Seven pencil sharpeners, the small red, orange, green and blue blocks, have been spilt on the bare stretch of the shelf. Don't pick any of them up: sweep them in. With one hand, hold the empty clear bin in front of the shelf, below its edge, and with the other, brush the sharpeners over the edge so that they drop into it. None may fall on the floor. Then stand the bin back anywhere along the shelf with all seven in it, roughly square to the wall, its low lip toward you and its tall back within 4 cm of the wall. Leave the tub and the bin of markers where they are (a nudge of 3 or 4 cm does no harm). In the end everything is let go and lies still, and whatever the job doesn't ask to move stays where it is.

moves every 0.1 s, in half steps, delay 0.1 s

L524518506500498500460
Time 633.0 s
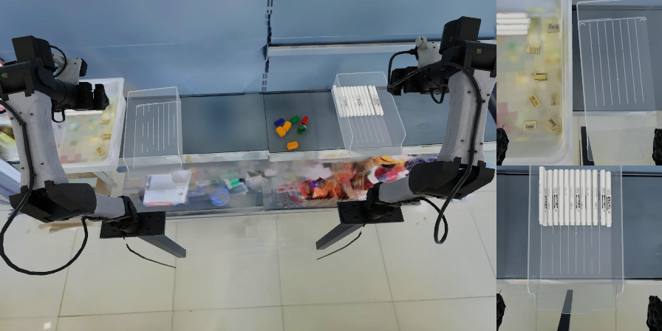C566 R608664385498589545600500504094 L386664373498588547600500505094

L545538511500498500460
L561548514502496500469
L561542516508492501490
L557534520512488503495
L555532522512486503500
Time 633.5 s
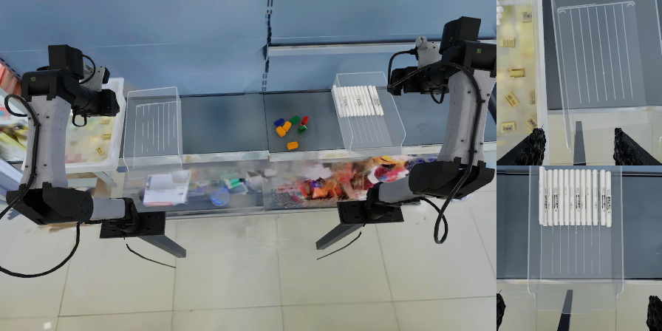C566 R608664385498589545600500504094 L397674374500590543600499501046

L554534526512484503500
L554538526512484501500
L552538526512484501500
L554538526512484501500
L556538528512484501500
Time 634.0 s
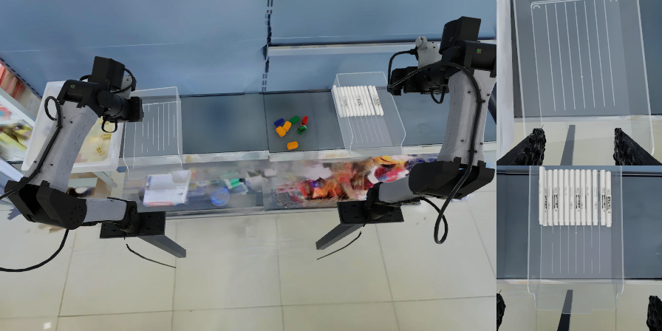C566 R608664385498589545600500504094 L410684376498590544600500503046

L556542528512484501500
L556548530508484501500
L556550530508484501500
L554544530508486501500
L537532522508488501500
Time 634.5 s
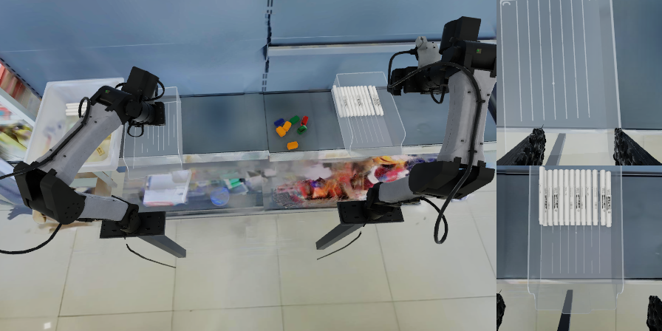C566 R608664385498589545600500504094 L422692379497589546600500507046

L529524520508488501500
L523522518508490503500
L525524514506492502500
L523526512504492502500
L517522509504492502500
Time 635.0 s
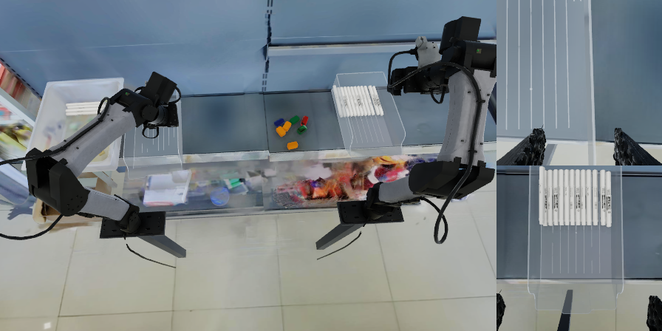C566 R608664385498589545600500504094 L430699382496588548599499510046

L513518509504494504500
L512518507504494504500
L512518507502494504500
L512518505502496504500
L508516505502496504500
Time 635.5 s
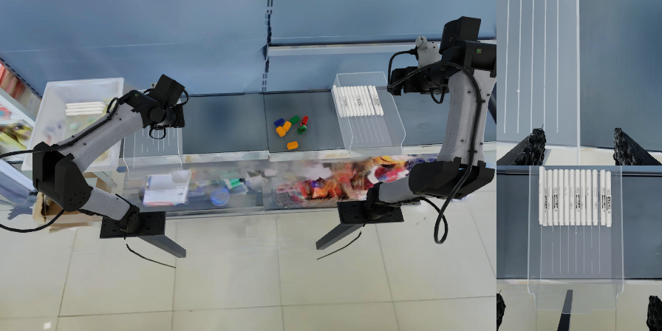C566 R608664385498589545600500504094 L434701383495587548599499512046

L504510502
L500510502502496504500
L498510500502496504500
L498510500
L498510500500498506500
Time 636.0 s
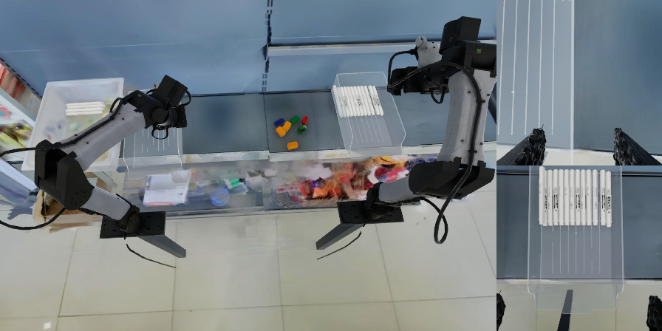C566 R608664385498589545600500504094 L435702384495587549599498513046

L498508500
L498506500
L496504500
hold
hold
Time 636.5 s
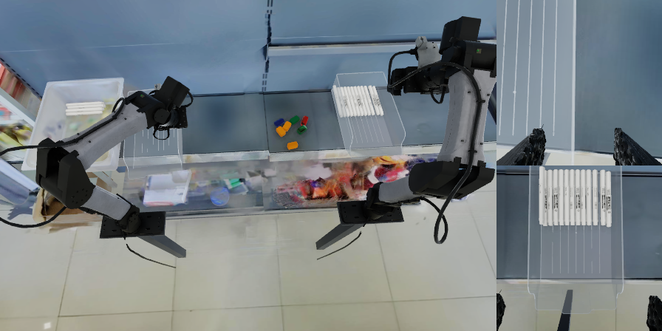C566 R608664385498589545600500504094 L435703384493587549599500513046

hold
hold
hold
L497526512500500500486
L494552526500500500486
L492562532500500500493
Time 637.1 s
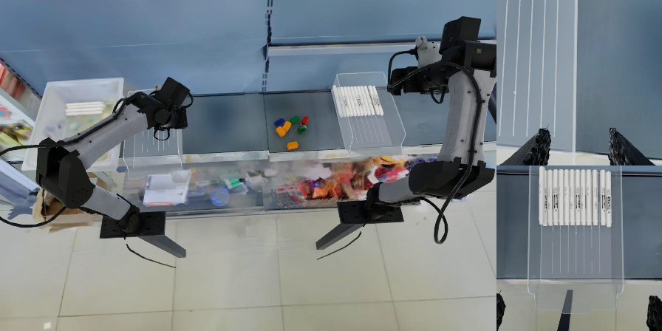C566 R608664385498589545600500504094 L435705384492587549599501514036

L493558540
L495542542504502496500
L499532540506504494500
L500528534504504494500
L502524528504504494500
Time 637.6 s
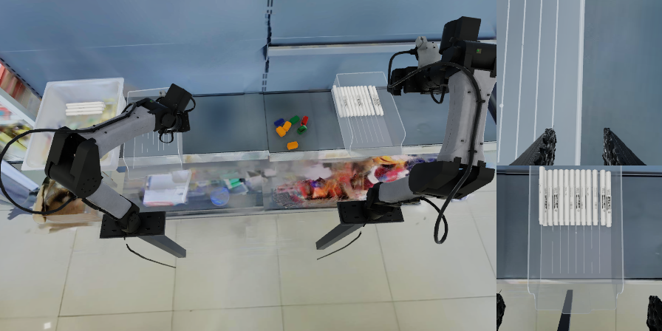C566 R608664385498589545600500504094 L433716388490587548599503515033

L502518524502504494500
L503516518500506496500
L503516516500506496500
L501518516500504496500
L501518514498504496500
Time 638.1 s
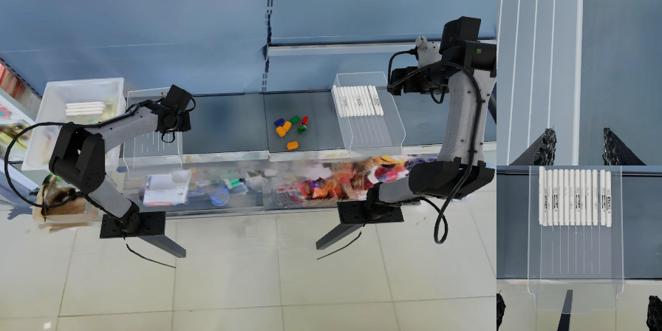C566 R608664385498589545600500504094 L433720392490586550599503515033

L501516514498504496500
L501510512498504496500
L501504508498504494500
L502504506498504496500
L502502504498504496500
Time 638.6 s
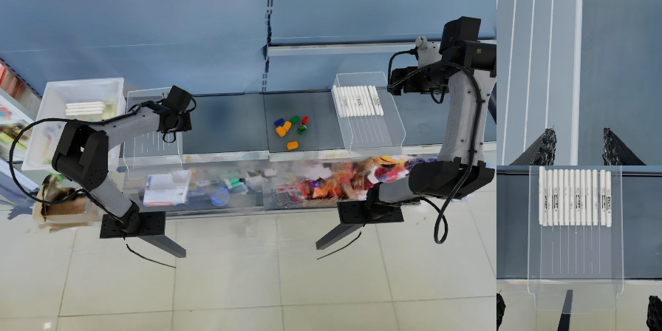C566 R608664385498589545600500504094 L433722393490586550599503515033

L502504502498506496500
L502504502496506496500
L502504502496504496500
L504500502
L506500500
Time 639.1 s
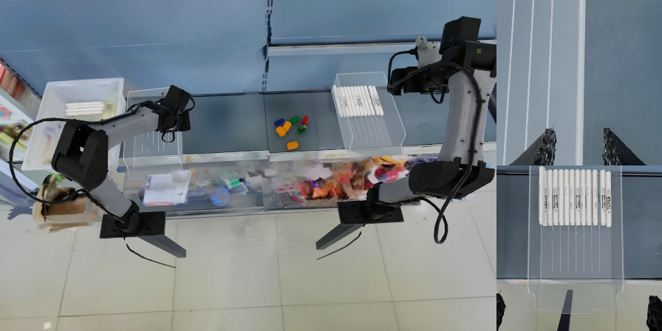C566 R608664385498589545600500504094 L432723393491587549599502514033

L504498502
L502496502
L502496504
L500496504
L500496504
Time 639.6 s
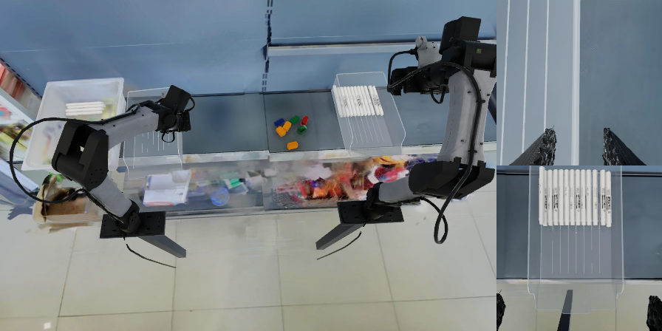C566 R608664385498589545600500504094 L433723393492587548599501513033

L500494504
L502494504
L502494504
L502494502
L502496502
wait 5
L500500498500500500468
L500500498500500500468
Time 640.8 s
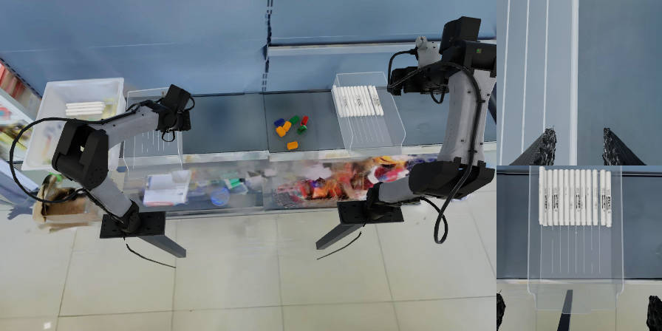C566 R608664385498589545600500504094 L433723394493587549599501513023

L500500498500500500487
hold
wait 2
L500484496
L502468496
L518444477
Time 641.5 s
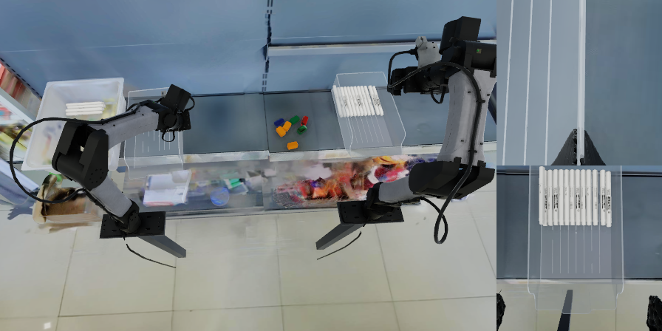C566 R608664385498589545600500504094 L433723394493587549599501514002

L531424458
L526430464
L513438479508498501499
L492454497510494503499
L488466501510494505499
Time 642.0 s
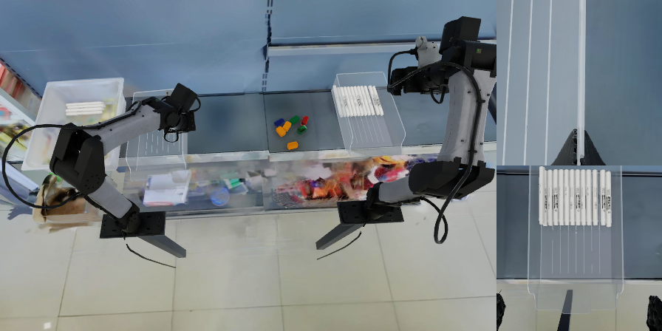C566 R608664385498589545600500504094 L439717388495589545599500511002

L486466505510496503499
L487464507512496503499
L487466509512496503499
L491474509510498505499
L491486509508498505499
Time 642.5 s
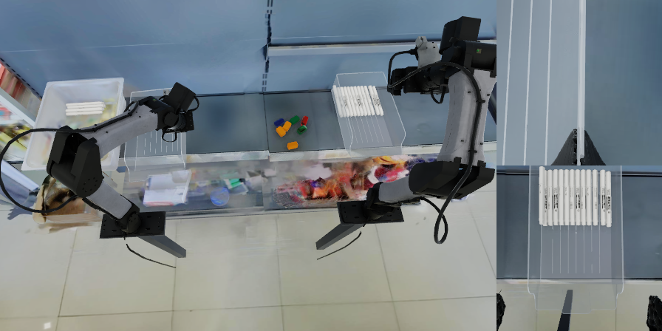C566 R608664385498589545600500504094 L438714387495588547599499513002

L494496506
L496500502
hold
hold
hold
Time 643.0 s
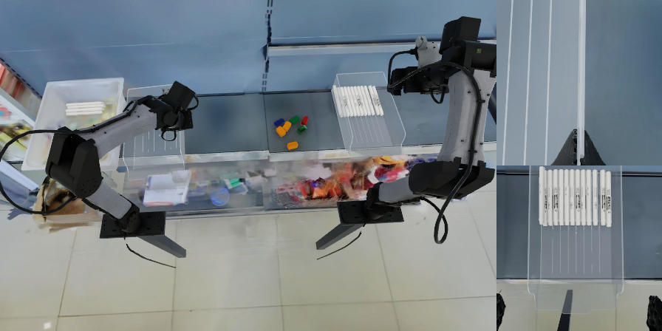C566 R608664385498589545600500504094 L437713388492587549599501514002

hold
L520500477500510500499
L539498454498520500499
L557498432498530500499
L544508437496526502499
L539516432492528505499
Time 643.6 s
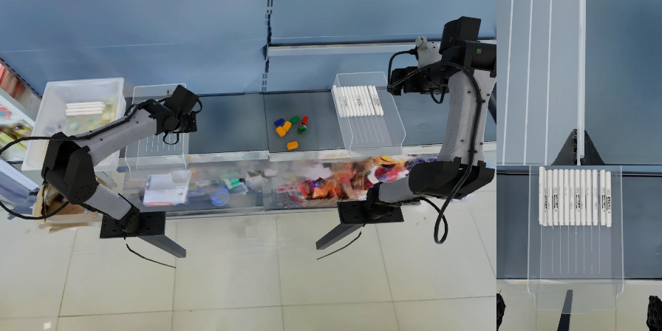C566 R608664385498589545600500504094 L443709384499585553600498505002

L539522428491530507499
L543522423491534507499
L548520417492540505499
L547516419492542505499
L539520430492536505499
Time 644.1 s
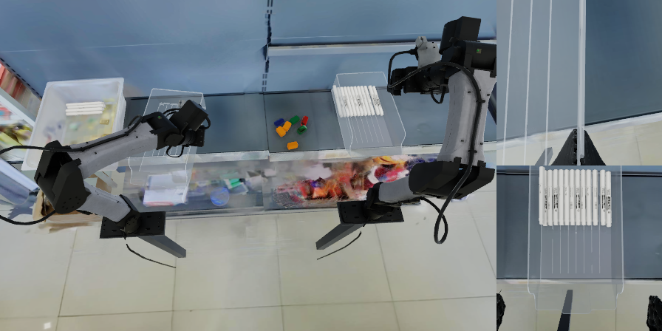C566 R608664385498589545600500504094 L453708372508585552599499486002

L545522425492540505499
L547524421490542505499
L543524427490538503499
L547522423490542503499
L547522421490544503499
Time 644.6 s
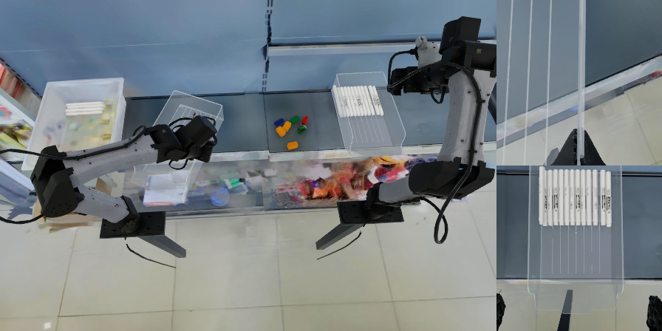C566 R608664385498589545600500504094 L461707361518584551594501466002

L543522429490540503499
L547522423490544503499
L549522421490546503499
L543520429490540503499
L547520425490544501499
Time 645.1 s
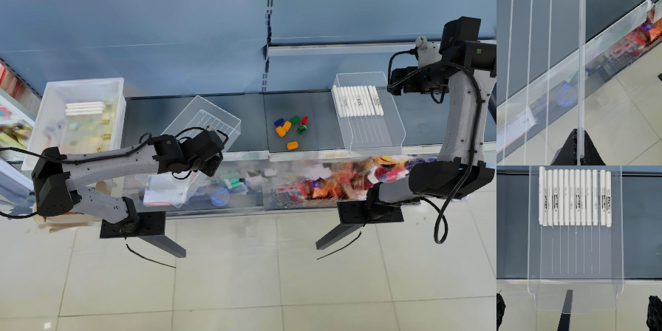C566 R608664385498589545600500504094 L470707349528585544582503443002

L553518421492546501499
L547516433492540501499
L555516427490544499499
L561514428490548499499
L556514440492540497499
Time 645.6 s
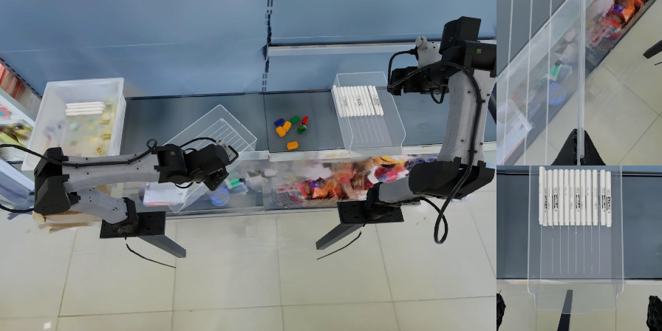C566 R608664385498589545600500504094 L476708337535586537567504426002

L567512432492546497499
L575506429492550495499
R472510504 L581504423492554493499
R443518508 L583500421491556491499
R433522510 L573500433491548491499
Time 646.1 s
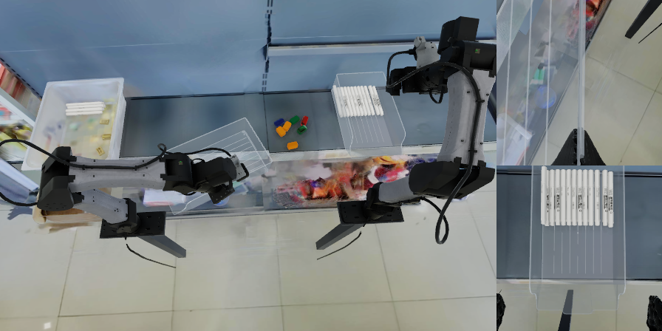C566 R607664385498589545600500504094 L482709328540588527548505413002

R435518510504506500500 L574504435490548493499
R439514512508510499500 L577510431490548493499
R445510512508512499500 L575512433490546493499
R447510515508512499500 L578530437490542493499
R449510517508514499500 L582548443490538493499
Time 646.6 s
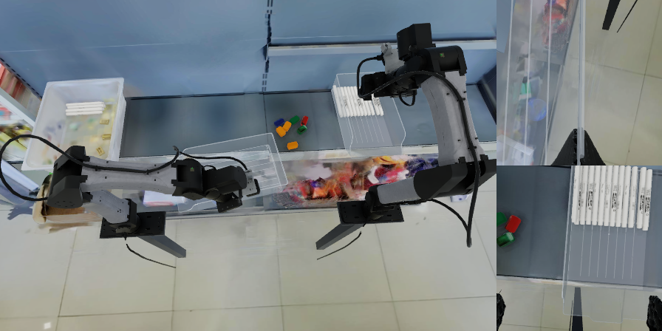C566 R590671387495591542599501511094 L489711319543589516525505403002

R443516516506512500500 L588560448490534493499
R443520518504512500500 L583572457489528491499
R444526522502512498500 L580572467489520489499
R444528522502512498500 L580574475489514487499
R461522519502512498500 L568558478489512489499
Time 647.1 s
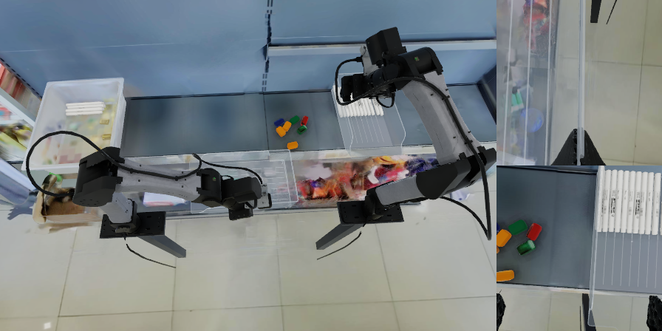C566 R575674388495590544599501511094 L499724314542590509511505401002

R461520519504512498500 L564564478489510491499
R457520519504512498500 L563566480489510491499
R443526518502508498500 L571578483489510491499
R457522517502508498500 L563562482489510489499
R459520519502510498500 L561564482489508489499
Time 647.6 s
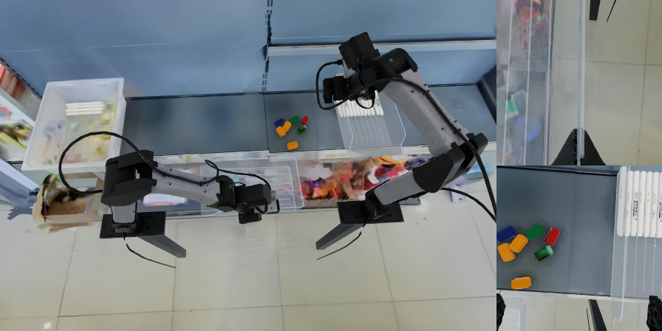C566 R564678390495590543599501510094 L505739314539592509509505401002

R455516519504510498500 L563566484489508489499
R441518520504508498500 L571580485489508491499
R453510521506508498500 L559568484489506491499
R448506525508508501500 L559566490488506493499
R442504526510510501500 L566562498488506493499
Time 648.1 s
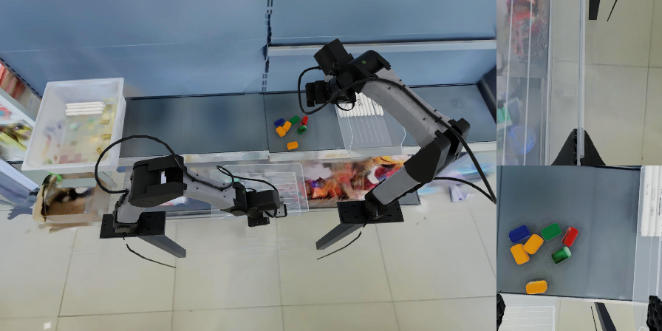C566 R554684391496591541600500510094 L511751315538592508509505401002

R434506526510508501500 L574564503489506491499
R428512525508506501500 L573550515489508491499
R434512524508508501500 L561536520488506495499
R440508524508508501500 L557522522488506495499
R455504521508508501500 L541518513488508497499
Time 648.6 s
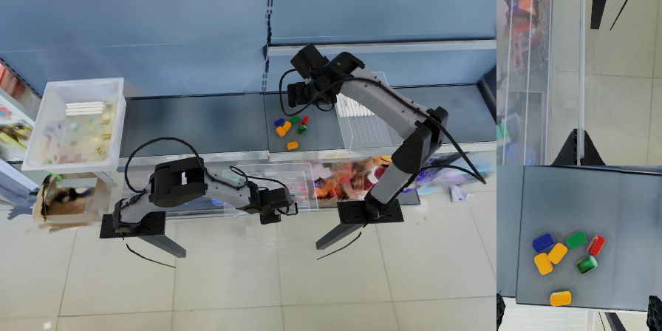C566 R542688393496591542599500510094 L522758319540591508509505401002

R477498519508508499500 L526526504488508501499
R493494516506508498500 L518532505490508505499
R499490514506506498500 L520532507490508503499
R499492512506506498500 L518530503488508503499
R499496510504506498500 L512532499488508503499
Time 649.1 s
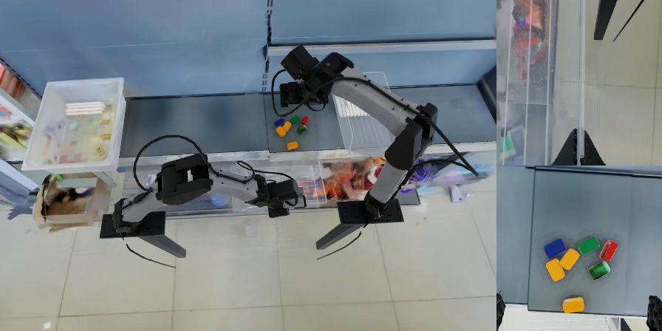C566 R536689394496590543600501509094 L530756324543590508509505401002

R499496510504506498500 L512532501488508503499
R499496508 L514530505490506501499
R502498504 L516530507490506501499
L513528509492504501499
L511526509492504499499
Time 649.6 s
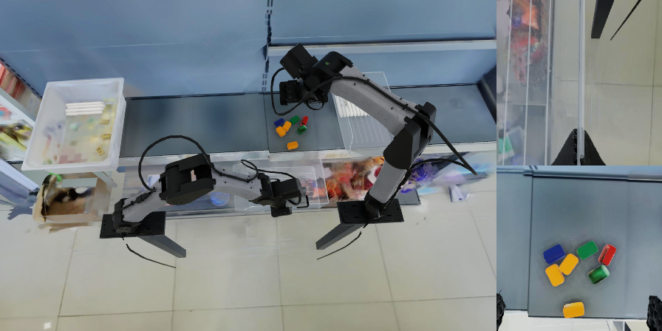C566 R536688395497589545600500506094 L531757324541591506508503400002

L508526507492506499499
L508524507492506499499
L507524509492506497499
L507526509494506498499
L505524508494504498499
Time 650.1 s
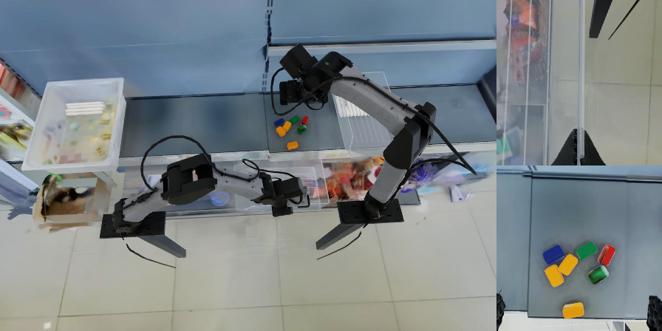C566 R536688395497589545600500506094 L532758325540591504507502400002

L506514502
L513502485496502496499
L516492477496504494499
L516492475496504494499
L507496478
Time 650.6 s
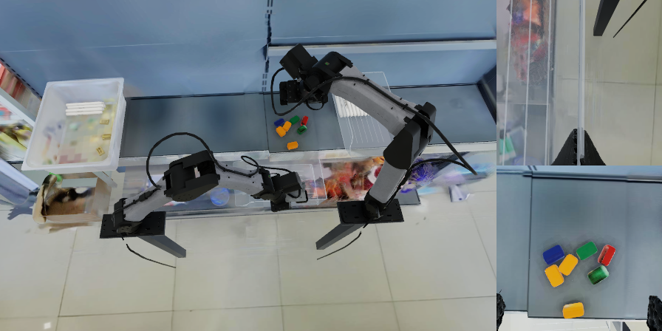C566 R536688395497589545600500506094 L532760329541591504507501400002

L501500484
L498500494
L494500502
L494500504
L494502504
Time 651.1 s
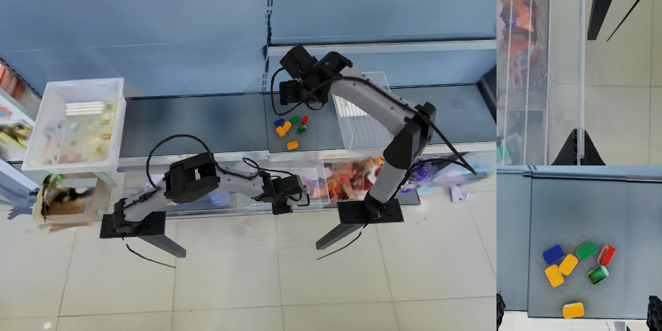C566 R536688395497589545600500506094 L533760326542591502505500400002

L494502504
L494502504
L494502504
L494502504
L494502502
L494502502
L494502502
L496500502
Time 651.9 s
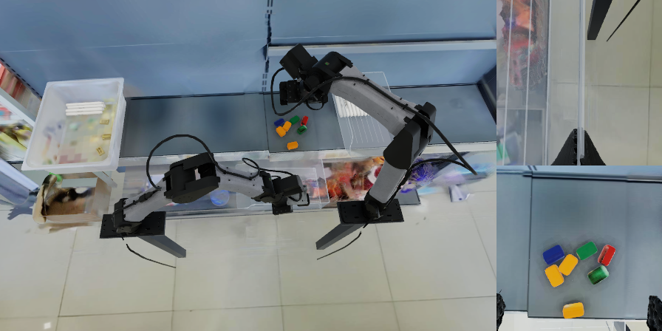C566 R536688395497589545600500506094 L533760326542591502506500400002

hold
hold
hold
R485526509494490498460
R473552518490480495460
R460574525486472495460
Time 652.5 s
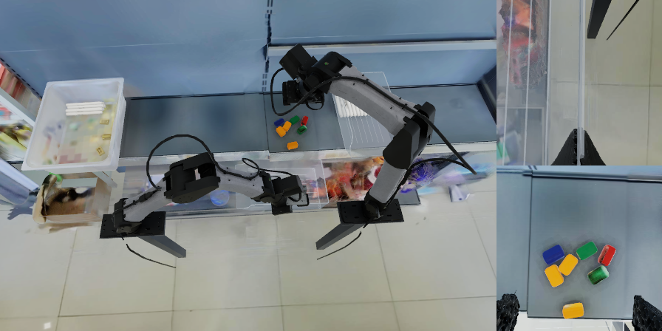C566 R536690396498590544600499507065 L532761326542591502506500400002

R466556524490476499462
R462554528492474503471
R460554533492472505490
R455570539488468503500
R462556534490474503500
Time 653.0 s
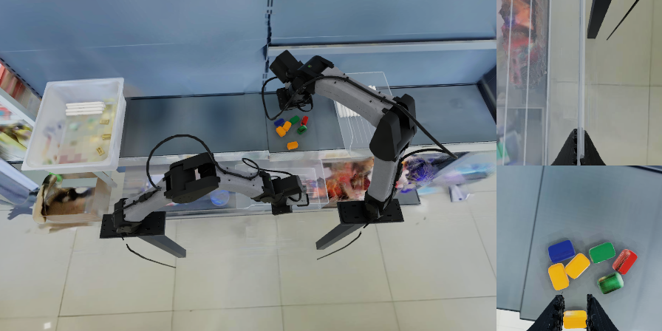C566 R531701398496593536598496521017 L532761326542591502506500400002

R460552533492474505500
R458548535492472505500
R451558541490468505500
R462552534492474505500
R466558528490474503500
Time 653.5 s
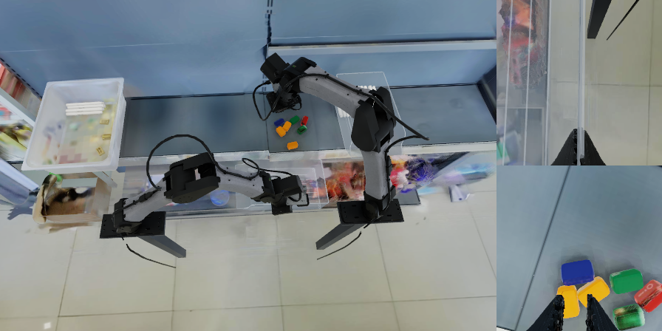C566 R523715403494597525592496539017 L532761326542591502506500400002

R462556530488472505500
R464546532492476505500
R478552523492482503500
R491550515494490504500
R491542515498494506500
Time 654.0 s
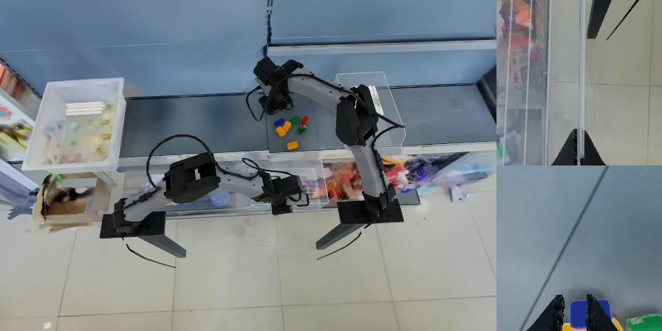C566 R518726407493598518586497550017 L532761326542591502506500400002

R491538515499496508500
R495536510500498506500
R504538500
R513532489496500502500
R517522479492500501500
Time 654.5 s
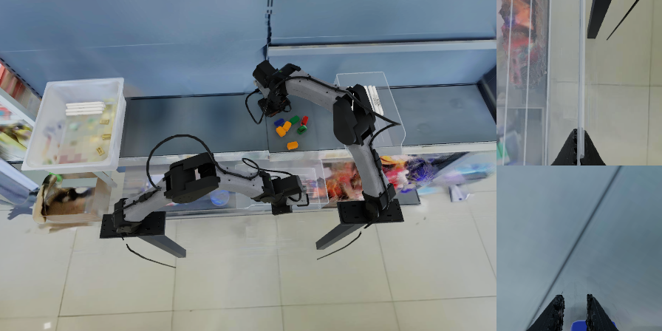C566 R517730408492598518585498552017 L532761326542591502506500400002

R520500471492500501500
R523484461490500501500
R532478448488500499500
R536470438486500499500
R547474427486500499500
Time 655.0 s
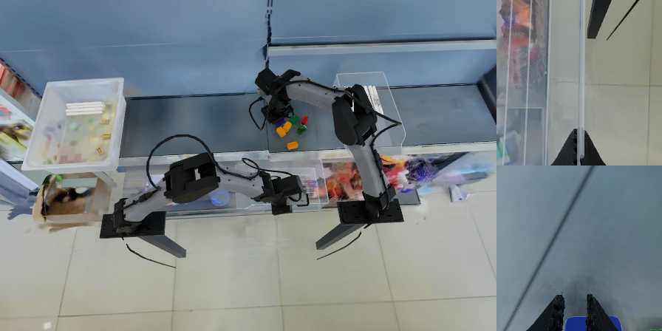C566 R522735403496599512585497552017 L532761326542591502506500400002

R554482417488500499500
R554488411492500501500
R544488415498502506500
R533486422501502510500
R527486428503502512500
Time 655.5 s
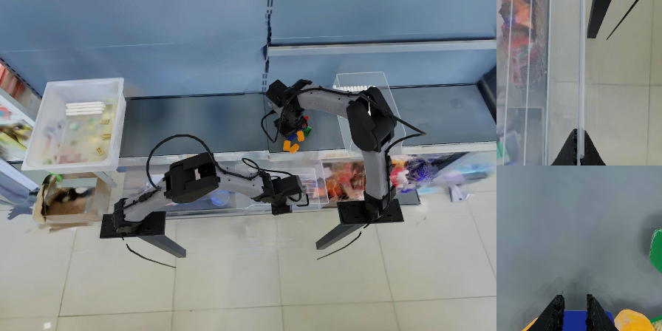C566 R534735386502600504585496553017 L532761326541591502506500400002

R527488430505504512500
R529490430505504512500
R531492428503504512500
R533492428503504512500
R517456453503504512500
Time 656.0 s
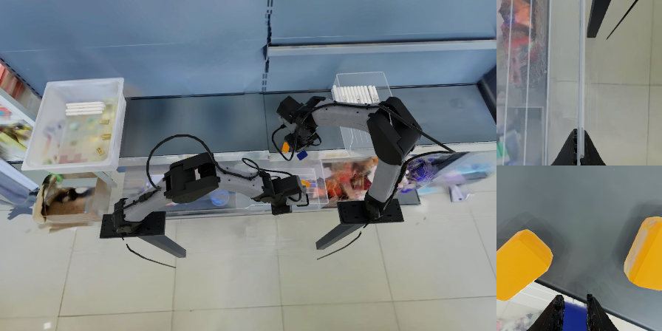C566 R542735373501600505584496554017 L532761326541591502506500400002

R501418478503504510500
R490426525507512511500
R491450551507516509500
R500480556508520507500
R508498567506522504500
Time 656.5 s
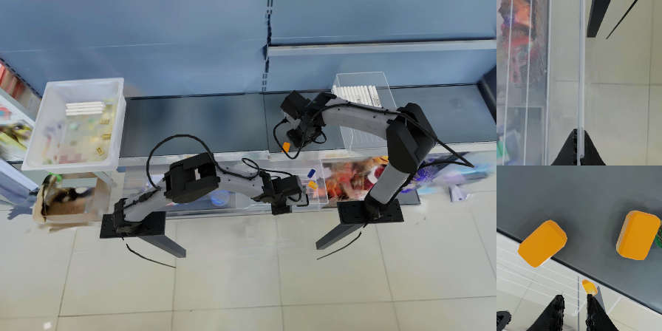C566 R540724373494599511586499551017 L532761326541591502506500400002

R505506576508524503500
R499502582512524505500
R494498588516524505500
R492496596518524507500
R492498594518524507500
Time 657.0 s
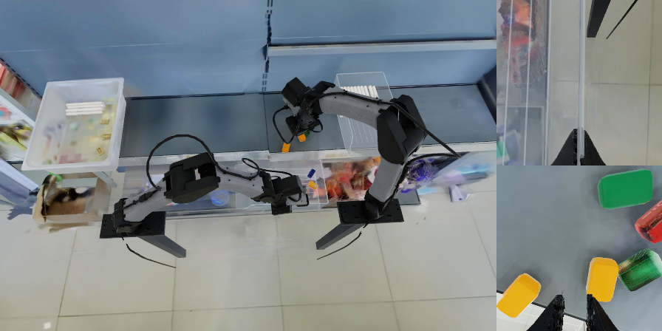C566 R540725386494599515591499541017 L532761326541591502506500400002

R494498598520524507500
R495498600520526507500
R494496596520524507500
R493498602522524507500
R495498602522526507500
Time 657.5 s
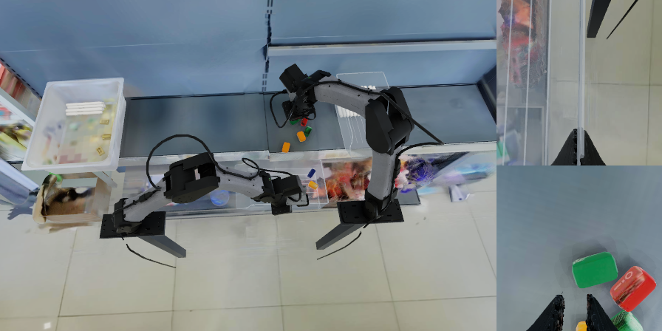C566 R537725403493597524596499529017 L532760326541591502506500400002

R496498586518522505500
R500516566512516505500
R503534546504512502500
R506546532500508502500
R504550524498508502500
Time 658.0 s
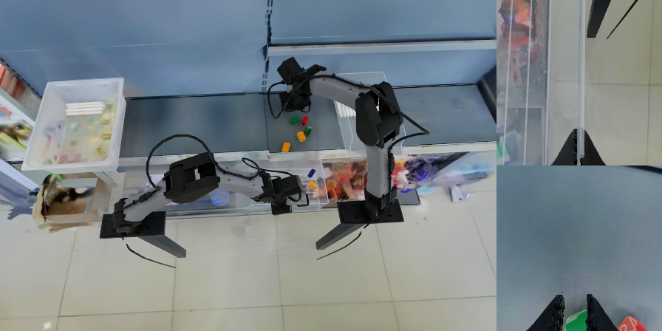C566 R536728413495596529598499522017 L532760326541591502506500400002

R505540516496506502500
R501532510494506502500
R502514498492506503500
R507500486492506503500
R510488467488506503500
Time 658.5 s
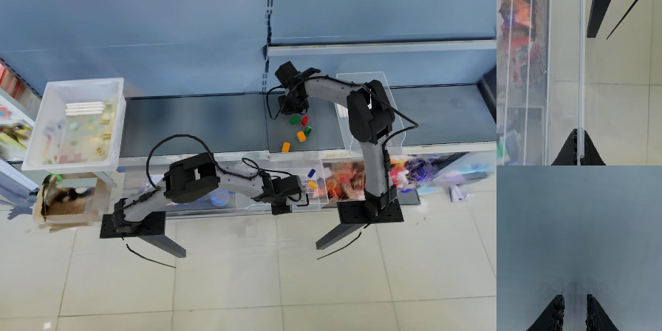C566 R536735414497597526598498521017 L532760326541591502506500400002

R513482451484504503500
R517480431480504501500
R521476419480504501500
R524478403476504500500
R523482395476504500500
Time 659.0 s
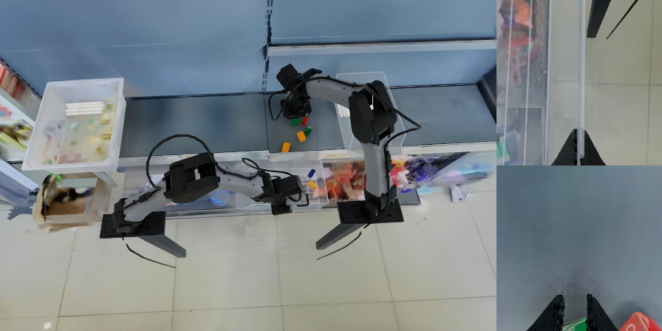C566 R538735408499598518598497519017 L532760326541591502506500400002

R521486391480504503500
R521490389486504503500
R519490391492504503500
R515488399496504506500
R510490408499504508500
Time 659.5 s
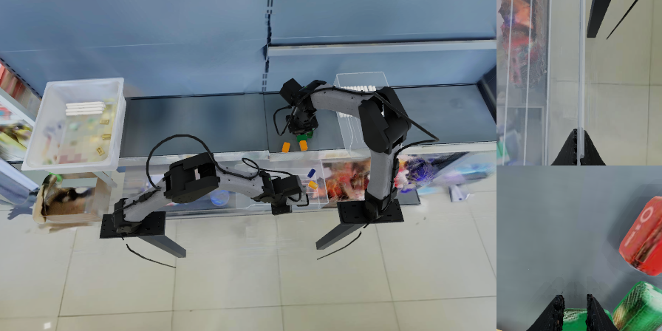C566 R544735387503600507598496520017 L532760326541591502506500400002

R508492414501506510500
R508492416503506510500
R508492416503506510500
R502456446503506510500
R498422476503508510500
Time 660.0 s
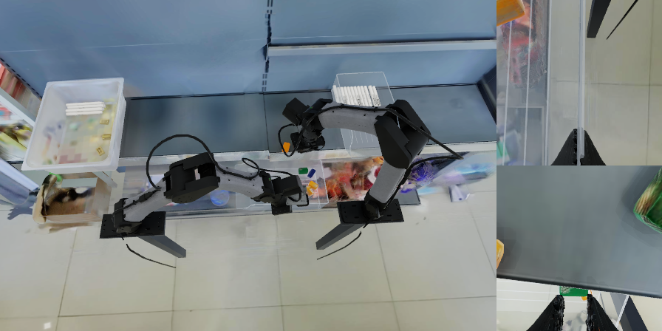C566 R546734371503600506598496521017 L532760326541591502506500400002

R495404522505510508500
R493400550506510504500
R498408566506510502500
R507422571502510498500
R516438567501508492500
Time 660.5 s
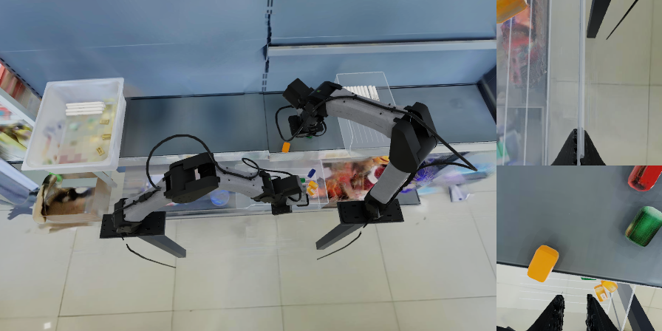C566 R540715379493599515599504517017 L532760326541591502506500400002

R516442567499506490500
R519464539499502490500
R523486516497500490500
R529506490493500487500
R523508491495500490500
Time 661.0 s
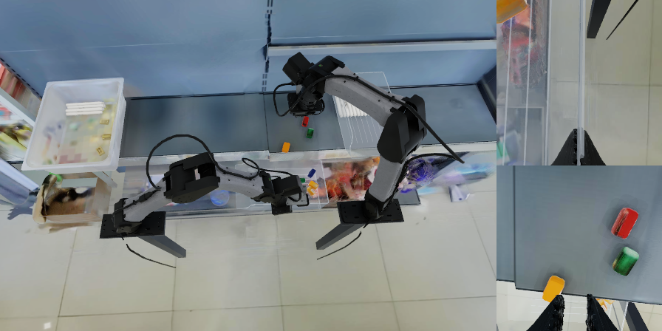C566 R538705390494598518599504513017 L532760326541591502506500400002

R518506495497500492500
R516504499498500494500
R512504499
R510504501
R508504501
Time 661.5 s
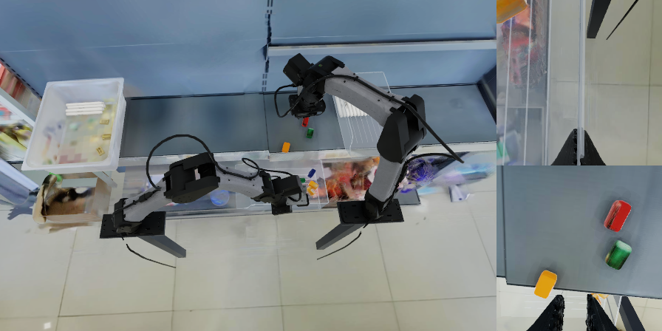C566 R540705389497599516599501514017 L532760326541591502506500400002

R504504500
R502504498
R502504498
R502504498
R500504498
R500504498
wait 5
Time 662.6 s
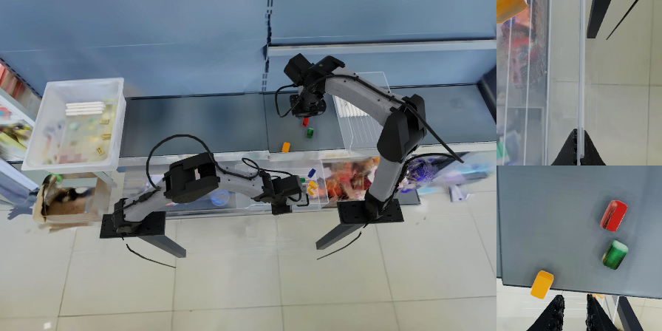C566 R541706389498599516599500513017 L532760326541591502506500400002

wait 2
R513516523502508500500
R525532544504516500500
R525532548506518500500
R524534562512520503500
R519532569516522505500
R514526563516520505500
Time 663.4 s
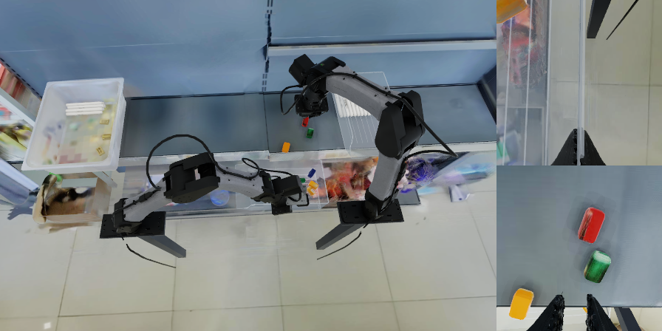C566 R547712394502599514600497506017 L532760326541591502506500400002

R519532571516522505500
R519534575518524505500
R514526567516522505500
R519530571518524503500
R521532576518526503500
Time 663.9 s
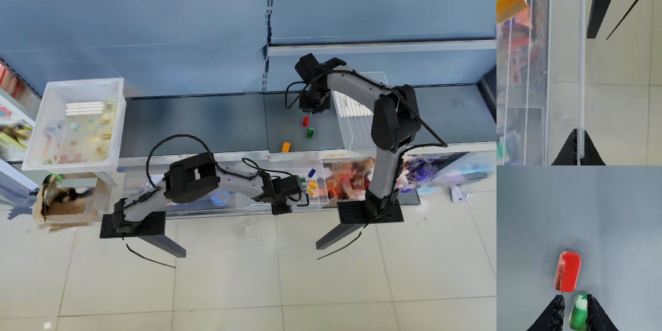C566 R553720404504598518600497493017 L532760326541591502506500400002

R517526569518522505500
R510526557512516505500
R499522546508510507500
R492524536504506506500
R488526531503506508500
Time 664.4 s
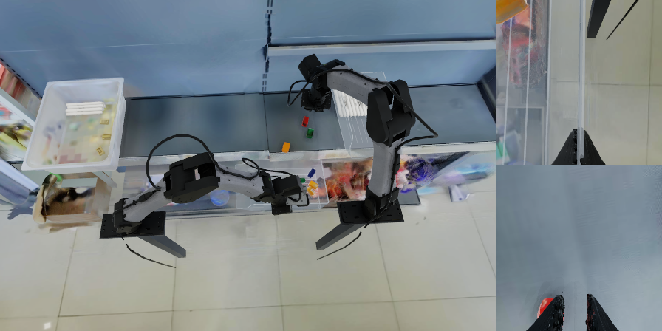C566 R557729411507598518599496484017 L532760326541591502506500400002

R484518527505504508500
R478510523509504511500
R477502509507502511500
R476500492503502510500
R476492474497504512500
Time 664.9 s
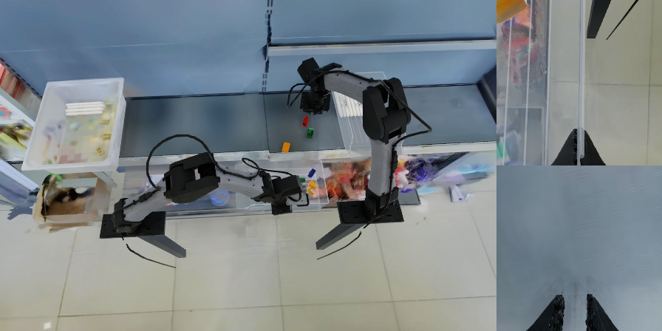C566 R558734412508598517598495483017 L532760326541591502506500400002

R472480466495504514500
R465470452493502516500
R462460437489502515500
R463460421489502513500
R466464414491502513500
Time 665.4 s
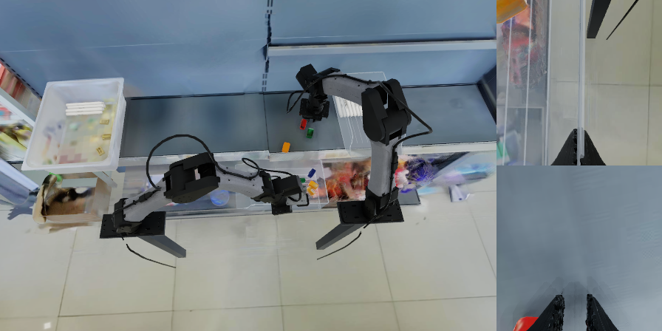C566 R556736404507599510598495483017 L532760326541591502506500400002

R470472406495504512500
R468474408499504510500
R465474416503506510500
R461474423507506513500
R461476429509506515500
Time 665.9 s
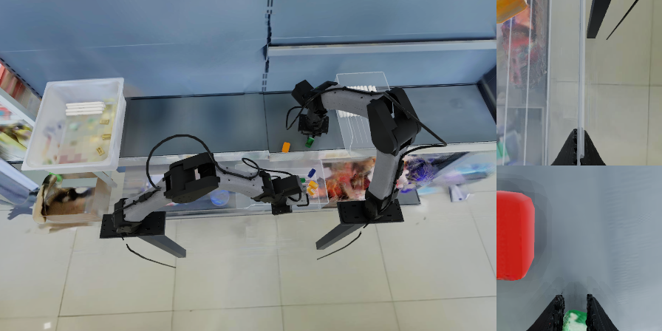C566 R554735385508600503599493484017 L532760326541591502506500400002

R460478431509506515500
R458478433509508515500
R458478431509508515500
R465444460509508515500
R471410486507508514500
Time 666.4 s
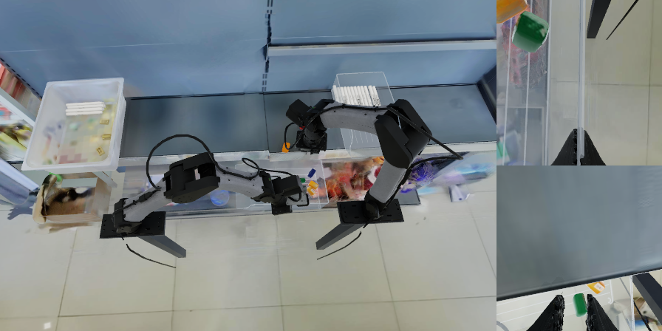C566 R551735369507600504599493485017 L532760326541591502506500400002

R458416525507500513500
R441434544503490510500
R447462541502488506500
R447486541496482502500
R445492540494476500500
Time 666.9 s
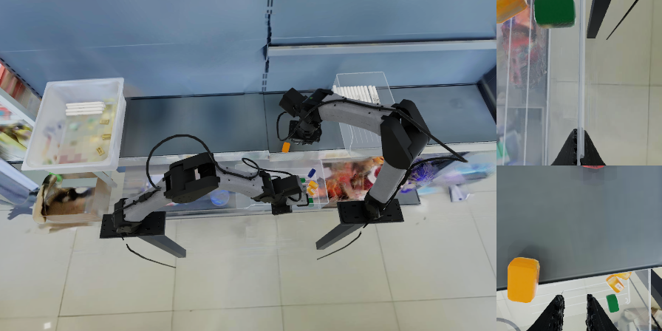C566 R542725375502600510599499487017 L532760326541591502506500400002

R445486538496478502500
R441484544498476504500
R441484544496474504500
R447484539496476504500
R466502526496484504500
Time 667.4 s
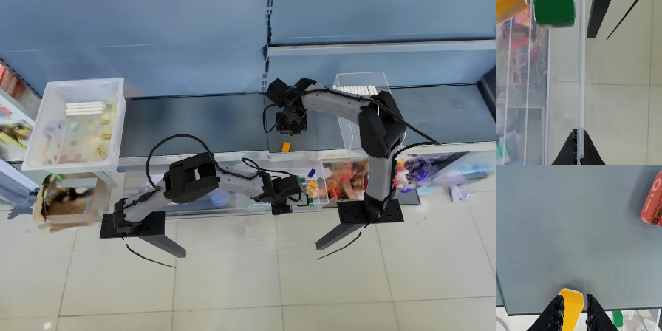C566 R532726384502600509600498499017 L532760326541591502506500400002

R487516511494490504500
R494526504496496504500
R492530503496498506500
R488528499500498506500
R484528495499498508500
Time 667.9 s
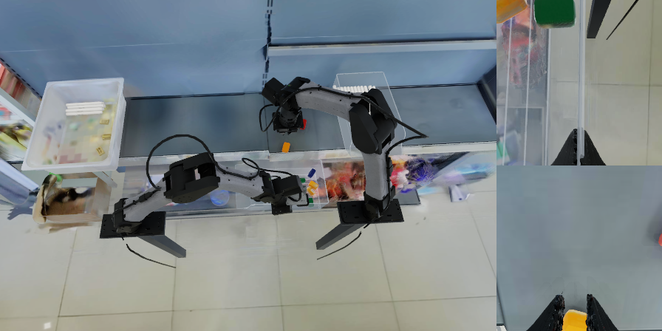C566 R530730387503600507600496505017 L532760326541591502506500400002

R483516487499498508500
R481504479501498508500
R482492467501498510500
R479480455503498510500
R476470442505500512500
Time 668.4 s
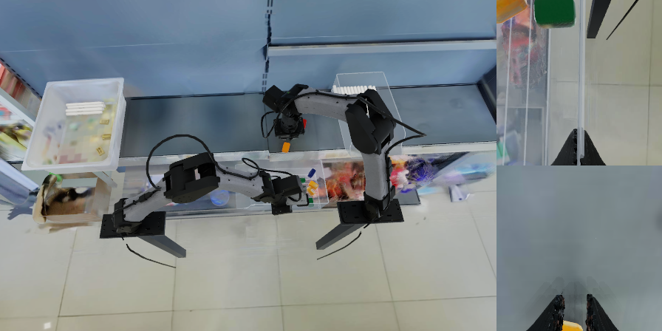C566 R533736383506600505600493506017 L532760326541591502506500400002

R472464438507502516500
R479470428507504516500
R481474425507506516500
R479442453507506516500
R473410484507506516500
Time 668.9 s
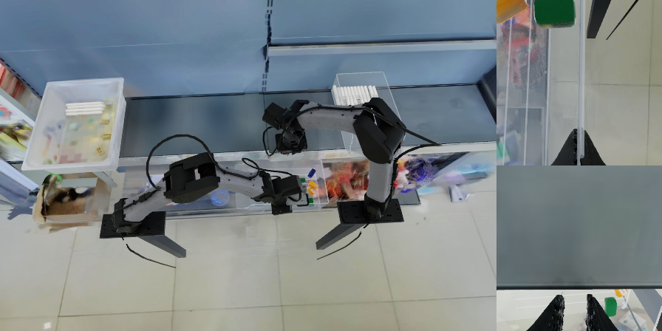C566 R534735368507600505599493509017 L532760326541591502506500400002

R474390532509506517500
R480384561511506513500
R491386578511504511500
R505392582510502505500
R511402579510498499500
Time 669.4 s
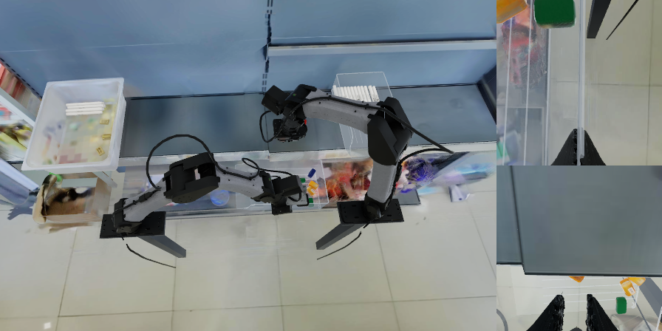C566 R529719377498599511600501504017 L532760326541591502506500400002

R511414577508496495500
R513448547505494492500
R513472519501494492500
R512488497498494494500
R506488496
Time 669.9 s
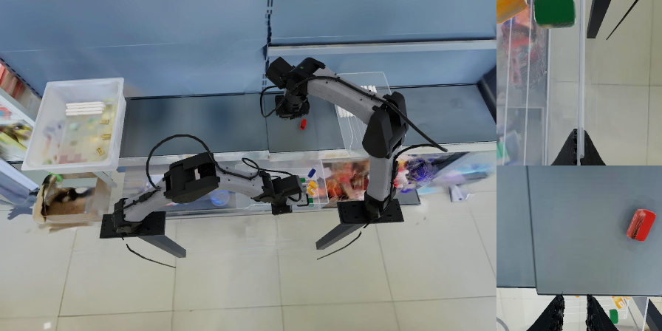C566 R529707389498599517600501504017 L532760326541591502506500400002

R500488500
R498486502
R498488504
R498488504
R498492502
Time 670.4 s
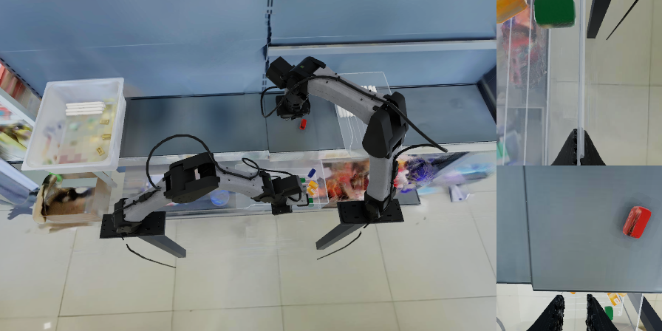C566 R530707388499599515600500506017 L532760326541591502506500400002

R498496500
R498496502
hold
hold
hold
hold
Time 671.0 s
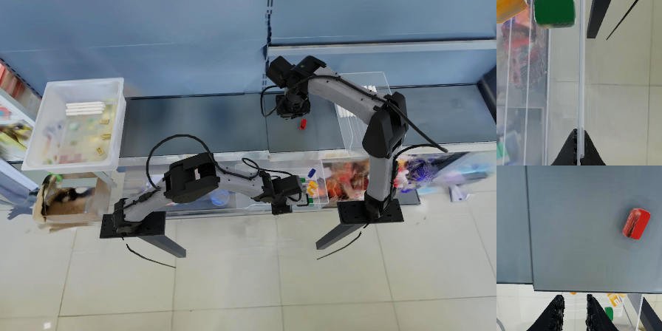C566 R530706389499599516600500506017 L532760326541591502506500400002

hold
R515516519500504500500
R531532540502508500500
R533536542502508500500
R539550551502510500500
R534556554504508500500
R525552548504504500500
R530560554504506500500
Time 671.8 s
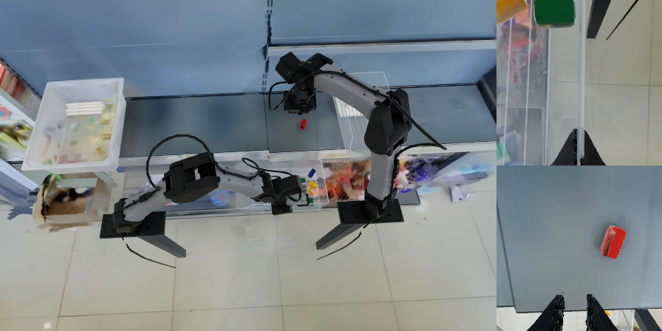C566 R537710395501599516600499500017 L532760326541591502506500400002

R532562558506506502500
R527554550506506502500
R530558554506506502500
R530560558506506502500
R527554550506506500500
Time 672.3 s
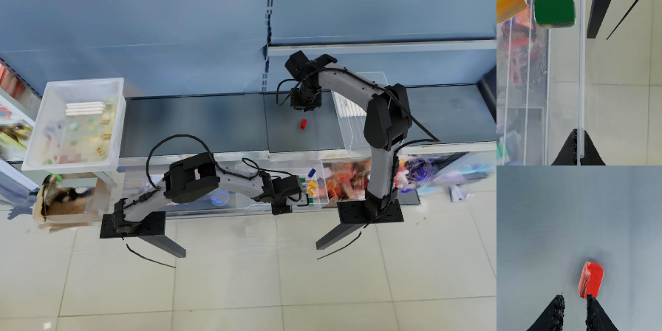C566 R545718405502598518600499494017 L532760326541591502506500400002

R519560539
R504560528
R499562520
R497562514
R496556504
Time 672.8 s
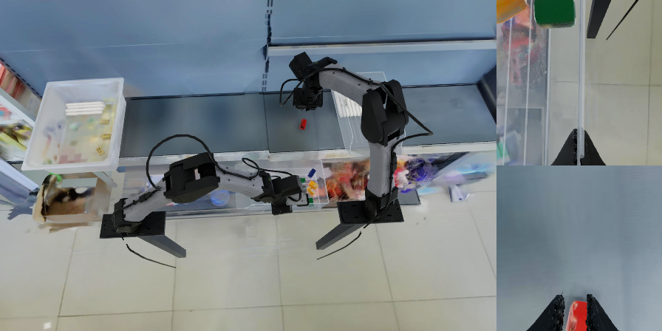C566 R548726411503598519600499491017 L532760326541591502506500400002

R496548498
R495536488500498502500
R495524478496500504500
R492508463494500504500
R487498449490500505500
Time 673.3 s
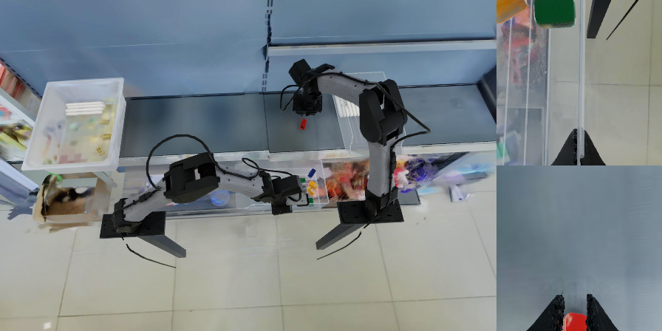C566 R549732409504598518600497491017 L532760326541591502506500400002

R485492431486500507500
R484484415481500509500
R485484399483502509500
R485490391487504509500
R486496385489504509500
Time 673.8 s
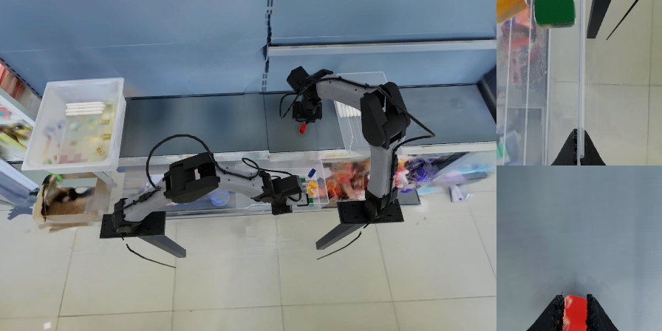C566 R548732398504599511600496494017 L532760326541591502506500400002

R483498389493504510500
R481496399497506510500
R476498404501508512500
R474498408503508512500
R476500408503508512500
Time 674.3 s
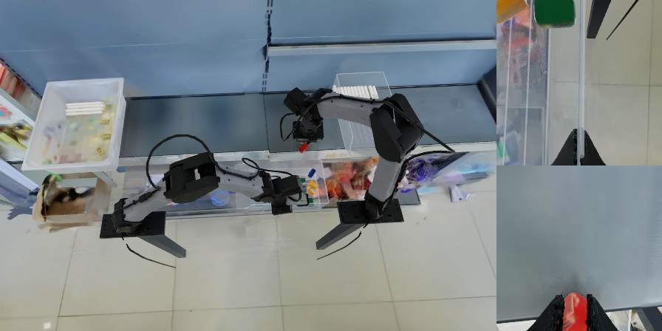C566 R548733377506600506600494496017 L532760326541591502506500400002

R480466443503508512500
R486432473503510512500
R487412521503508510500
R485406549506504506500
R490410567506500502500
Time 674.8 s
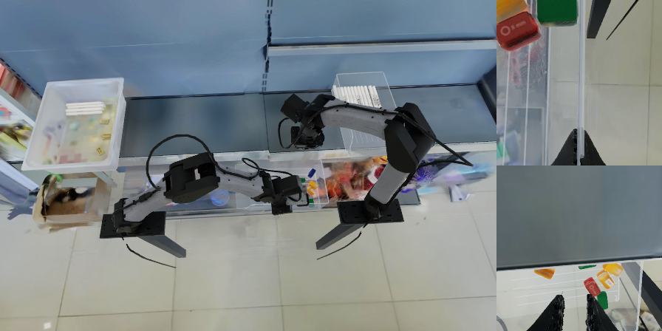C566 R543724372501599511600500495017 L532760326541591502506500400002

R500426566502496496500
R506440565501492490500
R506446565501490490500
R509466539499492490500
R513488513495494492500
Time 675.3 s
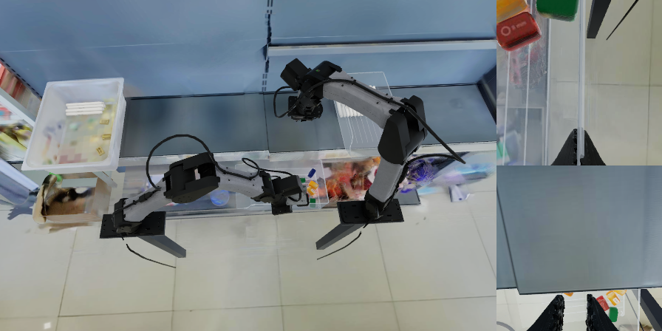C566 R539706389497598519600504496017 L532760326541591502506500400002

R515508491493496491500
R511514491492498493500
R506512496494498496500
R506512498
R504508498
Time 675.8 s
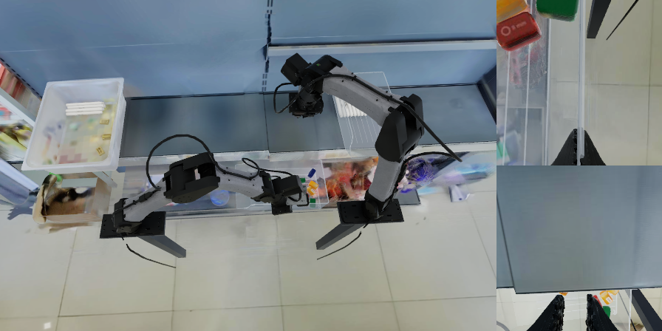C566 R540705389499599517600501498017 L532760326541591502506500400002

hold
hold
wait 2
R521484487508500501500 L481502479
R542468473514498501500 L461504457
R552456467518496501500 L449504447
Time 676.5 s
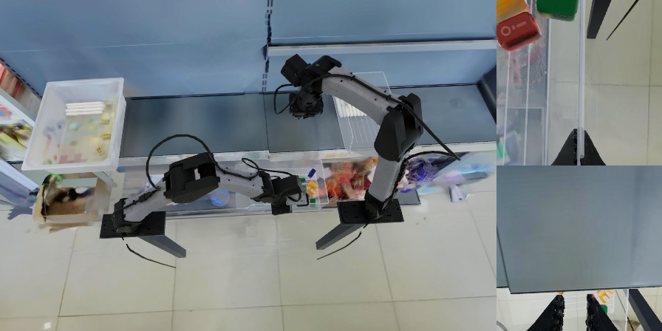C566 R542706388502599515600499498017 L531761325541591502506500400002

R556434470528494506500 L446486436
R556428474532494506500 L456468439
R554442475528494504500 L463458449501496492499
R551446479528494504500 L472436470503494490499
R552452477526494502500 L475424486503494490499
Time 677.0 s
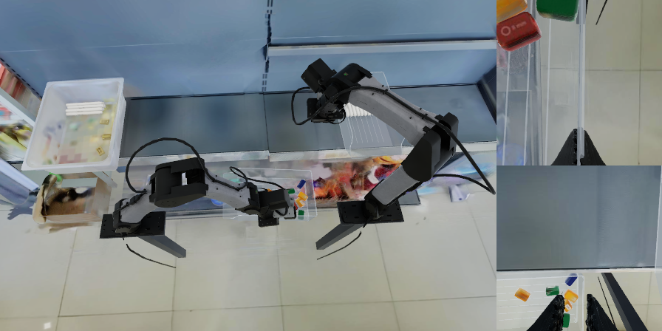C566 R553697380500597526600499502017 L520758314540592500504499400002

R554454473526494502500 L470416494503494492499
R539462483522496501500 L474438498502494496499
R541462483522496501500 L464444496
R545464479520496499500 L452450493500496506499
R556460472522496499500 L439446490499496510499
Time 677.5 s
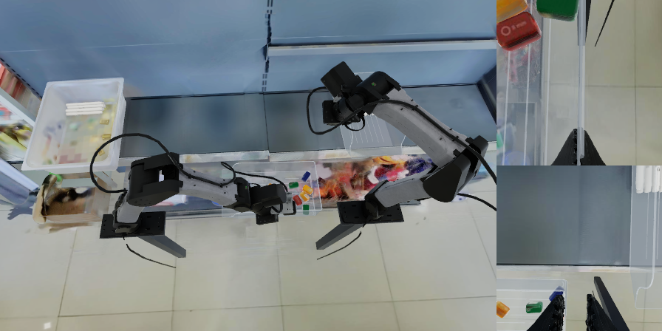C566 R561689376498593537600500505017 L520742314549587502505500400002

R546462477518496501500 L447460490499498510499
R529478486512498499500 L452452493499498508499
R514494495506498498500 L451452491499498508499
R506502500 L443444490499498510499
R504502500 L451458491499498510499
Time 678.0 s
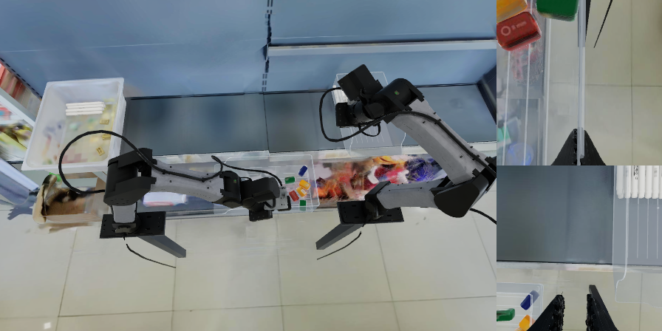C566 R568684372497590544600500507017 L514727313551586503505500400002

R504502500 L448458501499492508499
R504502500 L445458508499488508499
L437450516499482508499
R500494502506500502500 L433458540499468508499
R498492504506500502500 L430474560499456508499
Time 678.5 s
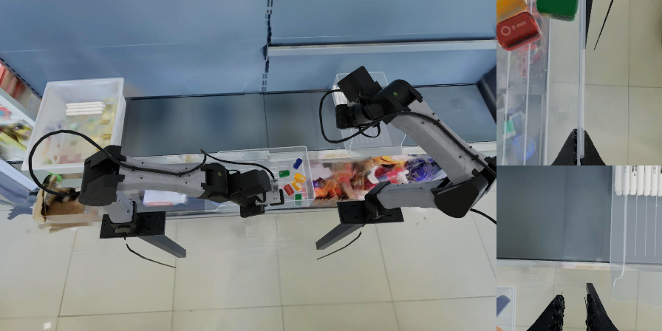C566 R569685371498590543600499507017 L508713313553585504509500400002

R496494506 L442502556499462512499
R496498506 L440524564499456516499
R494498506 L440532566497452514499
R496498504 L437530576497446512499
R496500502 L434522586497440510499
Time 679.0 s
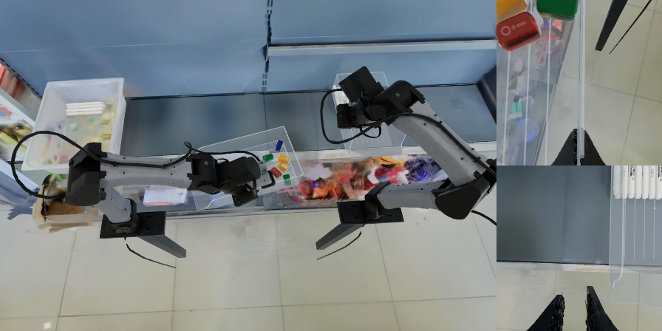C566 R569684372498589545600499507017 L501709324550585515532499405002

L438516590499440508499
L438518588499440508499
L436522588499440510499
L436526588499438512499
L436528590499438512499
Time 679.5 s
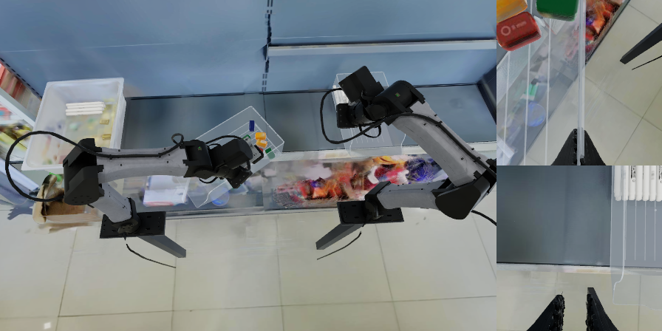C566 R568684372497589545600500507017 L494709341543585530562497422002

L440528590499438512499
L444530592499438512499
L450532595499438514499
L455532597499438514499
L455530597499438514499
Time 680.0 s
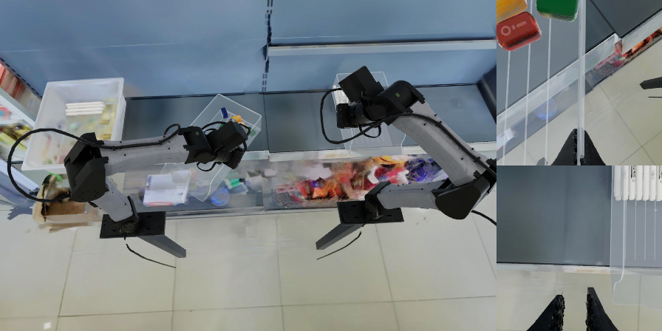C566 R568684372497589545600500507017 L486710358530585542585495448002

L452532595497438514499
L448534593497438516499
L454534563497454516499
L452536561497458518499
L450538565495458518499
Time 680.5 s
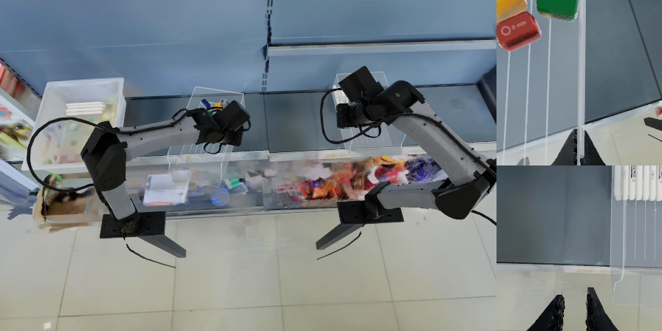C566 R568684372497589545600500507017 L483711376517585550597493478002

L456538565495460518499
L451542573495464520499
L452546565495470522499
L456546557493474522499
L459544539493480522499
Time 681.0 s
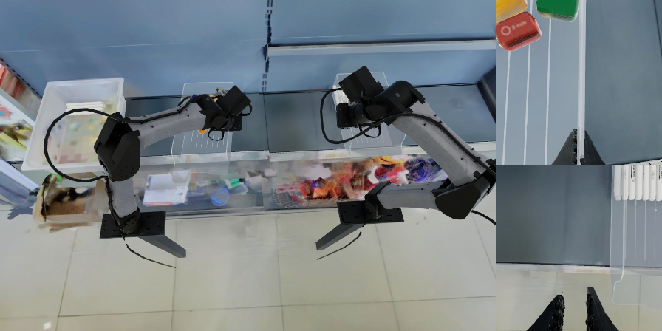C566 R568684372497589545600500507017 L481712390509585552600492496002

L460546527493484522499
L462548522493488522499
L462550522493488520499
L464550522493488520499
L467546520493490520499
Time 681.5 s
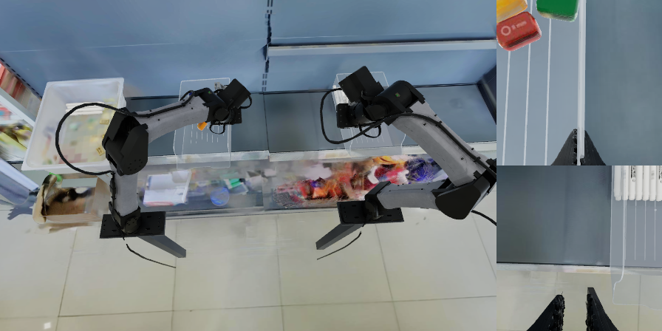C566 R568684372497589545600500507017 L479715396505586551600493502002

L473540516495492518499
L473544508495492518499
L472548504495494518499
L474554504495494518499
L474556504495494518499
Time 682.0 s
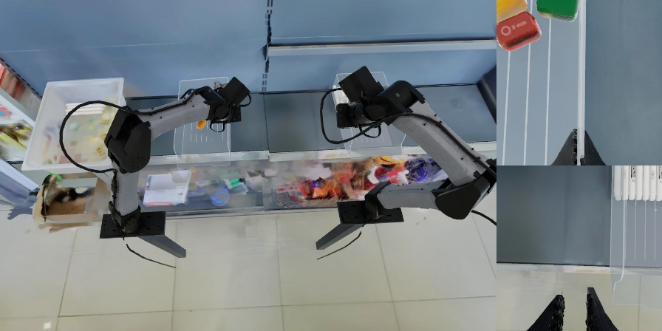C566 R568684372497589545600500507017 L478716398504586551600493504002

L474554502495494518499
L472552502493494520499
L470550500493494520499
L470550500493494520499
L470546500495494518499
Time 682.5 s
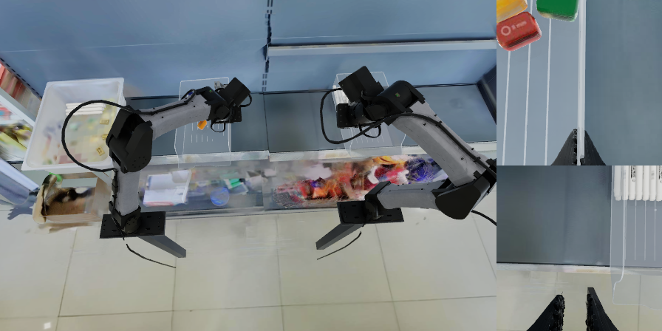C566 R568684372497589545600500507017 L479717399504586551600493504002

L472538498495494516499
L476524496497496512499
L482514495497498510499
L487512491495498508499
L489512491496500506499
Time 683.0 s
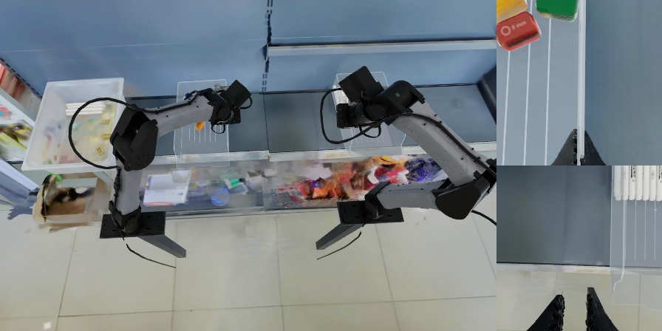C566 R568684372497589545600500507017 L476721400498586551600499506002

L493510491496500504499
L496506494
L496504494
L498504496
L498502496
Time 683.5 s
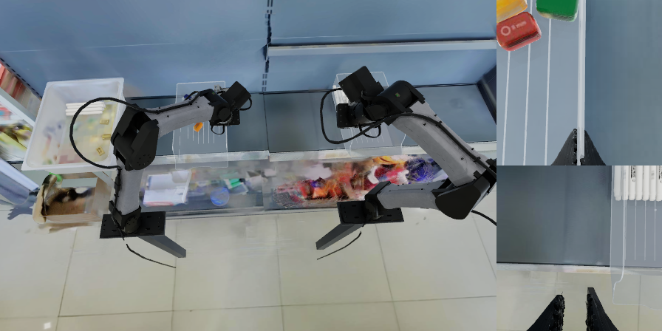C566 R568684372497589545600500507017 L475723399496587550600501506002

hold
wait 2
L502498500500500500540
L502498500500500500540
L504500498498500498530
L508502495496502496506
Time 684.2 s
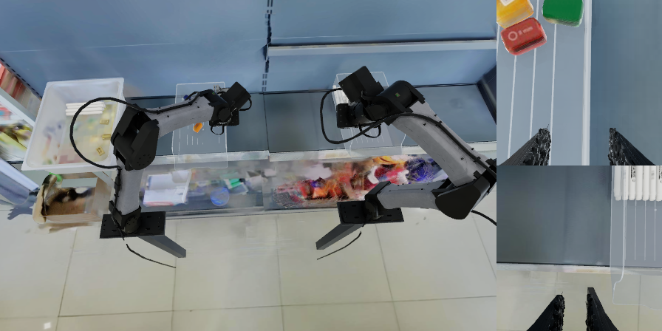C566 R568684372497589545600500507017 L474723399494586551600503507040

L508502495496502496500
L508502495496502496500
L508502495496502496500
L508502495496502496500
L509486493
L507470490
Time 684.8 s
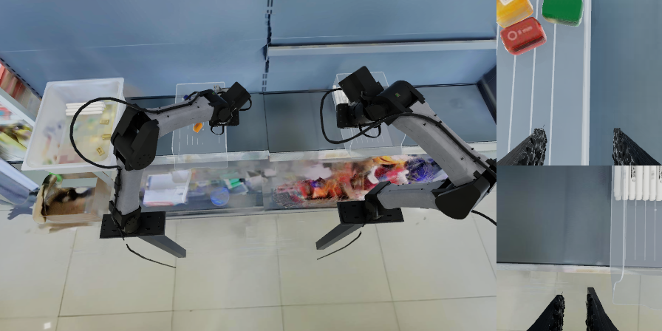C566 R568684372497589545600499507017 L474723399494586551600502507045

L507424484
L507380480
L508342474502500494500
L506324462502500494500
L501324452
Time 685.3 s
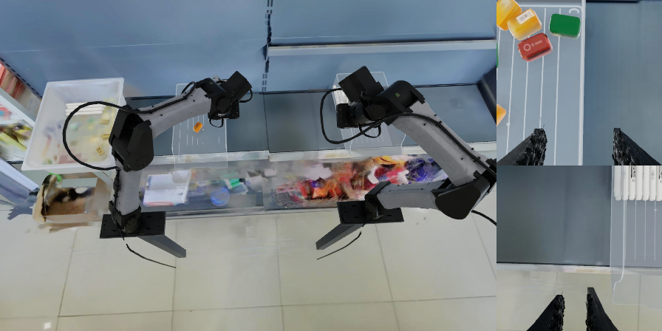C566 R568684372497589545600499507017 L475708399495586550600501507045

L494336445
L485394453494498506500
L482458463491498509500
L482518473487498513500
L489532481489500513500
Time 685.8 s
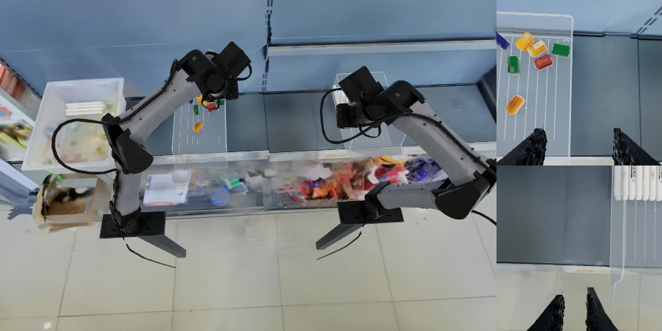C566 R568684372497589545600499507017 L477679394501584554600495507045

L499528490493500508500
L503526492493500508500
L504522494496500506500
L504514498
L502504500
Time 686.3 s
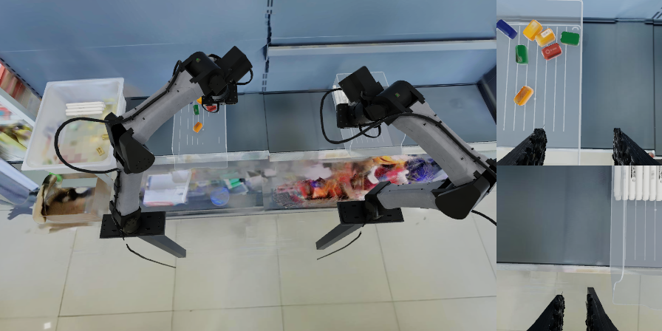C566 R568684372497589545600499507017 L475683392496587550600501507045

hold
hold
hold
hold
hold
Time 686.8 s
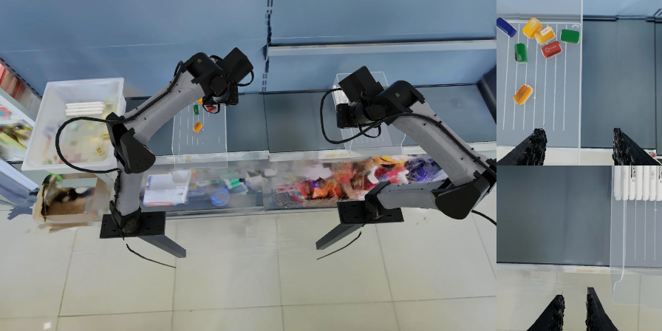C566 R568684372497589545600499507017 L475684392496587549600501507045

hold
L498496500
L498496502
L500496502
L500494502
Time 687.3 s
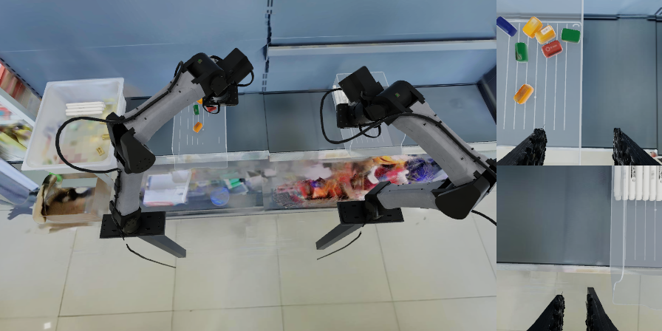C566 R568684372497589545600499507017 L475684392495587549600502507045

L500494502
L500494502
L500494502
L500494502
L500494502
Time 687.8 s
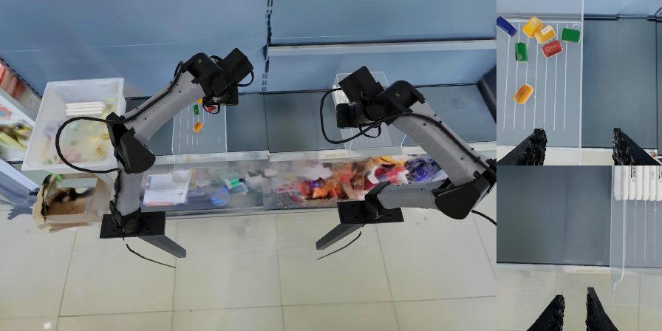C566 R568684372497589545600499507017 L475684392495587549600502507045

L500494502
L500494502
done
